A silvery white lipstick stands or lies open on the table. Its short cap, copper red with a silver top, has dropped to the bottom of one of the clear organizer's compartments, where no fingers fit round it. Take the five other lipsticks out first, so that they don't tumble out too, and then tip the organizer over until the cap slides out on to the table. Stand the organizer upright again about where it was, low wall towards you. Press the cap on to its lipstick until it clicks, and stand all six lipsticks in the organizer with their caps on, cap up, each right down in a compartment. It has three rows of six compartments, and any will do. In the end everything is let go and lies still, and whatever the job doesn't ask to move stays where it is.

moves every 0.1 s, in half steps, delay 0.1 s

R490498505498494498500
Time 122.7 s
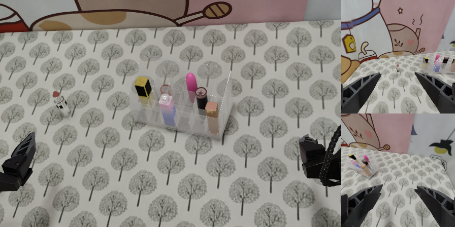C553 R535642339490558581599501512079e511629220 L408639353526526593596504472079e375614215

R479498512494486497500
R456496526489468489500
R437492538485456485500
R426492547480448482500
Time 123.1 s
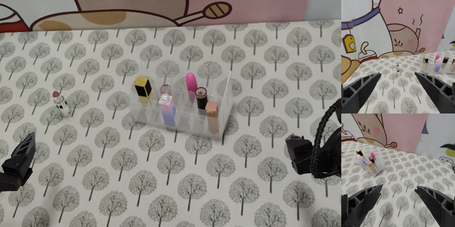C553 R528642342480563575596498527079e521627225 L408639353526526593596504472079e375614215

R424492549480444480500
R424494551480444480495
R424496551480446480495
R424498553480444480476
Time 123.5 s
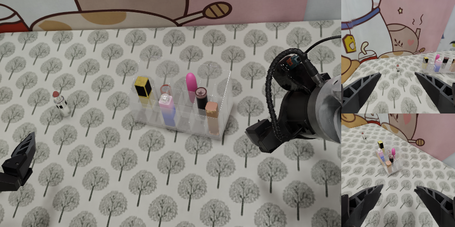C553 R511641351463577552578495563077e544618245 L408639353526526593596504472079e375614215

R426500553482444480478
R433500554484448481470
R434500552484452481480
R451498541489466487483
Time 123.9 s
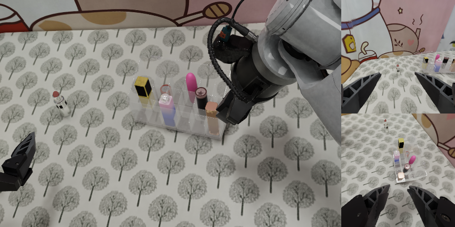C553 R496644359459588524547498588041e551606273 L408639353526526593596504472079e375614215

R467494529493478493492e492456567
R487498515498490496500e503468530
R503498508
R504500502
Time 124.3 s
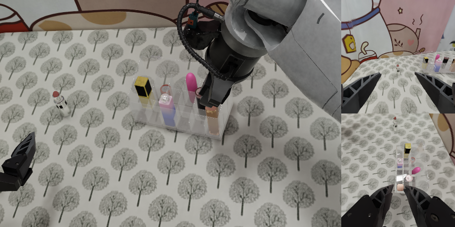C553 R490643364460591514534500594029e549599286 L408639353526526593596504472079e375614215

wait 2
Re516474501
Re528448503
R508500501e531432505
R506498501e529428507
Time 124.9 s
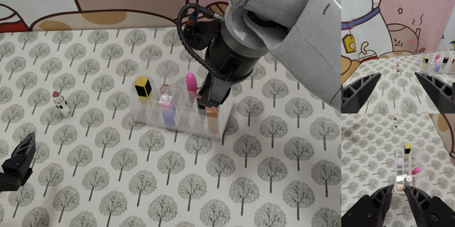C553 R489643364459590514534501594030e551594287 L408639353526526593596504472079e375614215

R512500505e527420508
R519498510504504496500e525412508
R521500510502506496500e521406506
R516500505500506500500e517398509
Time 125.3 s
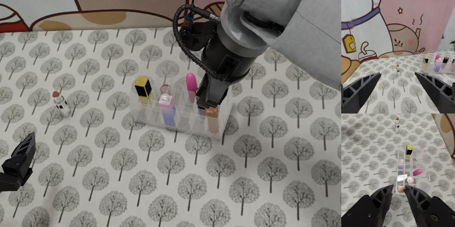C553 R489643364460591513532500595029e555583289 L408639353526526593596504472079e375614215

R514502503500506500500e511386511
R514502503500506500500e505374514
R514500503500508500500e501382514
R518500504500510500500e501402508
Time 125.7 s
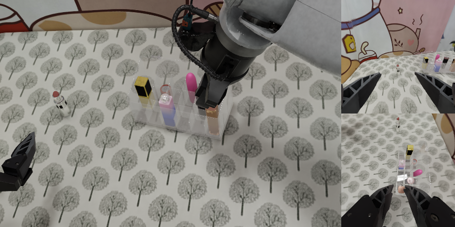C553 R488643363460591513530500595029e555574290 L408639353526526593596504472079e375614215

R521500506500510500500e500422504
R523500506500510500500
R523500506500510500500
R518500504500512502500
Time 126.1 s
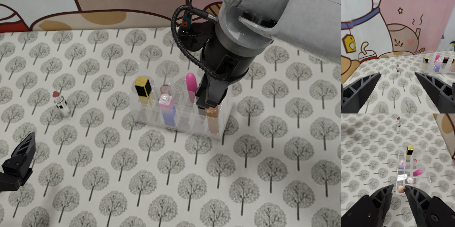C553 R488643363460591512530500595029e555566292 L408639353526526593596504472079e375614215

R516500505500512502500
R516502503498510502500
R514502503498510502500
R516502505500510502500
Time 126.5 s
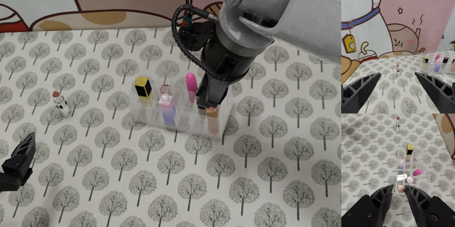C553 R489643364461591513531499595029e555566292 L408639353526526593596504472079e375614215

R514504499498508502500
R507508491496504502500
R503506494
R502504498
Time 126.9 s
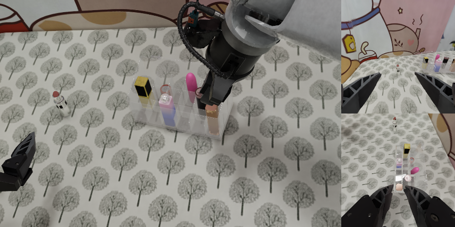C553 R490643364460591515534500594029e556564291 L408639353526526593596504472079e375614215

hold
hold
hold
R502512502498500496500
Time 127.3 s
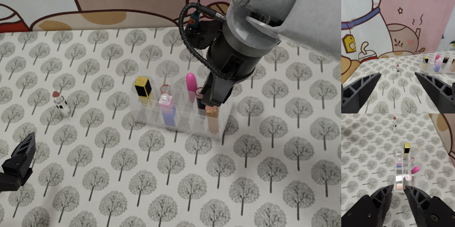C553 R490643364460591515534500594029e556563291 L408639353526526593596504472079e375614215

R503522506497500492500
R502538504495500488500
R502548502495500488500
R500540500497500492500
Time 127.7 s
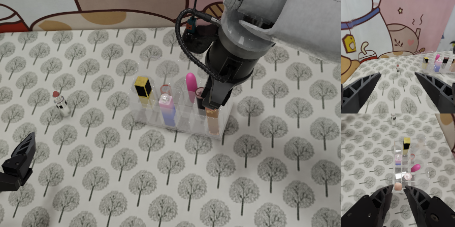C553 R491648365465593513534500594029e554564294 L408639353526526593596504472079e375614215

R500528498
R500514498
R500508498
hold
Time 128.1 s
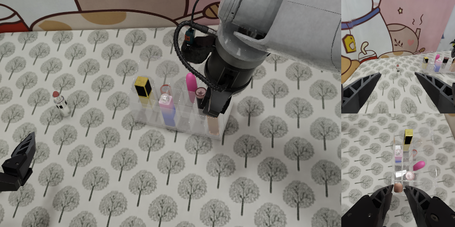C553 R491652365467594512534500594029e552565296 L408639353526526593596504472079e375614215

hold
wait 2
R500502500498500498481
R500502500498500500481
R502502500500500500488
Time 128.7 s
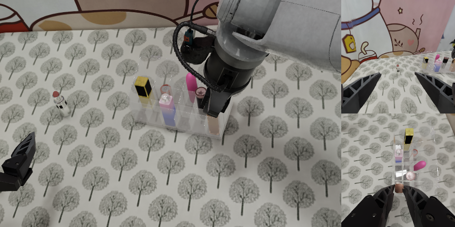C553 R491653365468594512534500594023e552566296 L408639353526526593596504472079e375614215

R502502500500500500488
R502502500500500500488
hold
R502490500
R502478502
R500452504
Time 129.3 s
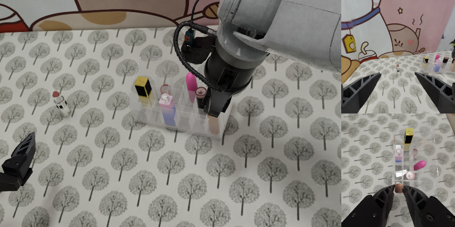C553 R491652365468594511534500594023e552565296 L408639353526526593596504472079e375614215

R498432504
R497422506
R496422504
R508410523
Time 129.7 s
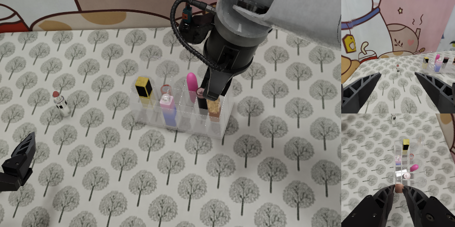C553 R492641365468594511534501594023e553560295 L408639353526526593596504472079e375614215

R520398544
R542426583
R554460604
R562502605e439496560
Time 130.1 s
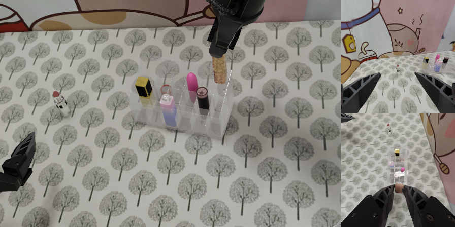C553 R498626376467594511533501594023e549554298 L408639353526526593596504472079e375614215

R558524603
R538578561
R514618527
R500614500
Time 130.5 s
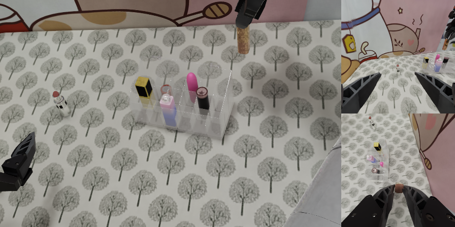C553 R508635393468594513534499594023e538558308 L408639353526526593596504472079e375614215

R496584496
R494538499
R494512499
R494498503
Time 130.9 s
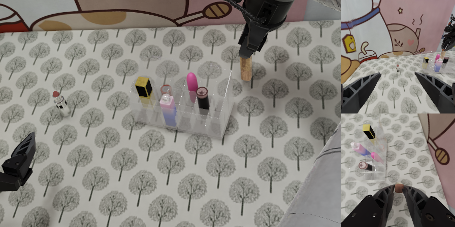C553 R508649392468594512534500594023e536566310 L408639353526526593596504472079e375614215

R494496503
R492496501
R492496501
R494496503
R496496502
hold
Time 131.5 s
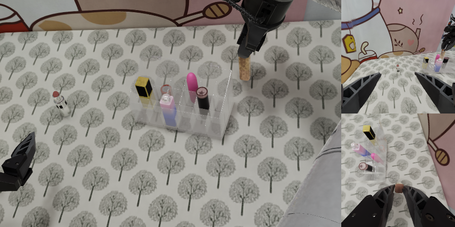C553 R507649392468594512534500594023e536566310 L408639353526526593596504472079e375614215

hold
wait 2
R500510500
R500520500
R502528498
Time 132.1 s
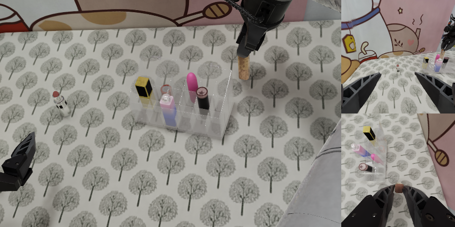C553 R507650392467594512534500594023e536566310 L408639353526526593596504472079e375614215

R502528498
R500520500500502498514
R500510500500502498514
R500504498500500500511
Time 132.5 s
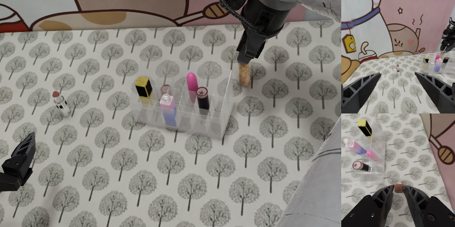C553 R507653392468594512535500594030e535568311 L408639353526526593596504472079e375614215

R500504498
R502504500
R502504500
hold
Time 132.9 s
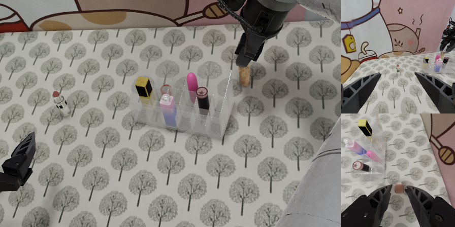C553 R507654392468594512534500594036e535568311 L408639353526526593596504472079e375614215

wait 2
R502476500
R500452500
R493436495500524498500
R485436487498546498500
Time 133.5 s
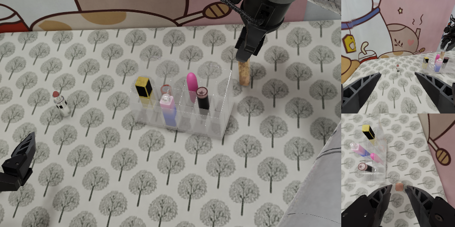C553 R507649392469594513539500592036e537566309 L408639353526526593596504472079e375614215

R470452477498554500500
R463468471500562500500
R454484460498562500500
R450492456498560500500
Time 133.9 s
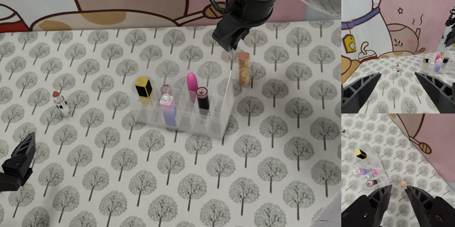C553 R502640388478595524574500567036e545563303 L408639353526526593596504472079e375614215

R460498455500568496500
R461500449502580496500
R460508439502590498500e498472500
R461516427500600498500e489472509
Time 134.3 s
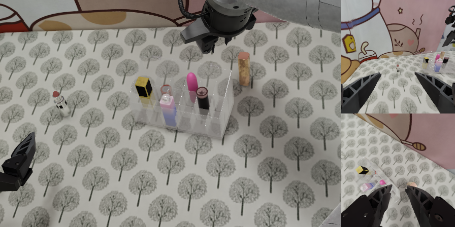C553 R495639387484592535592501539036e547563301 L408639353526526593596504472079e375614215

R473522420499604494500e478480518
R474526418497600494500e468496529
R476522436498570496500
R475514466502540500500
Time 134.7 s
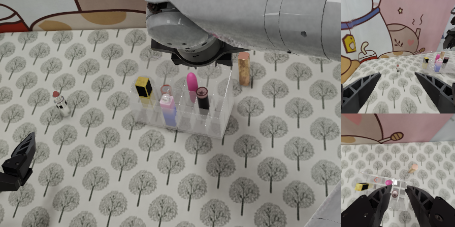C553 R490642377509591540597500478036e544561304 L408639353526526593596504472079e375614215

R487506489502518500500
R489502495
hold
hold
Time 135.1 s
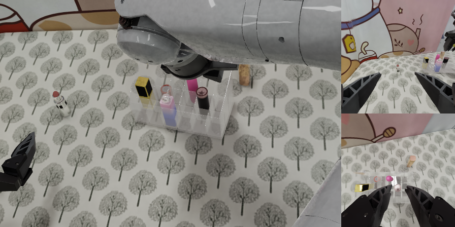C553 R488643374515591539594500465036e541562307 L408639353526526593596504472079e375614215

hold
R498512500
R498524500
R498550496500498500500
R497568494500496500500
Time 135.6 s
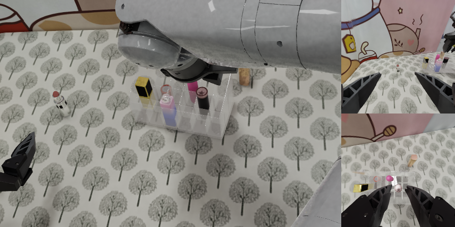C553 R487646374514591540594500466036e540564307 L408639353526526593596504472079e375614215

R499560492
R499540494
R498518500500498500474
R500508500500498500474
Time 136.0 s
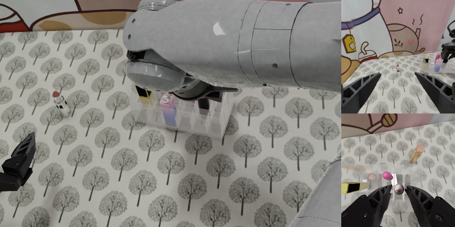C553 R487656373514591540594500467030e539568308 L408639353526526593596504472079e375614215

R500502500500500500485
R500502500500500500491
R500502500500500500491
R500502500500500500491
R502494500
R502486502
R502462502
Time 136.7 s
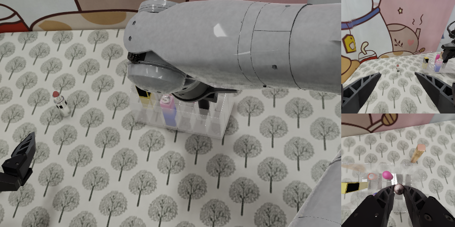C553 R487656373513591539595500468020e539567308 L408639353526526593596504472079e375614215

R500440504
R499422506
R498416504
R496400524
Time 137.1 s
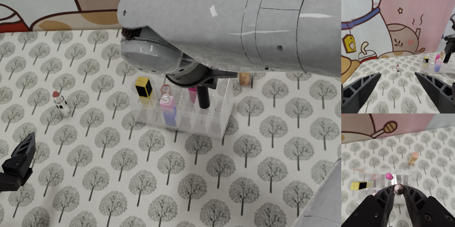C553 R487645373514591539595500467020e540563307 L408639353526526593596504472079e375614215

R496388541e488440503
R494420585e462458522
R493460617
R492516611
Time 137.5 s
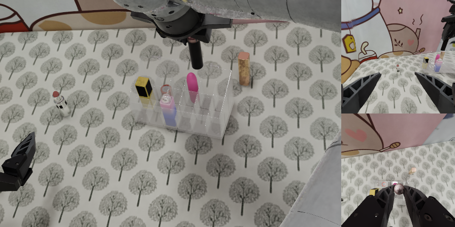C553 R486629385513591539595500468020e536556309 L408639353526526593596504472079e375614215

R491548599
R497592553
R499616516
R501600494
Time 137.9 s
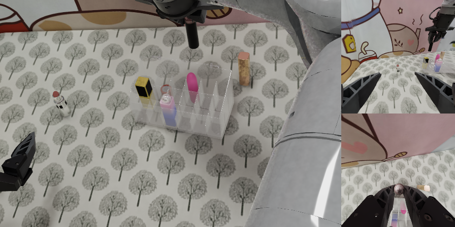C553 R484640401513590541595501468020e525561316 L408639353526526593596504472079e375614215

R501566494
R500528500
R500510500
hold
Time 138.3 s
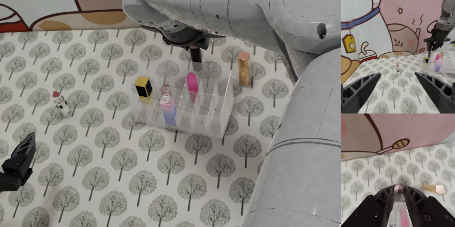C553 R485652400513591539595500468020e523568317 L408639353526526593596504472079e375614215

hold
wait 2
R500508500
R500518500
R500526498
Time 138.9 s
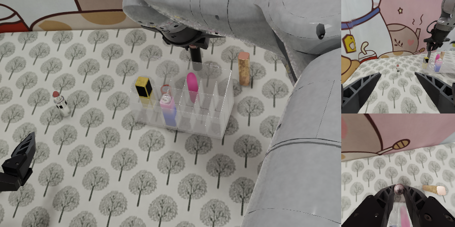C553 R485653401513591540595500468020e522568317 L408639353526526593596504472079e375614215

R500526498
R500518498500500500517
R502508500500500500517
R500502500500500500512
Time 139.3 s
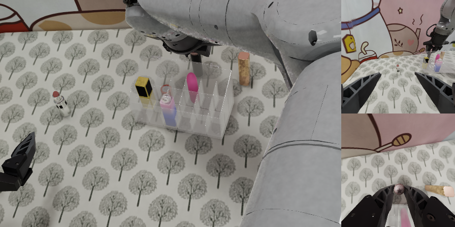C553 R485657400513591540595500468029e522570317 L408639353526526593596504472079e375614215

hold
hold
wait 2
R500472500
R500444500
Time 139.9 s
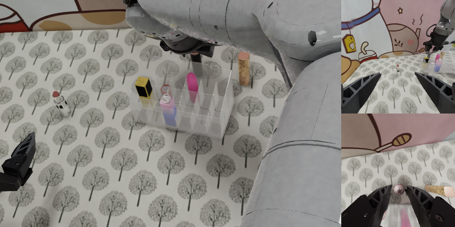C553 R485656400513591540595500468036e522569317 L408639353526526593596504472079e375614215

R495418464
R491410424
R486450415
R487488425
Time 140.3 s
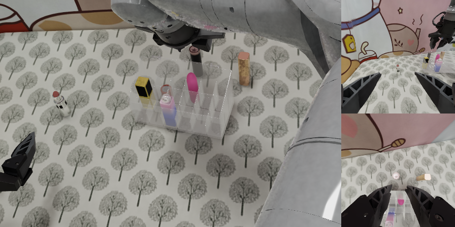C553 R483643390514591540594500467036e529563314 L408639353526526593596504472079e375614215

R494506454
R501502486
R504498502
R502498502
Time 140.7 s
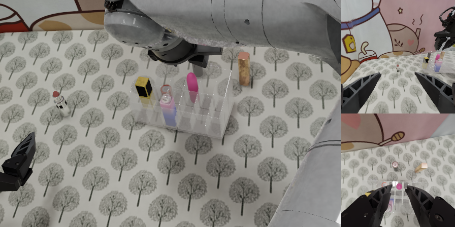C553 R482643383513591540595500468036e533562312 L408639353526526593596504472079e375614215

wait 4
R502510500
R502522500
R502548496
R500566496
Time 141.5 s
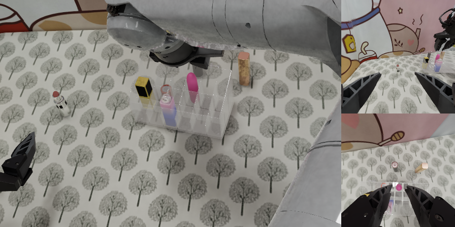C553 R482645383513591540595501468036e534562312 L408639353526526593596504472079e375614215

R497558492
R497540494
R498520498500500500474
R498510496500500498474
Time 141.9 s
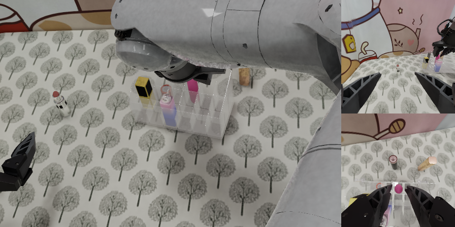C553 R483654383513591540595501468036e532567312 L408639353526526593596504472079e375614215

R496504498498500500485
R496504498498500500492
R498504498500500500492
R498504496500500500492
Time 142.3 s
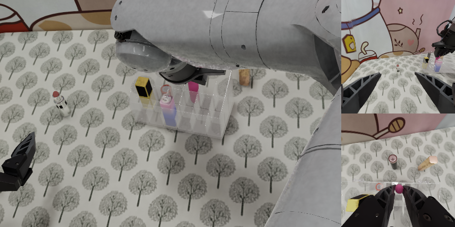C553 R483655383514591540594500467019e532567313 L408639353526526593596504472079e375614215

R498504496
R498502496
R498502496
R498502496
R498502496
R498502496
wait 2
R500492500
R500480502
R502452504
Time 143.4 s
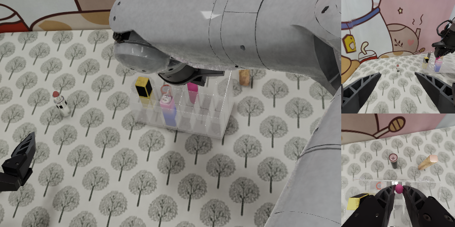C553 R482655382514591539594500467019e532566313 L408639353526526593596504472079e375614215

R505426512
R503402516
R503392514
R503370514
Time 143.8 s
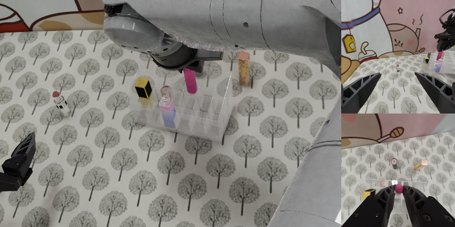C553 R482643381514592538595499467019e533561312 L408639353526526593596504472079e375614215

R505354514
R490374547506500501490
R479404576506500501490
R467458601506502499490
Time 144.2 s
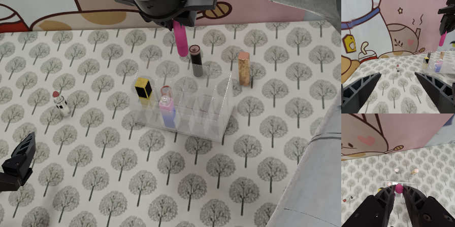C553 R480620385513592538595499469018e531552311 L408639353526526593596504472079e375614215

R461492618506504499490
R472556585
R490600549
R504628518
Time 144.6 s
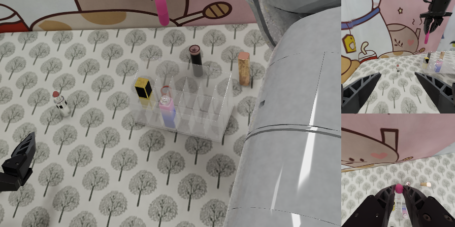C553 R473624403513591540595501468018e516556318 L408639353526526593596504472079e375614215

R505632508
R506606503
R508578501
R509532507
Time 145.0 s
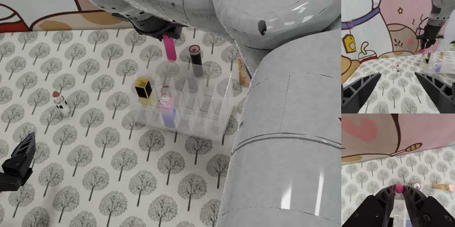C553 R473647404513591539595500468018e512567320 L408639353526526593596504472079e375614215

R507506507
R505490512
R505490510
R507490509
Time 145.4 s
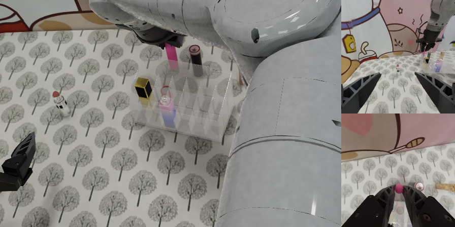C553 R473652403513591539595500467018e511569320 L408639353526526593596504472079e375614215

R507490509
R505492508
R505494506
R502496504
R502496504
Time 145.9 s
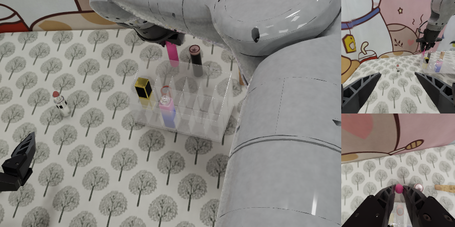C553 R473652404514591540594500467018e511569320 L408639353526526593596504472079e375614215

hold
hold
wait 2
R500510500
R500520500
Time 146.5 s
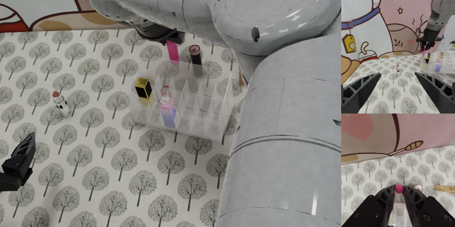C553 R474651405514591540594500467018e511569320 L408639353526526593596504472079e375614215

R500530496
R497532494
R498520496498500500518
R498510496498498500518
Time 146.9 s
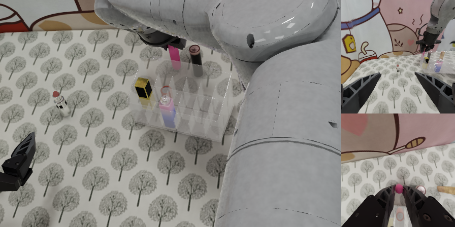C553 R474655405514591540594500467020e511571320 L408639353526526593596504472079e375614215

R498504496500498500513
R498504496
R500504498
R500504498
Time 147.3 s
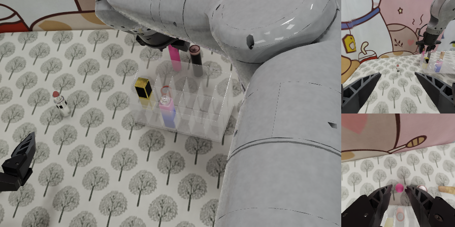C553 R474656405513591540595501467035e511571320 L408639353526526593596504472079e375614215

R500504498
R498502498
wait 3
R500474498
R500448500
R497422466
R495416426
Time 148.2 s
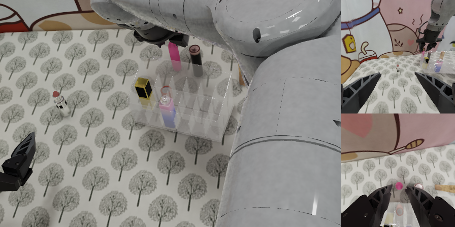C553 R474650403514591539594500467035e513568320 L408639353526526593596504472079e375614215

R490448388
R488480367
R489502382
R494506412
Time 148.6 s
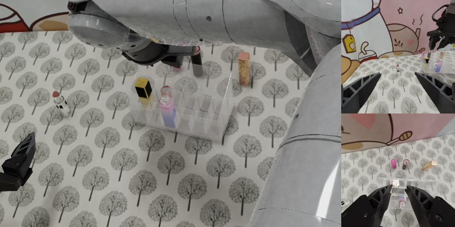C553 R471642380514591540594500467035e526562315 L408639353526526593596504472079e375614215

R500502458
R501500488
R504496502
R504498502
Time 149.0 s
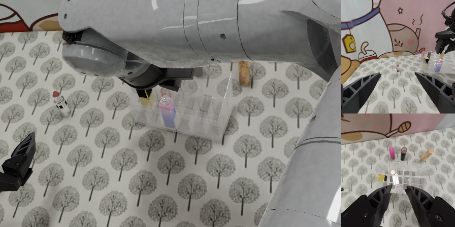C553 R471643372513591540595500468035e530561314 L408639353526526593596504472079e375614215

R504498502
R504498502
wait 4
R498512496500504500500
R495526490500508500500
R493552489
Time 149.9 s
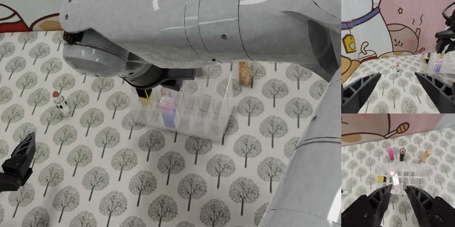C553 R471644372514590540594501465035e530562314 L408639353526526593596504472079e375614215

R495568492
R497558494e483514510
R498540496e485504507
R500516502500500498475
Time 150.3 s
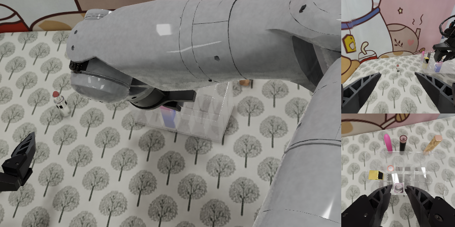C553 R470655370515591540593501464035e528566315 L408639353526526593596504472079e375614215

R498506502500500500475
R496504500500500500486
R498502500500500500491
R498502498498500500491
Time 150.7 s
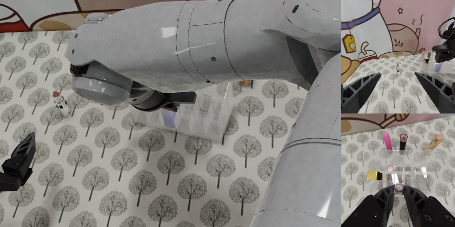C553 R470656371515591540593500464020e527565315 L408639353526526593596504472079e375614215

R498502498498500500491
hold
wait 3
R500494500
R500486500
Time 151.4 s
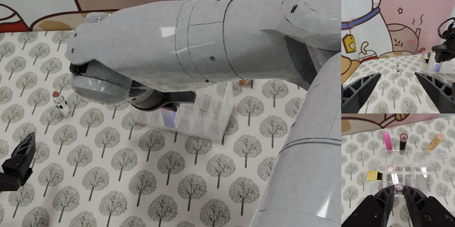C553 R470656371515591539593500464020e527565315 L408639353526526593596504472079e375614215

R500460502
R503438506
R501424508
R501422508
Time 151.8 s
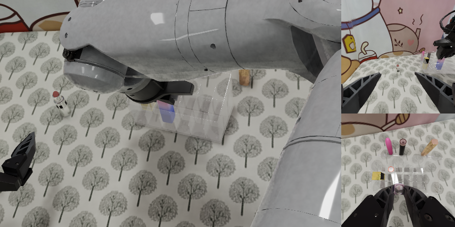C553 R470649370515591538593499464020e527562315 L408639353526526593596504472079e375614215

R496408520
R495396533
R487418577
R478450612
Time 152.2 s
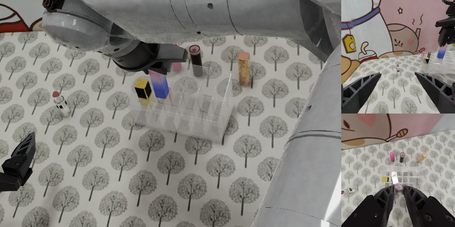C553 R469632375515591538594499465020e526555315 L408639353526526593596504472079e375614215

R477478623
R475490623
R476520613
R479542604
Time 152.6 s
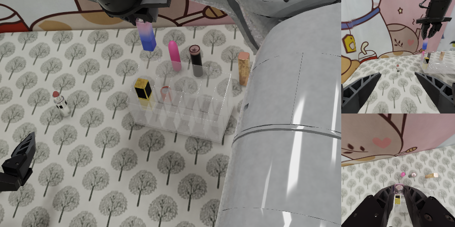C553 R464629398514591539594500465020e511557320 L408639353526526593596504472079e375614215

R493586559
R502616518e464578501
R506600497e486566497
R497570494
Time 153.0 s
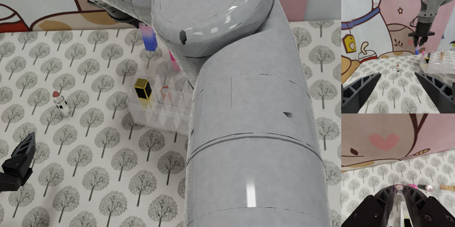C553 R463646409515591540594500465020e497568322 L408639353526526593596504472079e375614215

R498526502
R502506502
R502496504
R505496506
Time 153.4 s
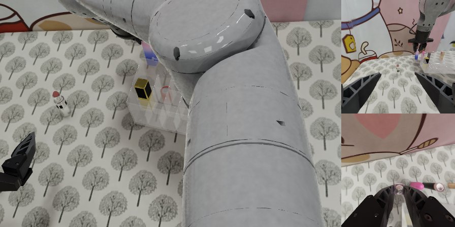C553 R462652408515591539593500464020e496573321 L408639353526526593596504472079e375614215

R504496504
R502496504
R502496504
R502496504
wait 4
R500510500
R500520500
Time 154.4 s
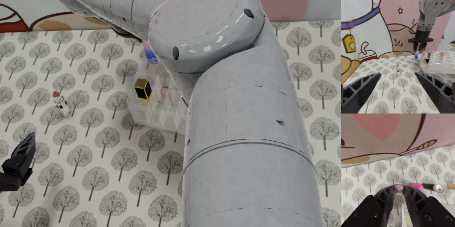C553 R462652409515591539593500464020e496573321 L408639353526526593596504472079e375614215

R500528496
R500528496
R500520498500500500517
R500510498500500500517
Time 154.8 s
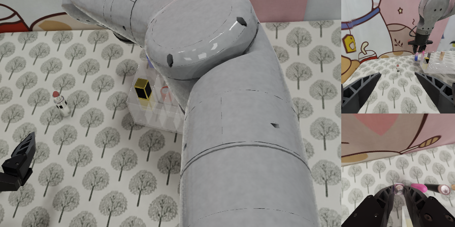C553 R462656409515591539593500464022e495575321 L408639353526526593596504472079e375614215

R500504498500500500511
R500504498
R500504498
R500504498
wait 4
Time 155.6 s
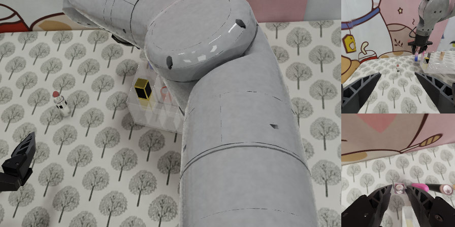C553 R462657409515591539594500465035e495575321 L408639353526526593596504472079e375614215

R502486500
R500470500
R498438500500494500500
R498416496500486502500
R497424486502462502494
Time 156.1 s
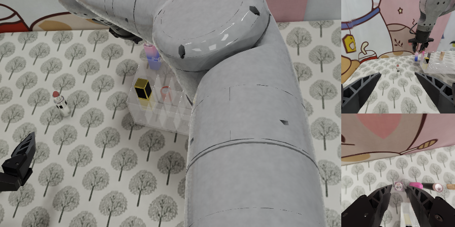C553 R462650408514591539595499468035e499572321 L408639353526526593596504472079e375614215

R496446474502442500494
R498470460500436500500
R498480456500436500500
R500490452500434500500
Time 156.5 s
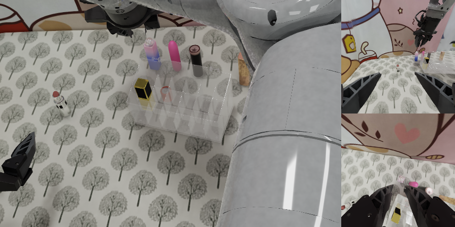C553 R460641402496591542600500508030e514563319 L408639353526526593596504472079e375614215

R497494450500434500500
R502500452500436500500
R500502456500438500500
R502506460500438498500e521468488
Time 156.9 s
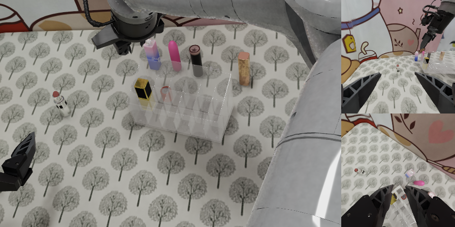C553 R459640392476591535583501555030e526560315 L408639353526526593596504472079e375614215

R501506462500436498500e505460493
R505506469502440498500
R506508473502444498500
R505506484502462498500
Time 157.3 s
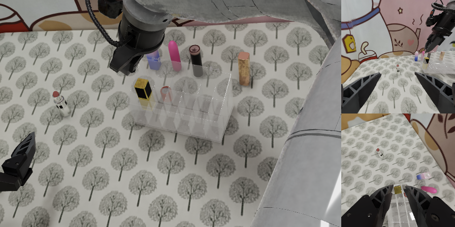C553 R458642383462590520549501587030e528555314 L408639353526526593596504472079e375614215

R501502494502476498500
R500500500500488500500
R500498504
R501498506
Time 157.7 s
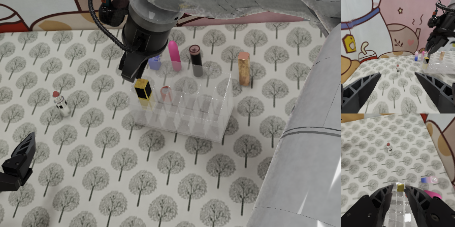C553 R458643381460591514535501594030e527553314 L408639353526526593596504472079e375614215

R500498504
hold
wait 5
R504512500
R508524499
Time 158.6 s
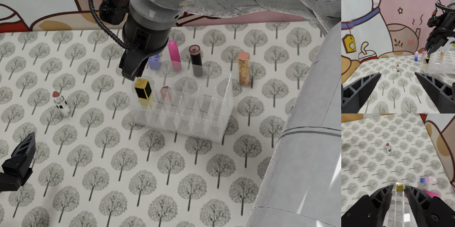C553 R458643382460591514535501594030e526553314 L408639353526526593596504472079e375614215

R510550497500502500500
R508566499
R506558495
R502540496
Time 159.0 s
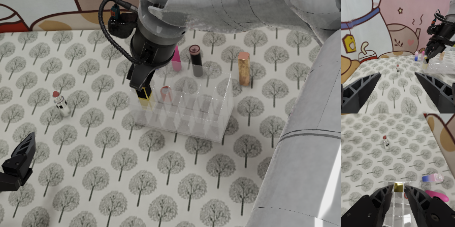C553 R460652382460590515535500594030e526558315 L408639353526526593596504472079e375614215

R500518498500500500480
R500510498500500498480
R500504500500500500489
R500504498500500500490
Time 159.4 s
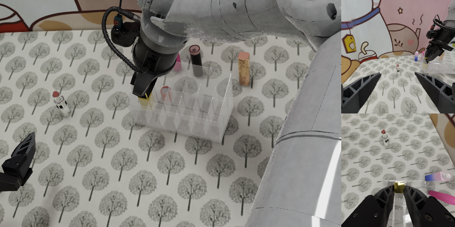C553 R460655382460590515535500593020e526560316 L408639353526526593596504472079e375614215

R502504498500502500490
R502504498498502500490
R502502498
hold
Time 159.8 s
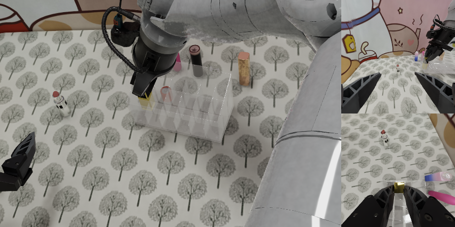C553 R460655382460590515536500593020e526560316 L408639353526526593596504472079e375614215

hold
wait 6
R498494498
R498484498
R496464500
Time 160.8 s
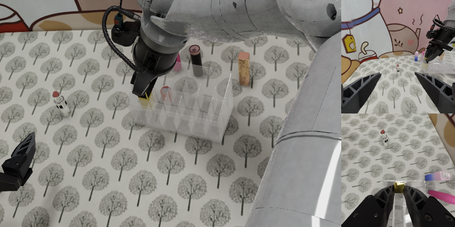C553 R460655382460591515536501593020e526560316 L408639353526526593596504472079e375614215

R497444506
R495432511
R495430511
R497406508
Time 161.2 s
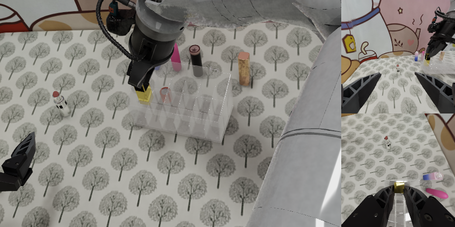C553 R460647381461591513536502593020e527555314 L408639353526526593596504472079e375614215

R497384508
R497368512506498501490
R499364512506498501490
R543400530506500501490
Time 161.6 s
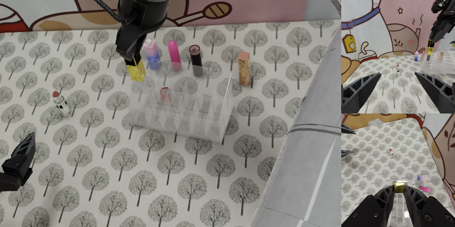C553 R460627380461591512536503593020e528545311 L408639353526526593596504472079e375614215

R587436548506500501490
R618472558
R618484558
R617500554
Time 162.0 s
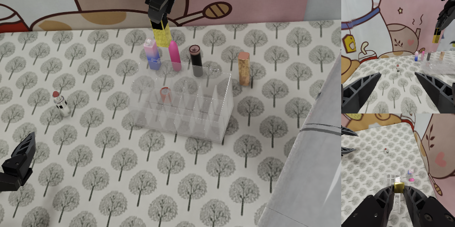C553 R477617387460591513535502594020e531542309 L408639353526526593596504472079e375614215

R617512554
R580556537
R540598522
R511626505
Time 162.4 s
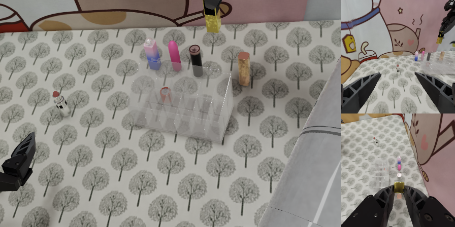C553 R496625396461591515536500593020e531548311 L408639353526526593596504472079e375614215

R502630502
R496604500
R496576500
R499532506
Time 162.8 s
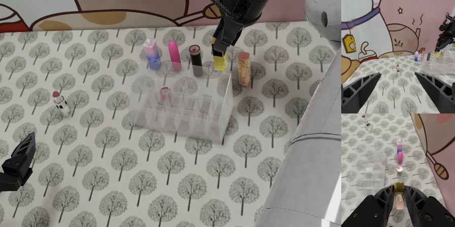C553 R497649395461591514536501593020e529560314 L408639353526526593596504472079e375614215

R499506506
R497490508
R495492507
R497492506
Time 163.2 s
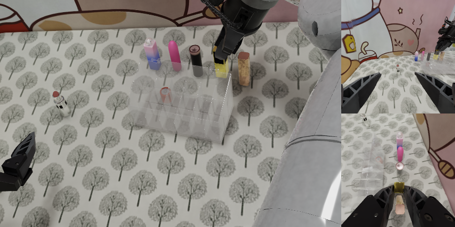C553 R497652395461591514536501593020e529563314 L408639353526526593596504472079e375614215

R497490508
R497492506
R498492504
R498496502
hold
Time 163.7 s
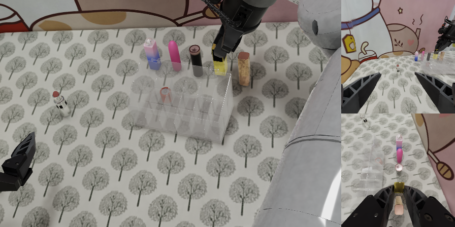C553 R497651396461591515536500593020e528563314 L408639353526526593596504472079e375614215

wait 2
R500510500
R500520500
R500528500
R500528498
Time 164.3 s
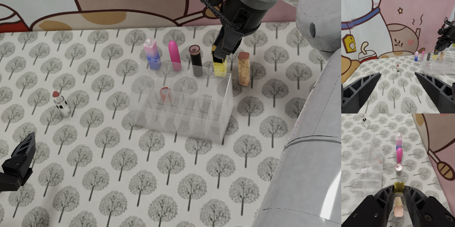C553 R497653396460591515536500593020e528564315 L408639353526526593596504472079e375614215

R500518498500500500517
R500508500500500500517
R500502500500500500512
hold
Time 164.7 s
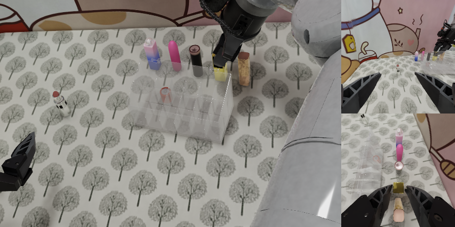C553 R497656396460591515536500593035e527566315 L408639353526526593596504472079e375614215

hold
hold
R500486500
R500470500
R504440496505492493500
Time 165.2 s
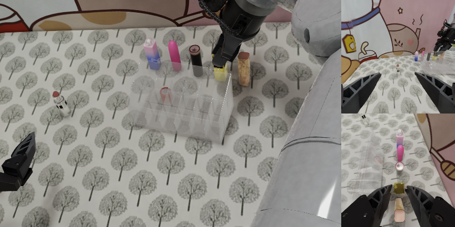C553 R496655396460591515535500594036e528564315 L408639353526526593596504472079e375614215

R505422491509482489500
R504432480518462480494
R505456467524448472494
R504476451525442468500
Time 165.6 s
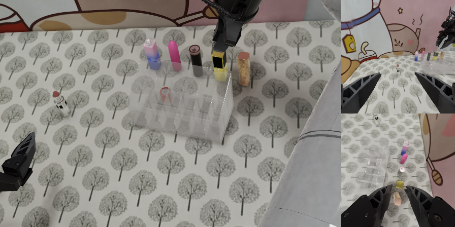C553 R497643393467593516515488598032e532553311 L408639353526526593596504472079e375614215

R503482449525442468500
R503488447523446466500
R502492452525450464500
R502496458526454455500
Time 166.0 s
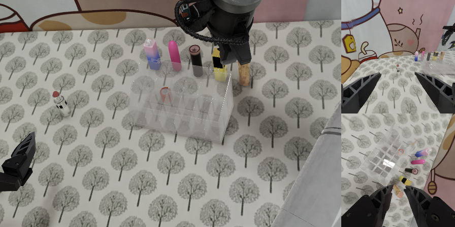C553 R497640384484596524470472591031e535541305 L408639353526526593596504472079e375614215

R505498463528460449500
R499502468527460447500
R499504470525460447500e460468506
R501508472525460447500e451476514
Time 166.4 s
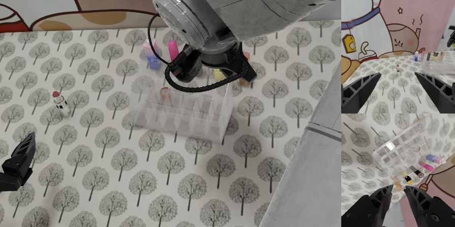C553 R498640378508590543435472571031e530531304 L408639353526526593596504472079e375614215

R499514470526460449500
R501520470526460449500
R501524472524462450500
R502524476515472463500
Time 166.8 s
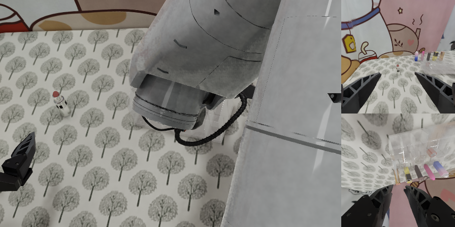C553 R498641374522575562413486548031e519528308 L408639353526526593596504472079e375614215

R502520482508482477500
R503508494505492489500
R502506496
hold
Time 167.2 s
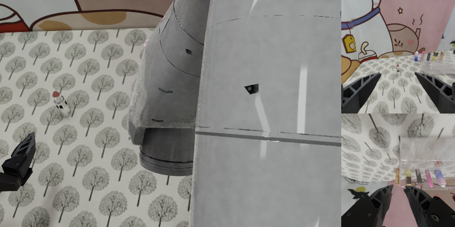C553 R498645371526565572406499534031e508531312 L408639353526526593596504472079e375614215

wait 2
R502508502
R500516502
R498532504
R498546504
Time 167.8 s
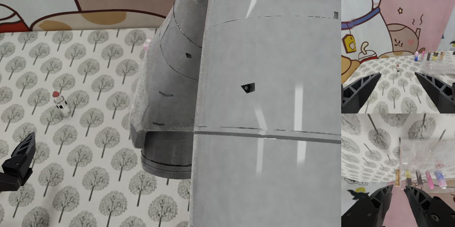C553 R498647371526564572406500534031e507533313 L408639353526526593596504472079e375614215

R498540502
R498528500
R500512502500500500470
R500506502500500500470
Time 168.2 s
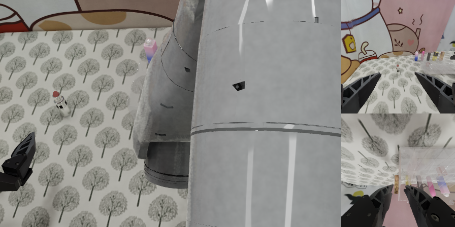C553 R498654372526565572406500534024e506538316 L408639353526526593596504472079e375614215

R500500504502500500484
hold
hold
hold
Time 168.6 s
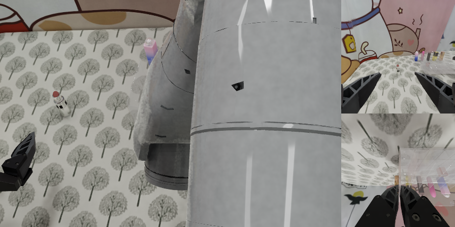C553 R498654372526564572406500534002e506539316 L408639353526526593596504472079e375614215

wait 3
R500496500
R500490500
R504482476490506505498
R510476453483510510498
R511476445473520516498
R513480441464530521498
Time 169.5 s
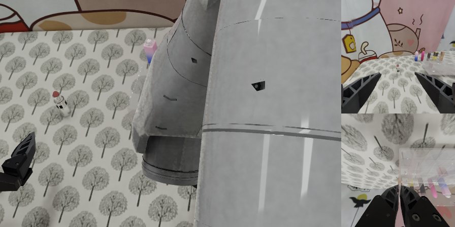C553 R499652365527573563408500539002e511534313 L408639353526526593596504472079e375614215

R509480449464534523498
R510484453466534525498
R510488457468536529498
R512490461470538529498
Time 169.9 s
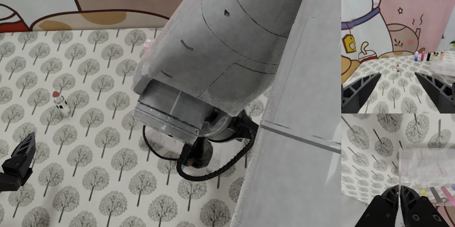C553 R502651352525591533420500560002e524528305 L408639353526526593596504472079e375614215

R513494465473538531498
R513496465475536532498
R517500466477538534498
R519504468477540536498
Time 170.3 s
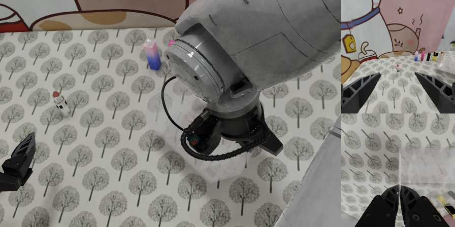C553 R504651343508599508439499579002e537531298 L408639353526526593596504472079e375614215

R519508470479540538498
R519512470483540538498
R519514470486540539498
R519516470486540539498
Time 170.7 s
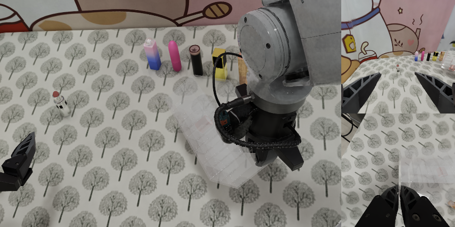C553 R508653336481598495464498593002e551538288 L408639353526526593596504472079e375614215

R522518474490540541498
R522520478494540541498
R522522480496542543498
R522522482498542542498
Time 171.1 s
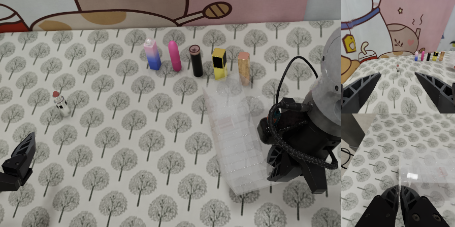C553 R512657331452588498492498600002e562548276 L408639353526526593596504472079e375614215

R523512486502540540498
R523500488503536538498
R516494495505526528498
R512496497503518516498
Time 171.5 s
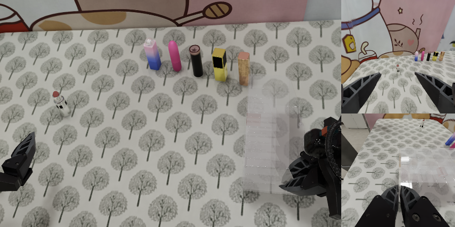C553 R516659328432572514518499598002e567558262 L408639353526526593596504472079e375614215

R500494500503508508498
R498494504
R497492506
R496494504
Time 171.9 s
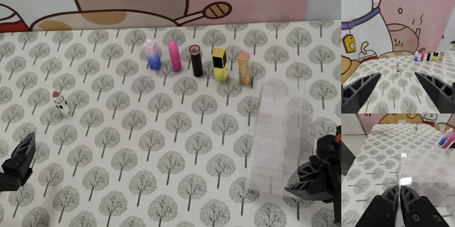C553 R518659327430569518524499597002e568561258 L408639353526526593596504472079e375614215

R496494504
R496494504
R496494504
R496496502
R498498502
R498498500
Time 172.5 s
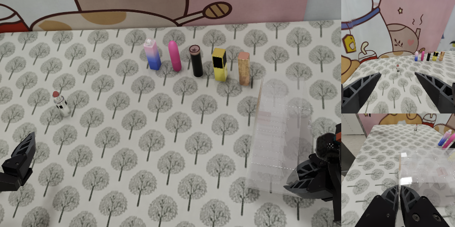C553 R517659328429568518524498597002e568561258 L408639353526526593596504472079e375614215

hold
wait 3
R502506498503500516498
R502508498505500530498
R509516493502500526498
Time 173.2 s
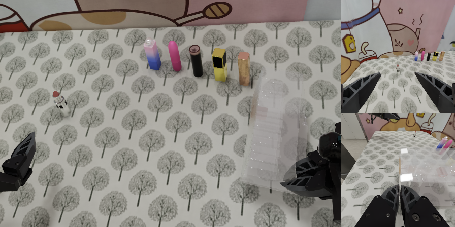C553 R516657328425563520524497597002e568561259 L408639353526526593596504472079e375614215

R503512492502498522498
R464506503501500516498
R427506515501500510498
R386498522501498508498
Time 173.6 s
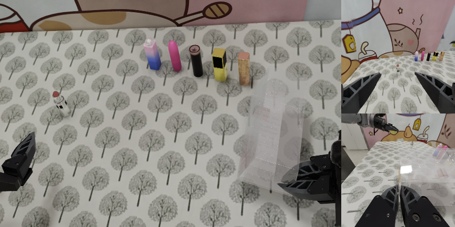C553 R513659329416549523525498597002e566563268 L408639353526526593596504472079e375614215

R370500526501498506498
R367498522501496506498
R375500519498496504498
R401500513e478512544
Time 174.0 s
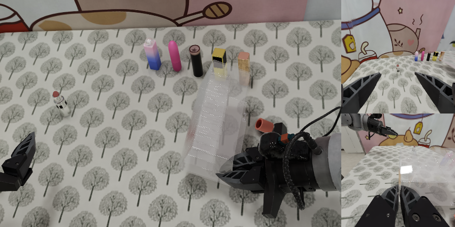C553 R488658336414546523526498597002e562563279 L408639353526526593596504472079e375614215

R424498509e483514532
R460500504
R484500499
hold
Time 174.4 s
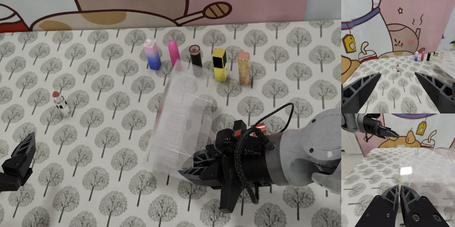C553 R476658338413545522524499597002e559565285 L408639353526526593596504472079e375614215

hold
hold
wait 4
R500500500499492492498
R502498500499486484498
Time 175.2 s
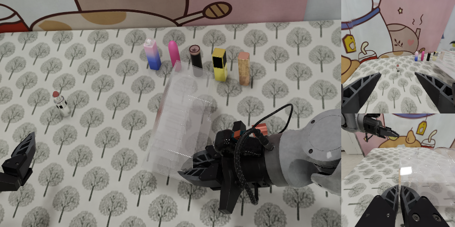C553 R476659337414546521523499597002e559564286 L408639353526526593596504472079e375614215

R506496503497474470498
R506496501496466460498
R507494509502462456498
R509498511504464455498
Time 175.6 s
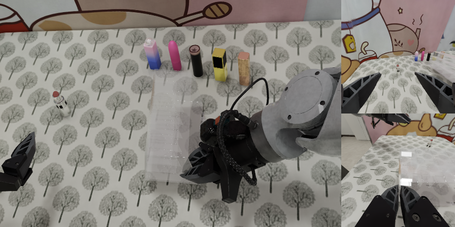C553 R477659337424565503504499600002e555557292 L408639353526526593596504472079e375614215

R511494513506464455498
R513488515508464457498
R514480521510464457498
R514476523512464457498
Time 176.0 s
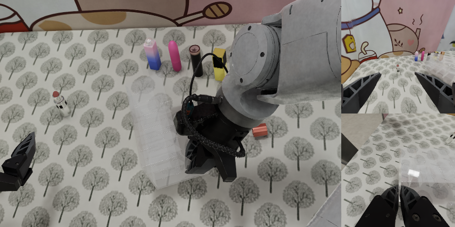C553 R480658339450586490477499597002e544546300 L408639353526526593596504472079e375614215

R514472525518464456498
R514474525520464458498
R514478523520464460498e445458513
R516480527522466460498e445462511
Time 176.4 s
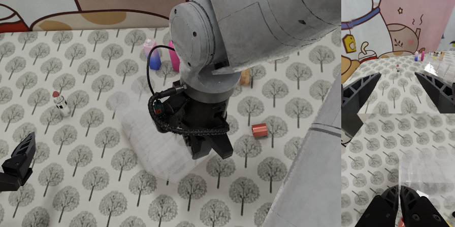C553 R483654344481598492453498588002e531536305 L408639353526526593596504472079e375614215

R515482529527466463498
R517484531529466463498
R521488532531468463498
R523490534533466465498
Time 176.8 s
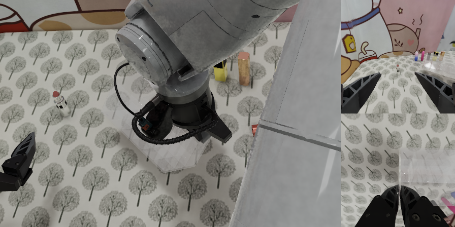C553 R486651349505600508435497576002e521529307 L408639353526526593596504472079e375614215

R523494536533468469498
R526498538535468471498
R528502542537470470498
R530506539540472472498
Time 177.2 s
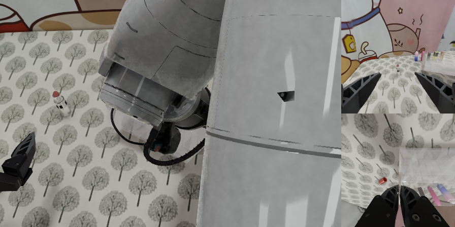C553 R490650359522590537418497557002e510526309 L408639353526526593596504472079e375614215

R528514544542472474498
R530520541540472476498
R530522537524482482498
R529522532511494489498
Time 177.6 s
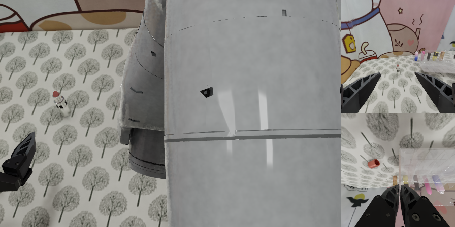C553 R494651369525569568407497537002e500532314 L408639353526526593596504472079e375614215

R516510527508498495498
R509508509
R504502502502500498526
R504502500500500498526
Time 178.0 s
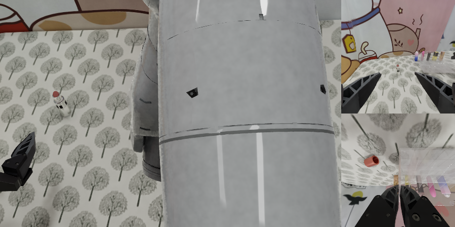C553 R497654373526565572406500534006e498537316 L408639353526526593596504472079e375614215

R504502502500500498518
R506500501
R506500499
hold
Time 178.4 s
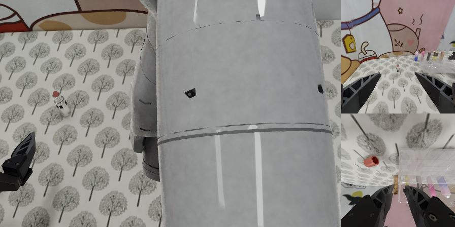C553 R497654373526565572406500534027e497537316 L408639353526526593596504472079e375614215

hold
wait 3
R500484500
R500466500
R493444509497514514500
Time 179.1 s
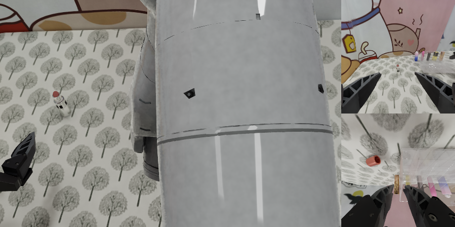C553 R498653373527565571406501534027e499535315 L408639353526526593596504472079e375614215

R489434513494528527500
R480440526492544541506
R474458528487556553506
R467466539485560558506
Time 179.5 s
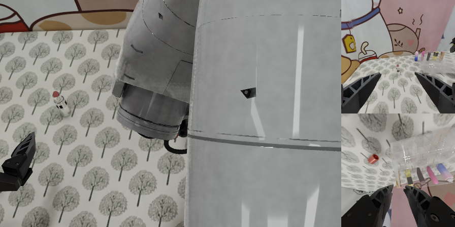C553 R496644374528576558419486557031e508528310 L408639353526526593596504472079e375614215

R465472539485562558500
R462480544485562558500
R460488544483560560500
R460490548485560558500
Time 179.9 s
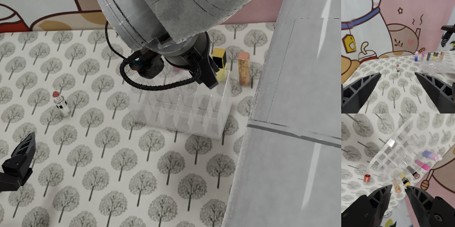C553 R489640380515592537462471588035e519532310 L408639353526526593596504472079e375614215

R460494548483562556500
R458496546483562558500
R460498548483562558500
R464502545492570543500
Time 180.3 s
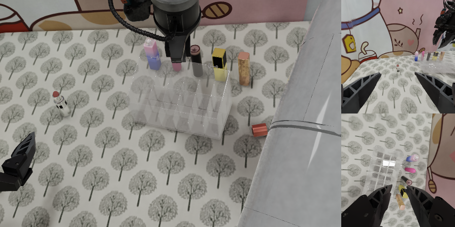C553 R480638388488597523516479596035e524543313 L408639353526526593596504472079e375614215

R468504543499578528500
R461506534502578520500
R465506535505582516500
R461510532505582516500
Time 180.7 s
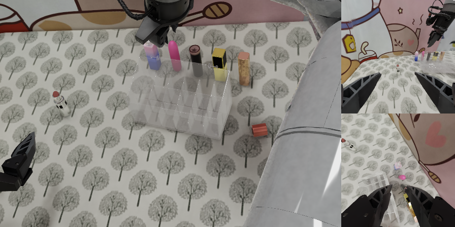C553 R474639397486594532569486571035e525555315 L408639353526526593596504472079e375614215

R461512532503588516500
R463518530501598516500e428524525
R465522529501604514500e410520526
R472528529501606510500e398530523
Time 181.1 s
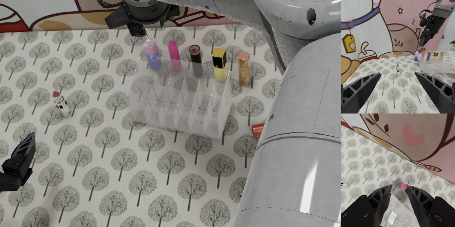C553 R467640404496591541597493525035e517564318 L408639353526526593596504472079e375614215

R472532521501594510500
R477524514503560508500
R487516509503536506500
R497508506500518504500
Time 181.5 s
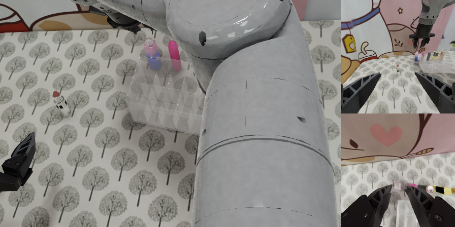C553 R463645408514591540595499469035e500570322 L408639353526526593596504472079e375614215

R498502502500506502500
hold
hold
hold
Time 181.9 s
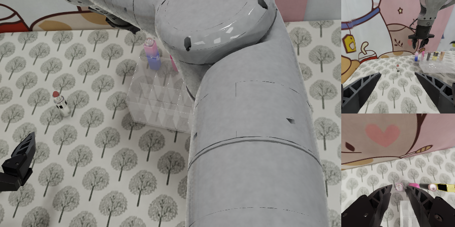C553 R462646409515591540594500465035e498571322 L408639353526526593596504472079e375614215

hold
R502508500
R502518500
R502538502
R502552502
R500546498
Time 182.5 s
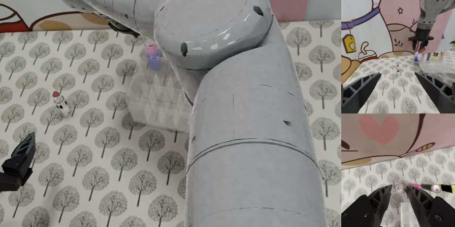C553 R462651409515590540593500464035e497573321 L408639353526526593596504472079e375614215

R502532498
R500516500500498500475
R500508500500498500475
R502502500500500500486
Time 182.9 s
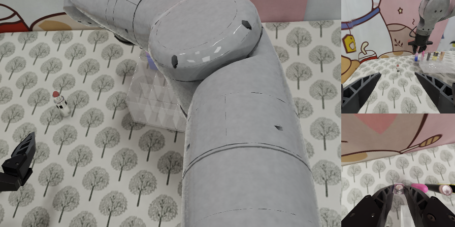C553 R462656409515591540594500465022e495576321 L408639353526526593596504472079e375614215

R502500500500500498491
R502500500500500498491
R502502500500500500491
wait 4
R500476500
R500450500
R498406504
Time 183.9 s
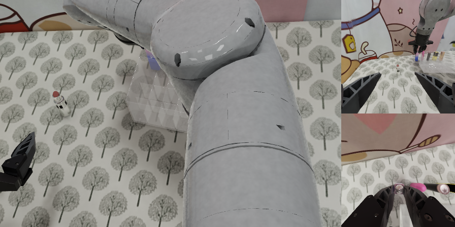C553 R463654408515591539594500465020e497574321 L408639353526526593596504472079e375614215

R499378506
R503378484
R508390459
R517434422502496500490
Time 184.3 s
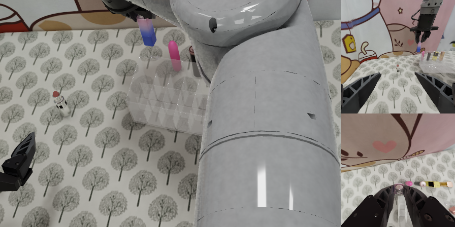C553 R464634405515591539593499464020e504565321 L408639353526526593596504472079e375614215

R521468398502494500490
R518496410
R513502441
R505502471
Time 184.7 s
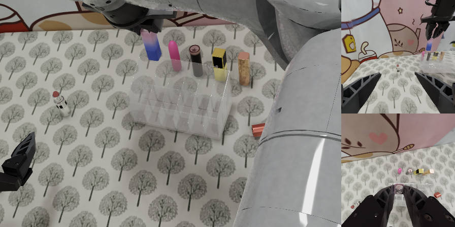C553 R467629388514591539594500466020e520560318 L408639353526526593596504472079e375614215

R501500492e506488497
Re500488500
R500494502
R496494500
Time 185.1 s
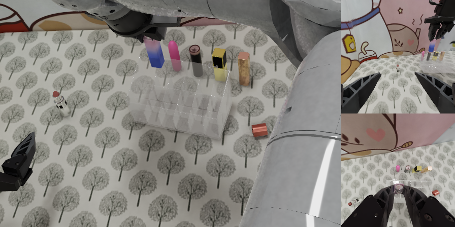C553 R468629386515591539594499466020e523559317 L408639353526526593596504472079e375614215

R496496500
R496496500
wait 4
R500512502
R500524504
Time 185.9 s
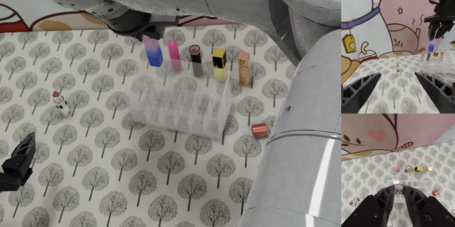C553 R468629386514591540594500467020e522559317 L408639353526526593596504472079e375614215

R504542504
R506552503
R506558503
R504560504e490516505
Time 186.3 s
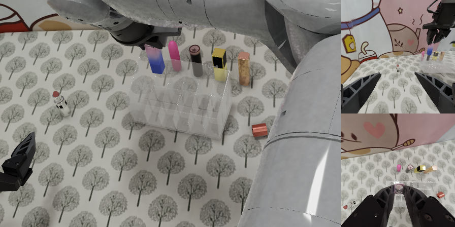C553 R468635387514590540594500467020e522561317 L408639353526526593596504472079e375614215

R504562502e488516505
R506560499
R506558497
R504556496
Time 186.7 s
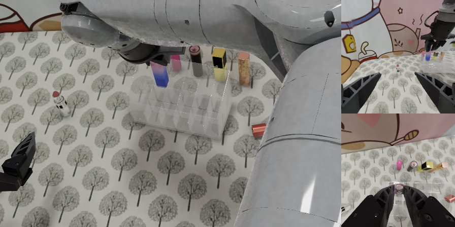C553 R468647388514590540594500467020e520565318 L408639353526526593596504472079e375614215

R504546496
R502538498
R502522500
R504510500
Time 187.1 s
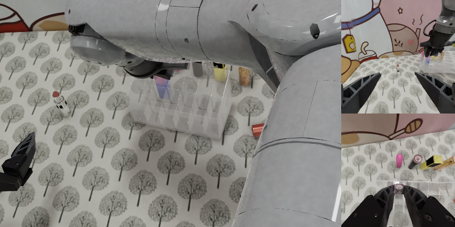C553 R468655387514591540594500467020e519569318 L408639353526526593596504472079e375614215

R504504502
R504502502
R504502502
R504502500
R504502500
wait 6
R498502500500502500517
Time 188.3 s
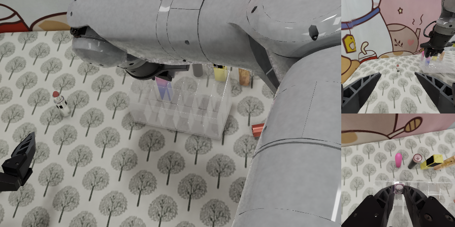C553 R468655387515591540594500466020e519569318 L408639353526526593596504472079e375614215

R498500500500502500517
R498500500500500500512
hold
hold
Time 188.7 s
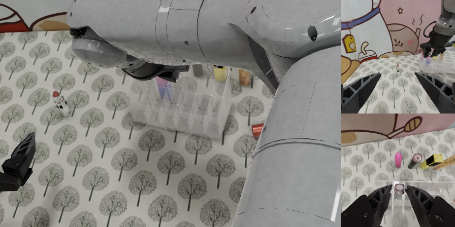C553 R468656387515591540594500466036e519569318 L408639353526526593596504472079e375614215

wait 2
R500474500
R500446500
R503404510
R503378516
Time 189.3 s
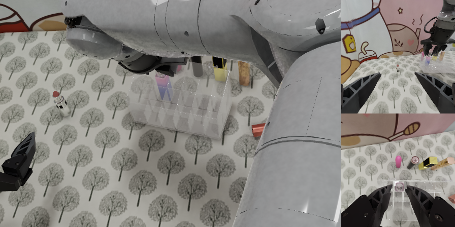C553 R468649387515591539594499466036e519567318 L408639353526526593596504472079e375614215

R518434561
R529506600
R534552583
R523558554
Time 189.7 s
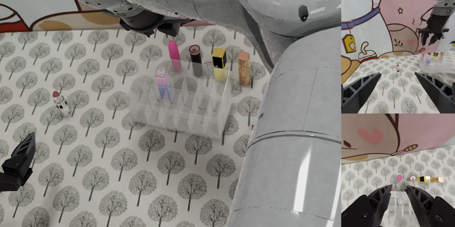C553 R471640400514590540594500467036e516563319 L408639353526526593596504472079e375614215

R510536523
R507514505
hold
hold
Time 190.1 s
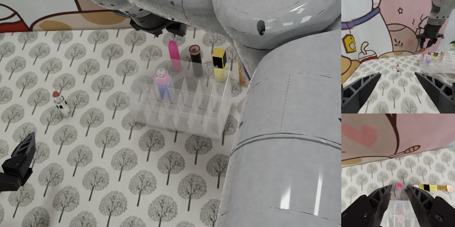C553 R473646405514591540594500466036e512567320 L408639353526526593596504472079e375614215

hold
R502522500
R502544502
R504554498
R504554498
R502532500498500500474
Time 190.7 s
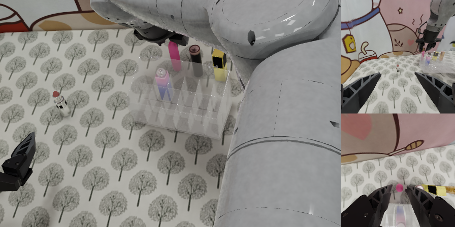C553 R474654405514590540594500466036e510570320 L408639353526526593596504472079e375614215

R502514498498500500474
R502500500500502500486
R500500500500502500492
R500500500500500500492
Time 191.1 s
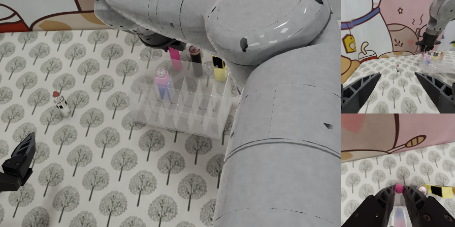C553 R474656405515591539594500466019e510572320 L408639353526526593596504472079e375614215

R500500500500500500492
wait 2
R500476500
R500450500
R500406504
R500380504
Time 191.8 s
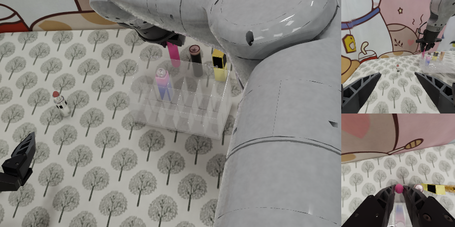C553 R474650404515591538594499466019e511569320 L408639353526526593596504472079e375614215

R493378485
R484392459
R471438420
R462474395
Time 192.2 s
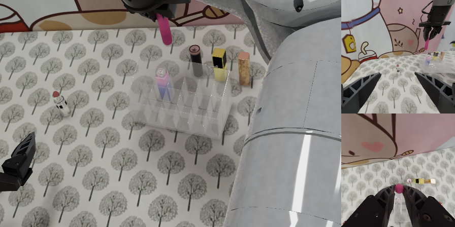C553 R472630398515591539594499465019e517559319 L408639353526526593596504472079e375614215

R465526399
R472554418
R490566453
R498560482
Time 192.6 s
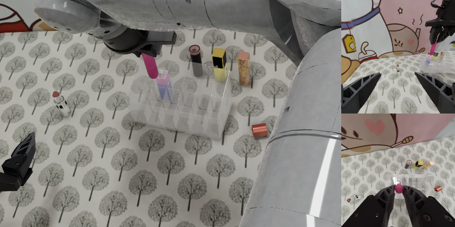C553 R466635380514591540594500466019e523558317 L408639353526526593596504472079e375614215

R502534498
R502514500
R498500502
hold
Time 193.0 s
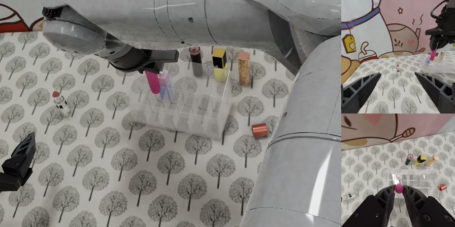C553 R466641379515591539594500466019e523562317 L408639353526526593596504472079e375614215

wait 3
R500512502
R500526504
R505528506
R505520512
R503524508
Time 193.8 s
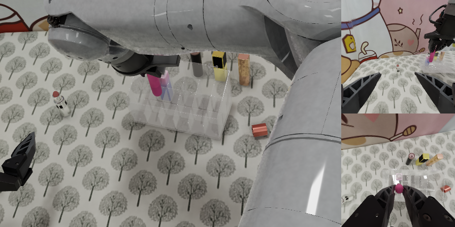C553 R466644380514591540594500466019e522563317 L408639353526526593596504472079e375614215

R500534500
R499544494
R499546494
R502540496
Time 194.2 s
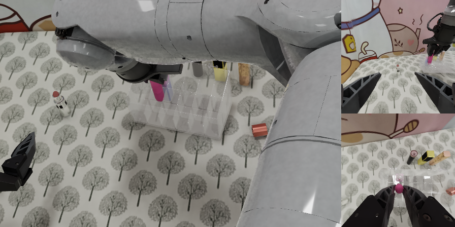C553 R466651381514591540594500466019e521566318 L408639353526526593596504472079e375614215

R502534496
R500518498
R500508498e496494502
Re498492500
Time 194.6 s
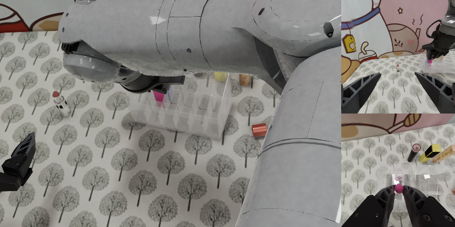C553 R466656381515591540594500466019e520569318 L408639353526526593596504472079e375614215

hold
hold
hold
R500502498500498500518
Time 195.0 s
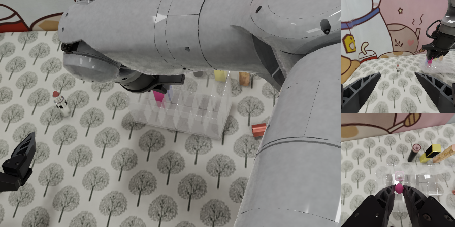C553 R466656381515591540594500466018e520568318 L408639353526526593596504472079e375614215

R500502498500498500518
R500500498500500500512
hold
hold
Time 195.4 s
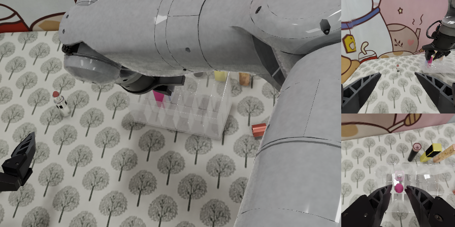C553 R466656381514591540594500466035e520568318 L408639353526526593596504472079e375614215

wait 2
R500470502
R500444502
R516410525
R534396541
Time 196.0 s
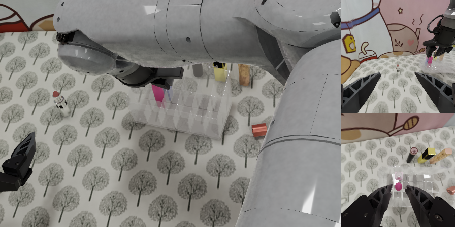C553 R467649380514591539594499467035e521565318 L408639353526526593596504472079e375614215

R567444578
R590504602
R586538583
R561542557
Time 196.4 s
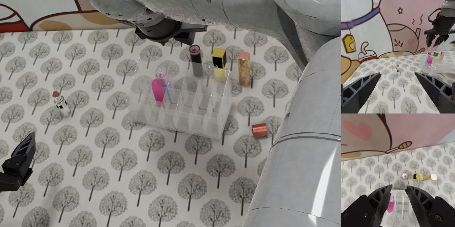C553 R479642396514591540594500467035e524561316 L408639353526526593596504472079e375614215

R526526526
R509512507
hold
hold
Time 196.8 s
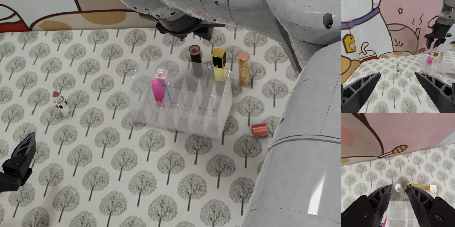C553 R485646401514591540594500466035e523564317 L408639353526526593596504472079e375614215

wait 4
R500520500
R498540498
R500552496
R498552496
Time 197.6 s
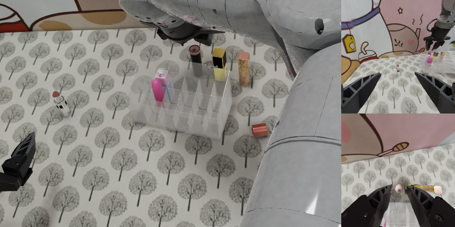C553 R485651401514591540594500466035e522566317 L408639353526526593596504472079e375614215

R500532498500500500475
R500512498498500500475
R502500502500500500486
R500500500500500500491
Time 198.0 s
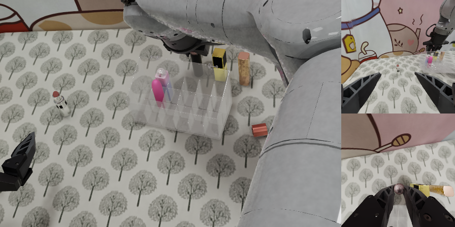C553 R485657401514591540594500467019e521569318 L408639353526526593596504472079e375614215

R500500500500500500491
R500500500500500500491
hold
R500476500
R500452500
R500410504
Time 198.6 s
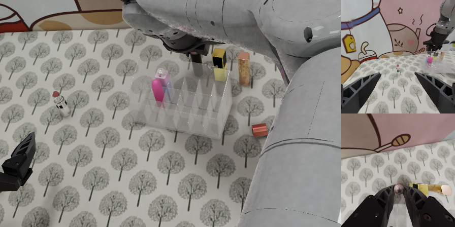C553 R484654400514591539594499467019e521568317 L408639353526526593596504472079e375614215

R500384504
R503380488
R505390467
R512432431
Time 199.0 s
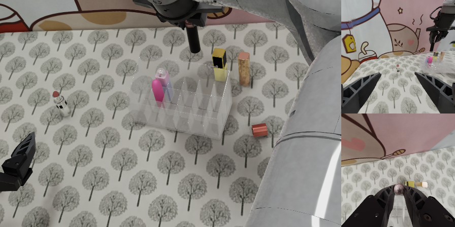C553 R485634397515591539594499467019e527559315 L408639353526526593596504472079e375614215

R515466404
R514496412
R511506441
R508504473
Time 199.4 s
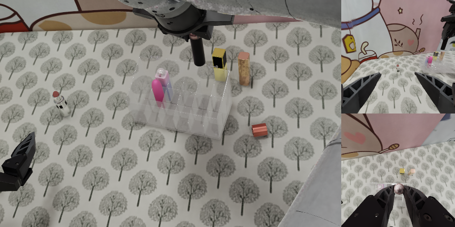C553 R487629381514591540594500467019e538554308 L408639353526526593596504472079e375614215

R505500491
R502496502
R502496502
R502496502
R502498502
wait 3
R500512500
R500524500
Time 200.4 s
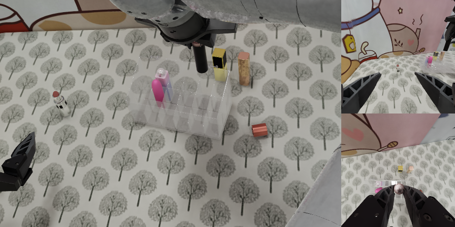C553 R488629379514591540594500467019e539554307 L408639353526526593596504472079e375614215

R500542500
R500550502
R500556502
R500560502
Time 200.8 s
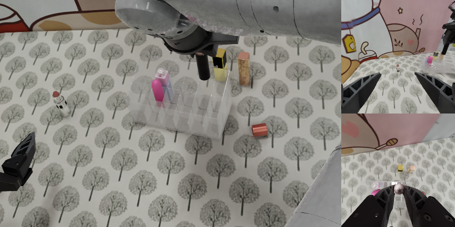C553 R488637380514590540594500467019e539557308 L408639353526526593596504472079e375614215

R500562498
R498560496
R498558496
R498556496
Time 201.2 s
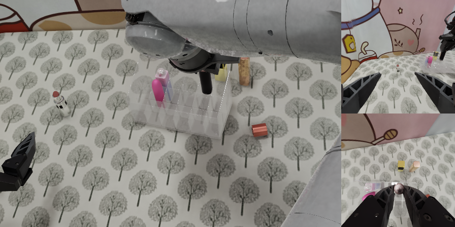C553 R489648380514590540594500467019e538562309 L408639353526526593596504472079e375614215

R498546496
R498536496
R498520498
R498510498
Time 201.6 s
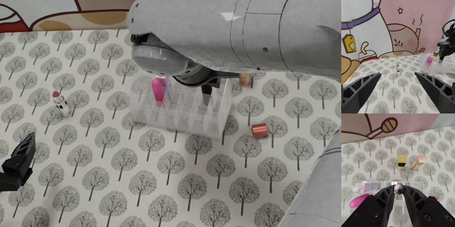C553 R489655380514591540594500467019e536565310 L408639353526526593596504472079e375614215

R496502500
R496502498
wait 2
R498502498500500500517
R498502498500500500517
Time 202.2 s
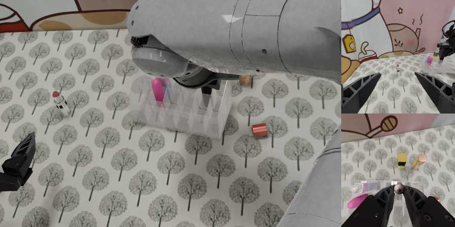C553 R488656380514591540594500467021e536566310 L408639353526526593596504472079e375614215

R500500500500500500512
hold
hold
hold
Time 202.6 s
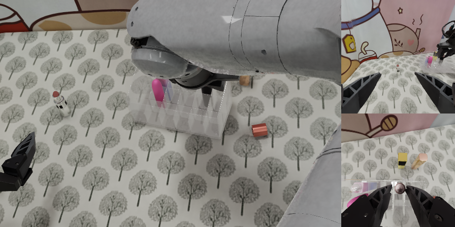C553 R488656380514591540594500467035e536566310 L408639353526526593596504472079e375614215

hold
R500474500
R500446500
R503404508
R505376514
R524432560
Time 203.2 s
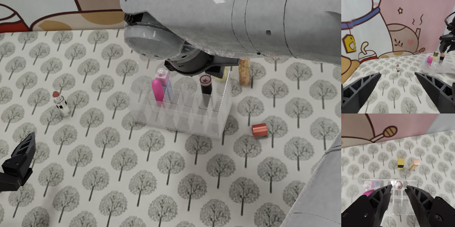C553 R489644379515591538594499467035e537561309 L408639353526526593596504472079e375614215

R541502597504504502500
R545548580500508500500
R531556553498506498500
R514538523
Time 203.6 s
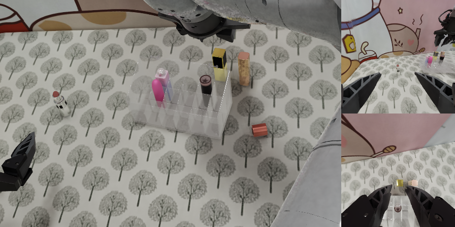C553 R494641394514590540594501465035e535560311 L408639353526526593596504472079e375614215

R507516505
hold
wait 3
R500522500500498500500
R498542498
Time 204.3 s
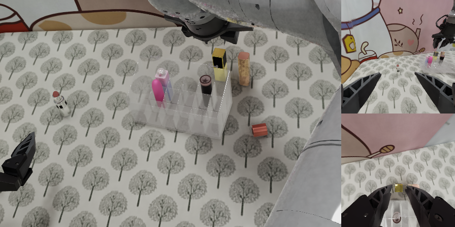C553 R496646397515591540594500465035e532563313 L408639353526526593596504472079e375614215

R500554496498496500500
R500552496
R502532496500498500475
R500514498500500500475
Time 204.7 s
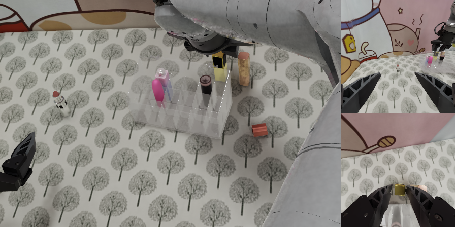C553 R496656397514591540594500467030e531567313 L408639353526526593596504472079e375614215

R500502500500500500485
R500500500500500500490
R500500500500500500490
R500500500500500500490
R500476500
R500450500
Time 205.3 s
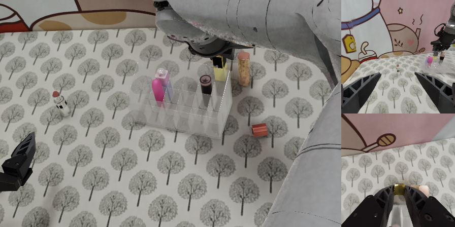C553 R496656396514591540595500467020e531567313 L408639353526526593596504472079e375614215

R500406504
R500380504
R491378487
R481390464
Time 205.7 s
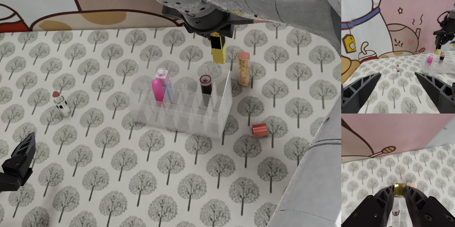C553 R496639395514591539594499467020e534560311 L408639353526526593596504472079e375614215

R463434425502500502490
R453470400
R457524401
R467554423
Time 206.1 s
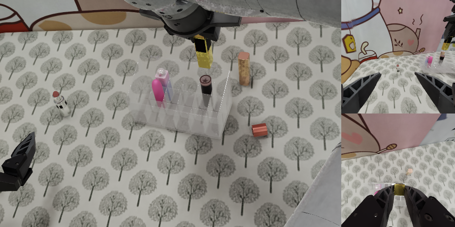C553 R488629380514591540594500466020e539554307 L408639353526526593596504472079e375614215

R486566455
R494560482
R502532498
R502510498
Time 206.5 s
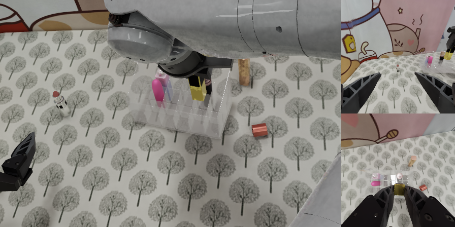C553 R485640372514591540594500467020e540557307 L408639353526526593596504472079e375614215

R500498502
hold
R500510504
R503524506
R505526508
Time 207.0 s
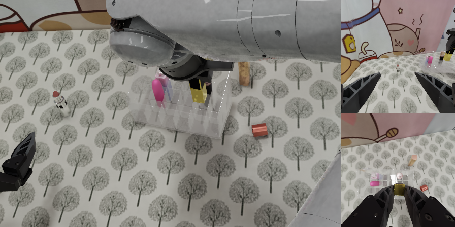C553 R485642372514591540594500467020e540558307 L408639353526526593596504472079e375614215

R505520512
R503524508
R500534500
R499542494
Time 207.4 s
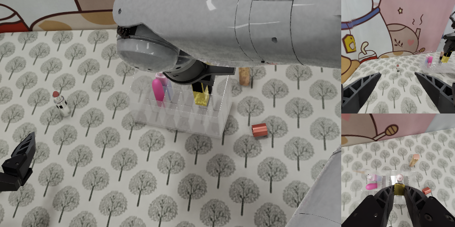C553 R486647374514591540594500467020e539561308 L408639353526526593596504472079e375614215

R499546494
R499540494
R502534496
R500518498
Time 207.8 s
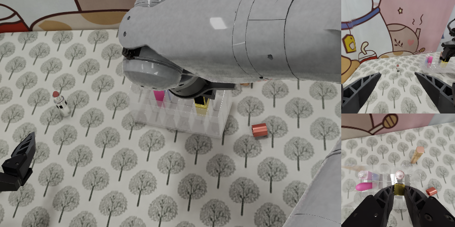C553 R486654374514591540594500467020e538564309 L408639353526526593596504472079e375614215

R500508498
hold
hold
hold
R500502498500500500516
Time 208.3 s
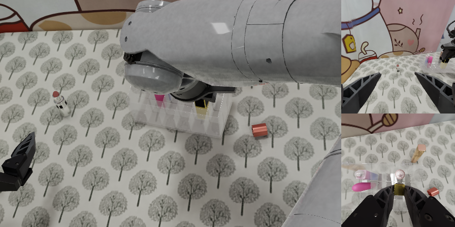C553 R486656374514591540594500467020e538565309 L408639353526526593596504472079e375614215

R500502498500500500516
R500500500500500500512
hold
hold
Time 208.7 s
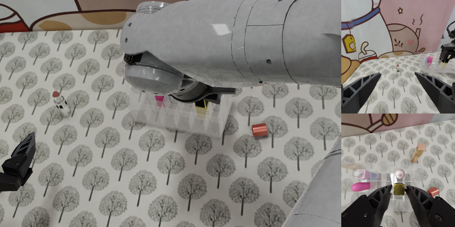C553 R486656373514591540594500467035e538565309 L408639353526526593596504472079e375614215

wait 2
R500474500
R500450500
R526428526
R551420550
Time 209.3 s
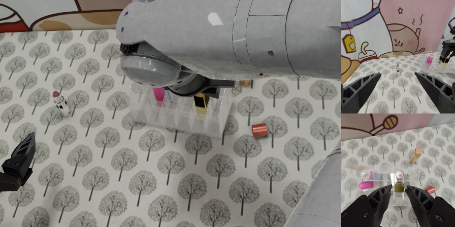C553 R486650373514591539595500468036e539563308 L408639353526526593596504472079e375614215

R583454579
R599494591
R591520570500508498500
R569526548498508498500
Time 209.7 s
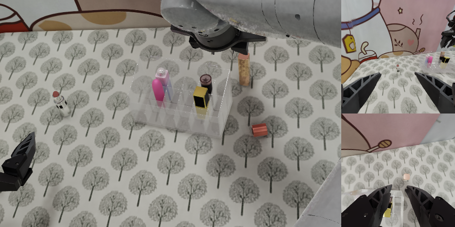C553 R501643388513591540595501467036e541560306 L408639353526526593596504472079e375614215

R530518523
R512508505
hold
hold
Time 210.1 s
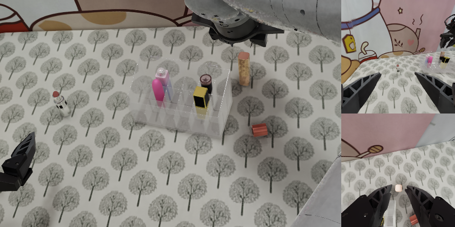C553 R507646393515591539594500465036e541561307 L408639353526526593596504472079e375614215

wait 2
R500524498500496500500
R500544498500494500500
R502554496498494500500
R500552498500494500500
R502532498500498500474
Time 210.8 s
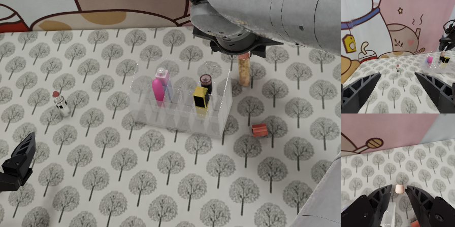C553 R507654393513591540595500470036e540564307 L408639353526526593596504472079e375614215

R502514498498500500474
R502500504500500500485
R500500502500500500488
R502500500500500500488
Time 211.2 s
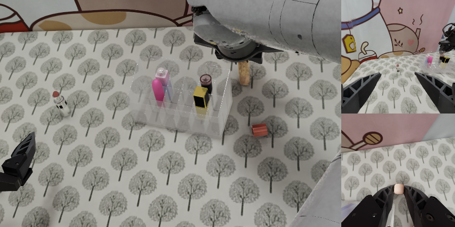C553 R507657392512591540596500471023e540565307 L408639353526526593596504472079e375614215

R502500500500500500488
R502484500
R502470500
R500430504
R500402504
R494380503
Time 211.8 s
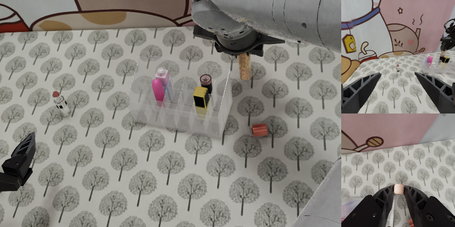C553 R507649392513591539596499471023e541562306 L408639353526526593596504472079e375614215

R489378495
R459410464504504500490
R432446434504508500490
R412486414
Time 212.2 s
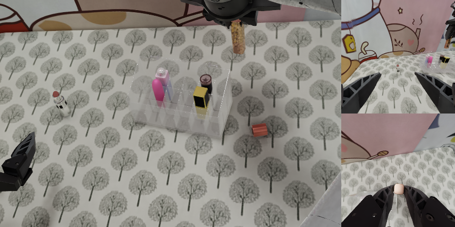C553 R502630386514591540594499467022e543554304 L408639353526526593596504472079e375614215

R414500413
R427526422
R438544435
R467546463
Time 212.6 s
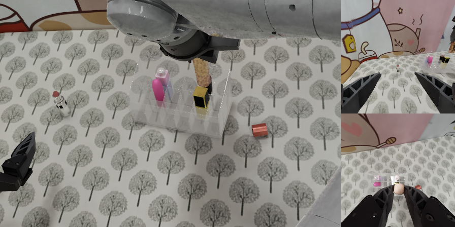C553 R488630372514590540594500466022e542552304 L408639353526526593596504472079e375614215

R486538483
R498520496
R500508498
hold
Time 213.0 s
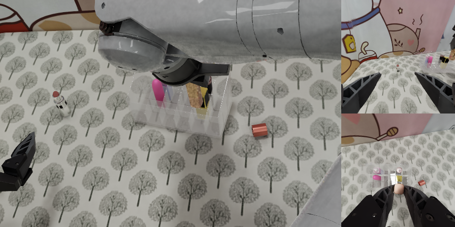C553 R484638367514591540594500467022e541555306 L408639353526526593596504472079e375614215

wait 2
R500510502
R500520502
R499528494
R497530488
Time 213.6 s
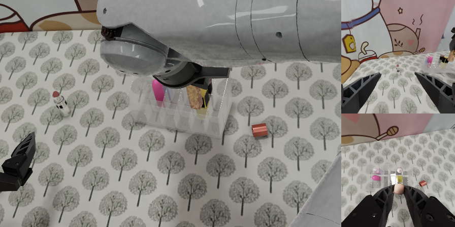C553 R484640368514590540594500467022e541556306 L408639353526526593596504472079e375614215

R497530488
R497530488
R497532494
R500536496
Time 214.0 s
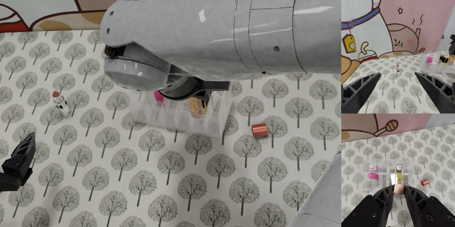C553 R483646366514590540594500467022e540559307 L408639353526526593596504472079e375614215

R502540500e491508509
R504548500e489510509
R504538500
R502532500
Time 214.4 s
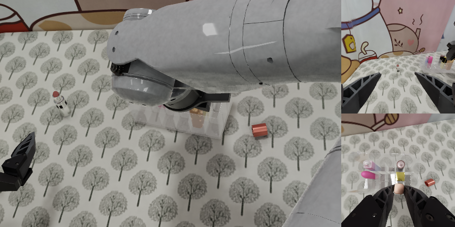C553 R483653367514591540594500467022e538561308 L408639353526526593596504472079e375614215

R500518500
R502508500
R502502500
hold
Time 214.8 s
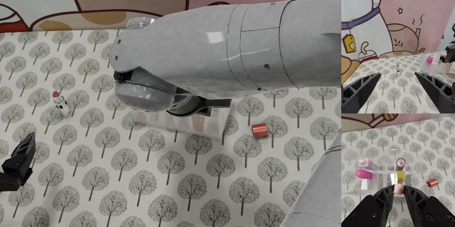C553 R483656367514591540594500467022e538562309 L408639353526526593596504472079e375614215

hold
R500502498500500500514
R500502498500500500514
R500502498498500500511
hold
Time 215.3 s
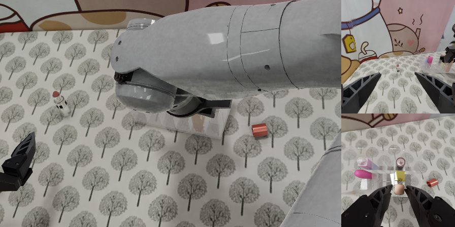C553 R484656367514591540594500467035e538562309 L408639353526526593596504472079e375614215

hold
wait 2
R500474500
R500450500
R516432503506484501500
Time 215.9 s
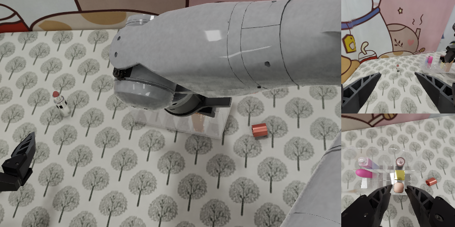C553 R484655366514591539594499467036e538562309 L408639353526526593596504472079e375614215

R532430499510466501500
R556454495514452501500
R563478490516442503500
R565498484514440503500
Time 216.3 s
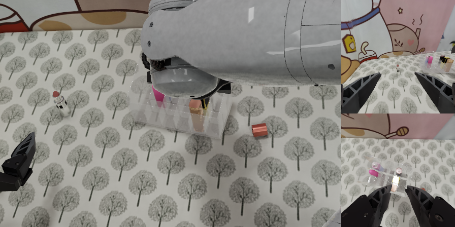C553 R489643367499587549600502497036e550556296 L408639353526526593596504472079e375614215

R557504487514442503500
R557512485514442501500
R557516485512442501500
R555520489511444507500
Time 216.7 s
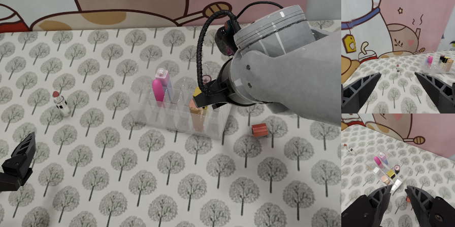C553 R498643364473581552590501544036e563558278 L408639353526526593596504472079e375614215

R552522495511444511500
R548530496509444513500
R546536494507444513500
R539542492507442511500
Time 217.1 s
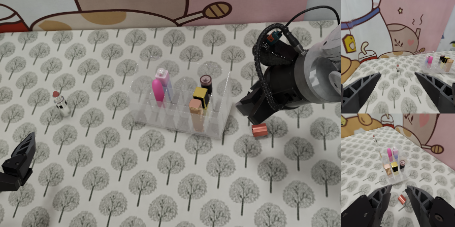C553 R506647362444572540561503579036e564560274 L408639353526526593596504472079e375614215

R536544495507440511500
R532550495505440514500
R530556497507440513500
R520552500505454510500
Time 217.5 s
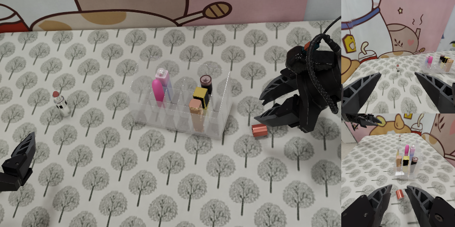C553 R511654360423562513518502598036e558566288 L408639353526526593596504472079e375614215

R514546501503468506500
R506526501502484502500
R502514504
hold
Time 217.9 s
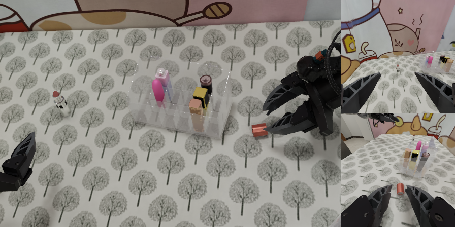C553 R513660360419559498498500600036e548577299 L408639353526526593596504472079e375614215

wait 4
R498510500
R494520501500500496500
R488536501
R482546500499500494500
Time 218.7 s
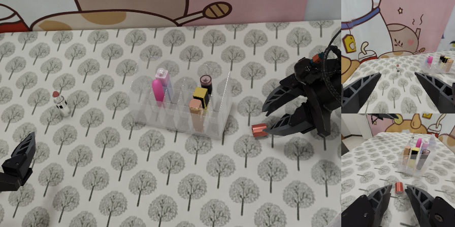C553 R513663361420560499498500600036e547578300 L408639353526526593596504472079e375614215

R486540497
R491522495
R498512496498500500464
R500506498498500500464
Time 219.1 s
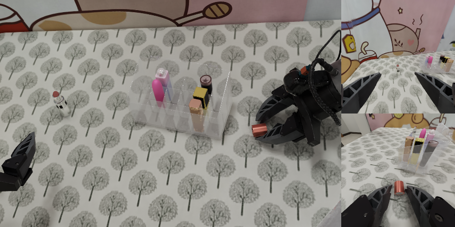C553 R510669361421562499498500600029e545581301 L408639353526526593596504472079e375614215

R500502498500500500478
R500500498500500500479
R500500498498500500479
hold
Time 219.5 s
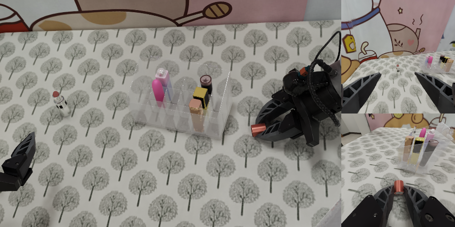C553 R510669361421562498498500600021e544581301 L408639353526526593596504472079e375614215

hold
hold
hold
R500486500502498500490 L498500482
R500472500504496498490 L497500466
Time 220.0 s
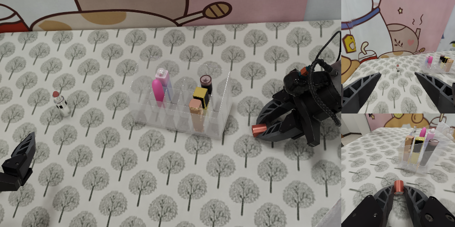C553 R510669361421562498498500600021e545580301 L408639353526525593596504472079e375613214

R500438502514488495490 L494502456
R494412501519482492490 L494502454
R482400504533470485490 L495502472
R470404503542460480490 L497502490
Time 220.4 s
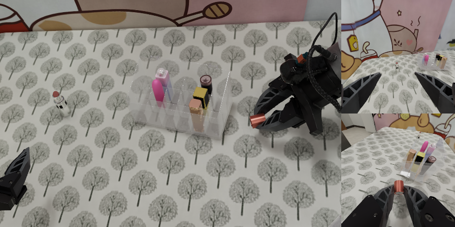C553 R509658360426567496487491599021e549570298 L407639345526525593596504472079e375607208

R448420507546456480490
R435438510546456480490
R417460512544456480490
R405476517544454478490e485476513
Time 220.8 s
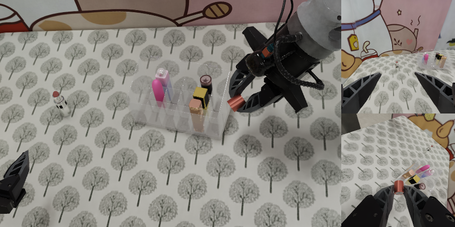C553 R499646362439579499454466582021e552555295 L407639345526526593596504472079e375606207

R395484516542454478490e476484522
R391484518542454480490
R393490518542454480490
R393490520544454480490
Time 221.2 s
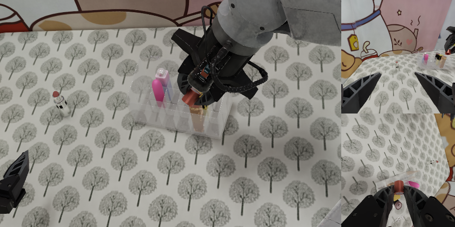C553 R480644366453588509426455549021e546551300 L407639344526526593596504472079e375606207

R394494522542454478490
R392494524542454478490
R392498528544456478490
R390502528542456478490
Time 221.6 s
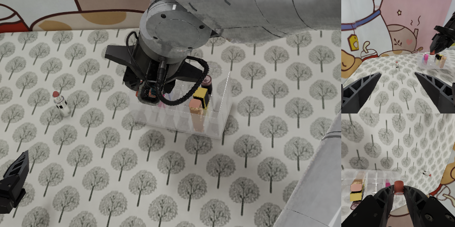C553 R459643372463589524409460507021e534548308 L407639344526526593596504472079e375606207

R390506528542454476490
R392508532542456476490
R394512530538458478490
R398516529536462481490
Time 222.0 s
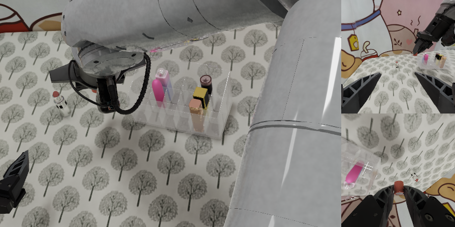C553 R438644379467585541408480467021e516547316 L407639344526526593596504472079e375606207

R408520524529472485490
R413524518521478488490
R437518516513486493490
R459512510508492495490
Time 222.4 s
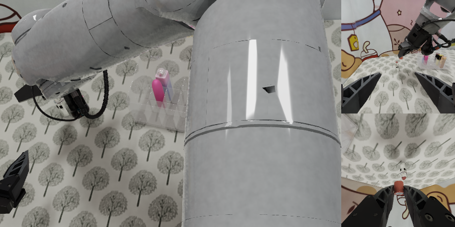C553 R419647384466580550415497447021e500551320 L407639344526526593596504472079e375606207

R485506507
R494504503
R502500502
hold
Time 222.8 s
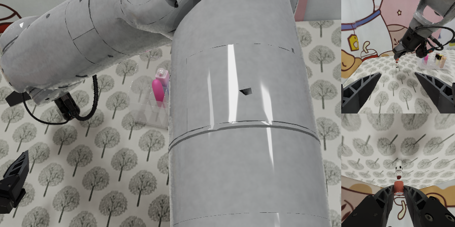C553 R416649385466579551416500445021e495553321 L407639344526526593596504472079e375606207

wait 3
R500504502
R498510502
R498520502
R496524500
R498526498
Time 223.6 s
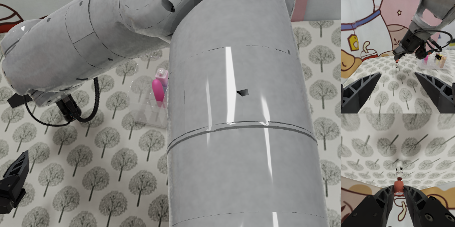C553 R416650385467579552416500445021e495554321 L407639344526526593596504472079e375606207

R498526498
R498526500
R500524498
R500520496
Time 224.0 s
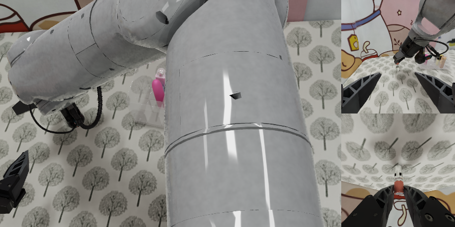C553 R416655385467579552416500445021e493557321 L407639344526526593596504472079e375606207

R502520496
R503522492
R503524490
R501518490
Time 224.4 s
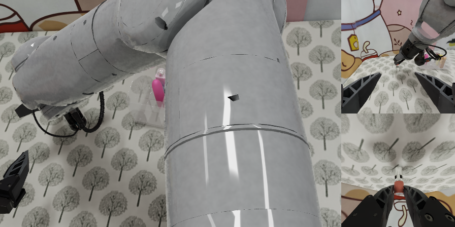C553 R416657386466578553416500446021e493559321 L407639344526526593596504472079e375606207

R501518488
R503518488
R503516488
R503516488
R503518488
R503516488
R503516488
R503516488
R503516488
R503516488
R503516488
R503516488
R501510490
R501504492
R502488496
R502472500
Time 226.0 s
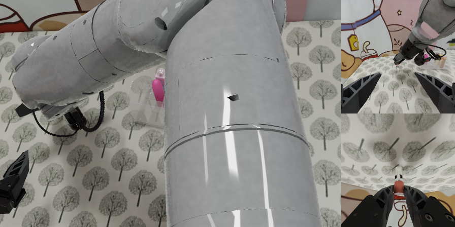C553 R416657386467579552416500445021e493558321 L407639344526526593596504472079e375606207

R499432506
R498402504
R497410506
R498436504
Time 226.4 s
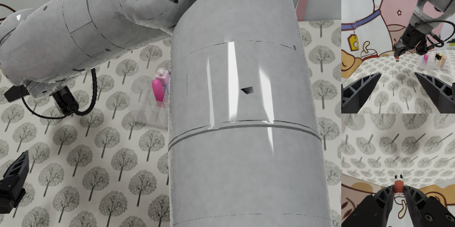C553 R416644386467579551416500445021e496550320 L407639344526526593596504472079e375606207

R500470502
R500488502
hold
hold
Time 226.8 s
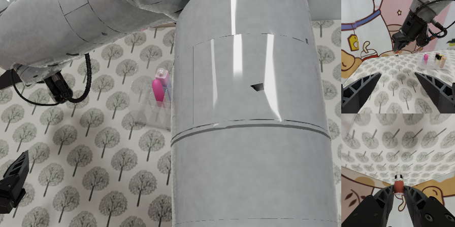C553 R416639386467579551416500445021e498546319 L407639344526526593596504472079e375606207

R518484496500510502490
R537472491500520502490
R569454486502532502490
R591444480502540502490
R602452477502544502490
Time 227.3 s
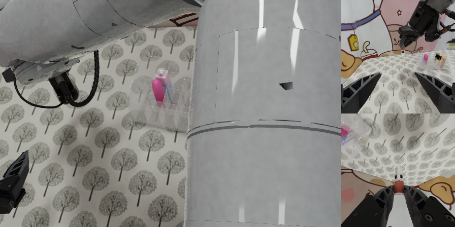C553 R427633384476579557407500462021e503542317 L407639344526526593596504472079e375606207

R606466474502548502490
R610490472500548502490
R608504472500548502490
R608530472500550502490
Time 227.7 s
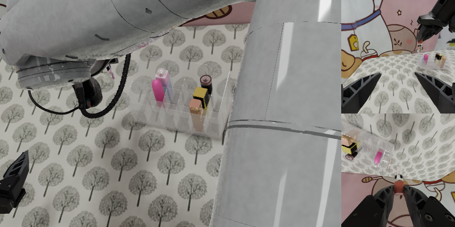C553 R450627379497578563400499497021e514537314 L407639344526526593596504472079e375606207

R604548472502552502490
R582554474500540500490
R556546481498528500490
R527526491498516500490
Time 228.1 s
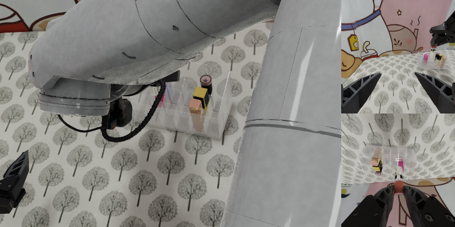C553 R468635375517576562404498529021e517540314 L407639344526526593596504472079e375606207

R510512497
hold
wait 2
R502514500
R502524500
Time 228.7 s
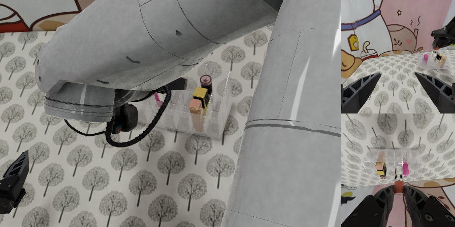C553 R471638374520577561406498533021e517541315 L407639344526526593596504472079e375606207

R499530494
R497530490
R495530490
R495528494
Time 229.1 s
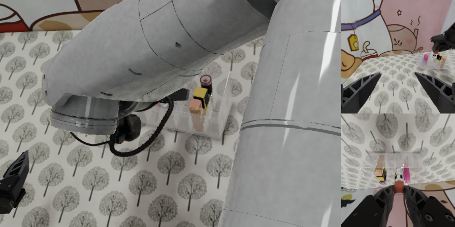C553 R471643373520577561406498534021e516544316 L407639344526526593596504472079e375606207

R498532498
R500536498
R500542500
R500544502
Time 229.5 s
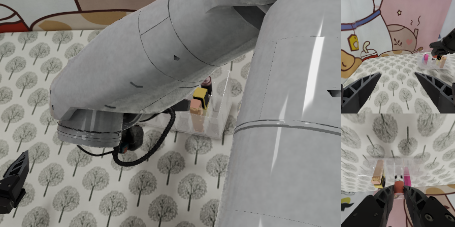C553 R470649373520577561406498533021e515548317 L407639344526526593596504472079e375606207

R500538502
R502532502
R500518502
R500508500
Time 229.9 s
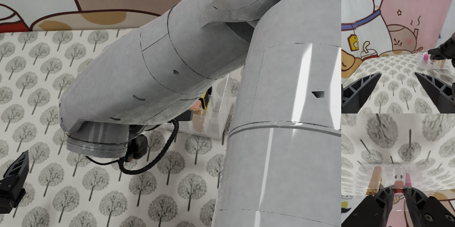C553 R471656373520577561406498533021e513553319 L407639344526526593596504472079e375606207

hold
hold
R498502500500500500516
R500502500500500500516
R500500498500500500513
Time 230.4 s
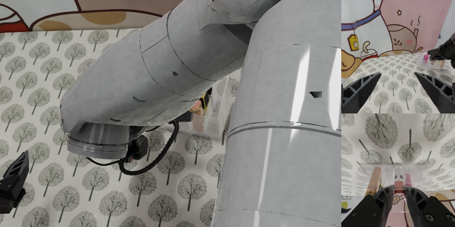C553 R471656373520577561406498533029e513553319 L407639344526526593596504472079e375606207

hold
hold
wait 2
R500482502
R500466500
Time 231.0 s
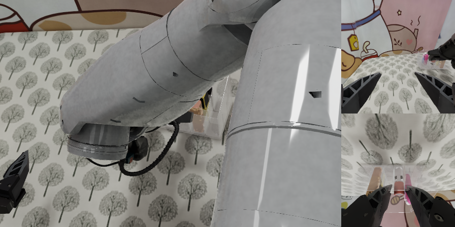C553 R471656373520577561406498533036e513552319 L407639344526526593596504472079e375606207

R503434494
R509410483
R550428471500500502514
R591458460502500500514
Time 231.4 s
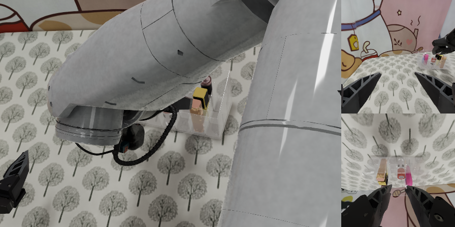C553 R473644370520577560406498533039e518544315 L407639344526526593596504472079e375606207

R618482449500500498519
R616486449500500500513
R618486449500502500519
R618486449498502500513
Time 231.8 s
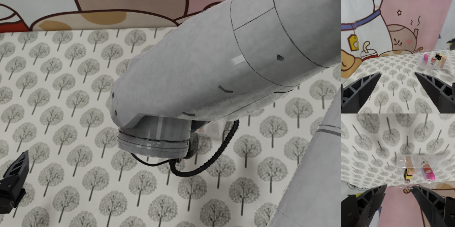C553 R494639361519577561405498533063e536537303 L407639344526526593596504472079e375606207

R595490459498502500513
R574490469500504502507
R537494485
R514498495
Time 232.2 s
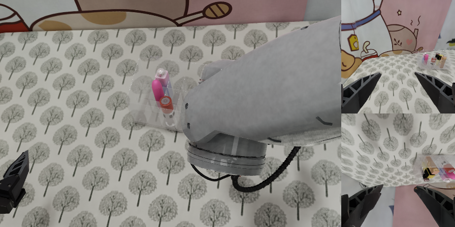C553 R511637353520577560406498533078e549534288 L407639344526526593596504472079e375606207

hold
hold
hold
hold
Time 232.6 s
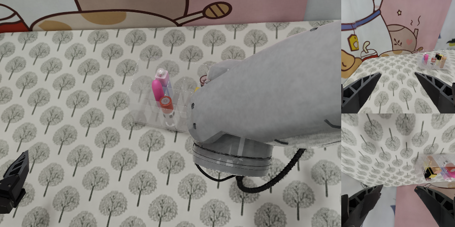C553 R512637353520577560406498534078e550533287 L407639344526526593596504472079e375606207

hold
hold
hold
hold
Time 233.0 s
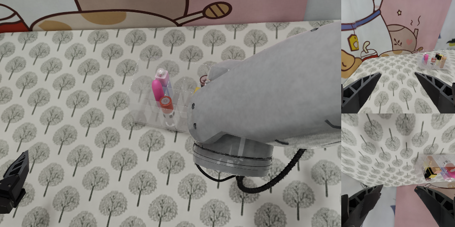C553 R512637353520577560406498534078e550533287 L407639344526526593596504472079e375606207

hold
hold
hold
hold
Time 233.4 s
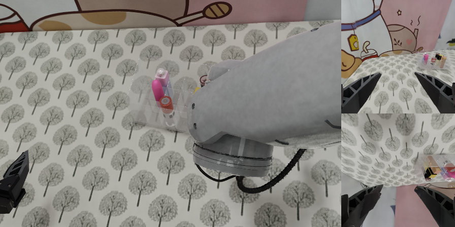C553 R512637353520577560406498534078e550533287 L407639344526526593596504472079e375606207

done
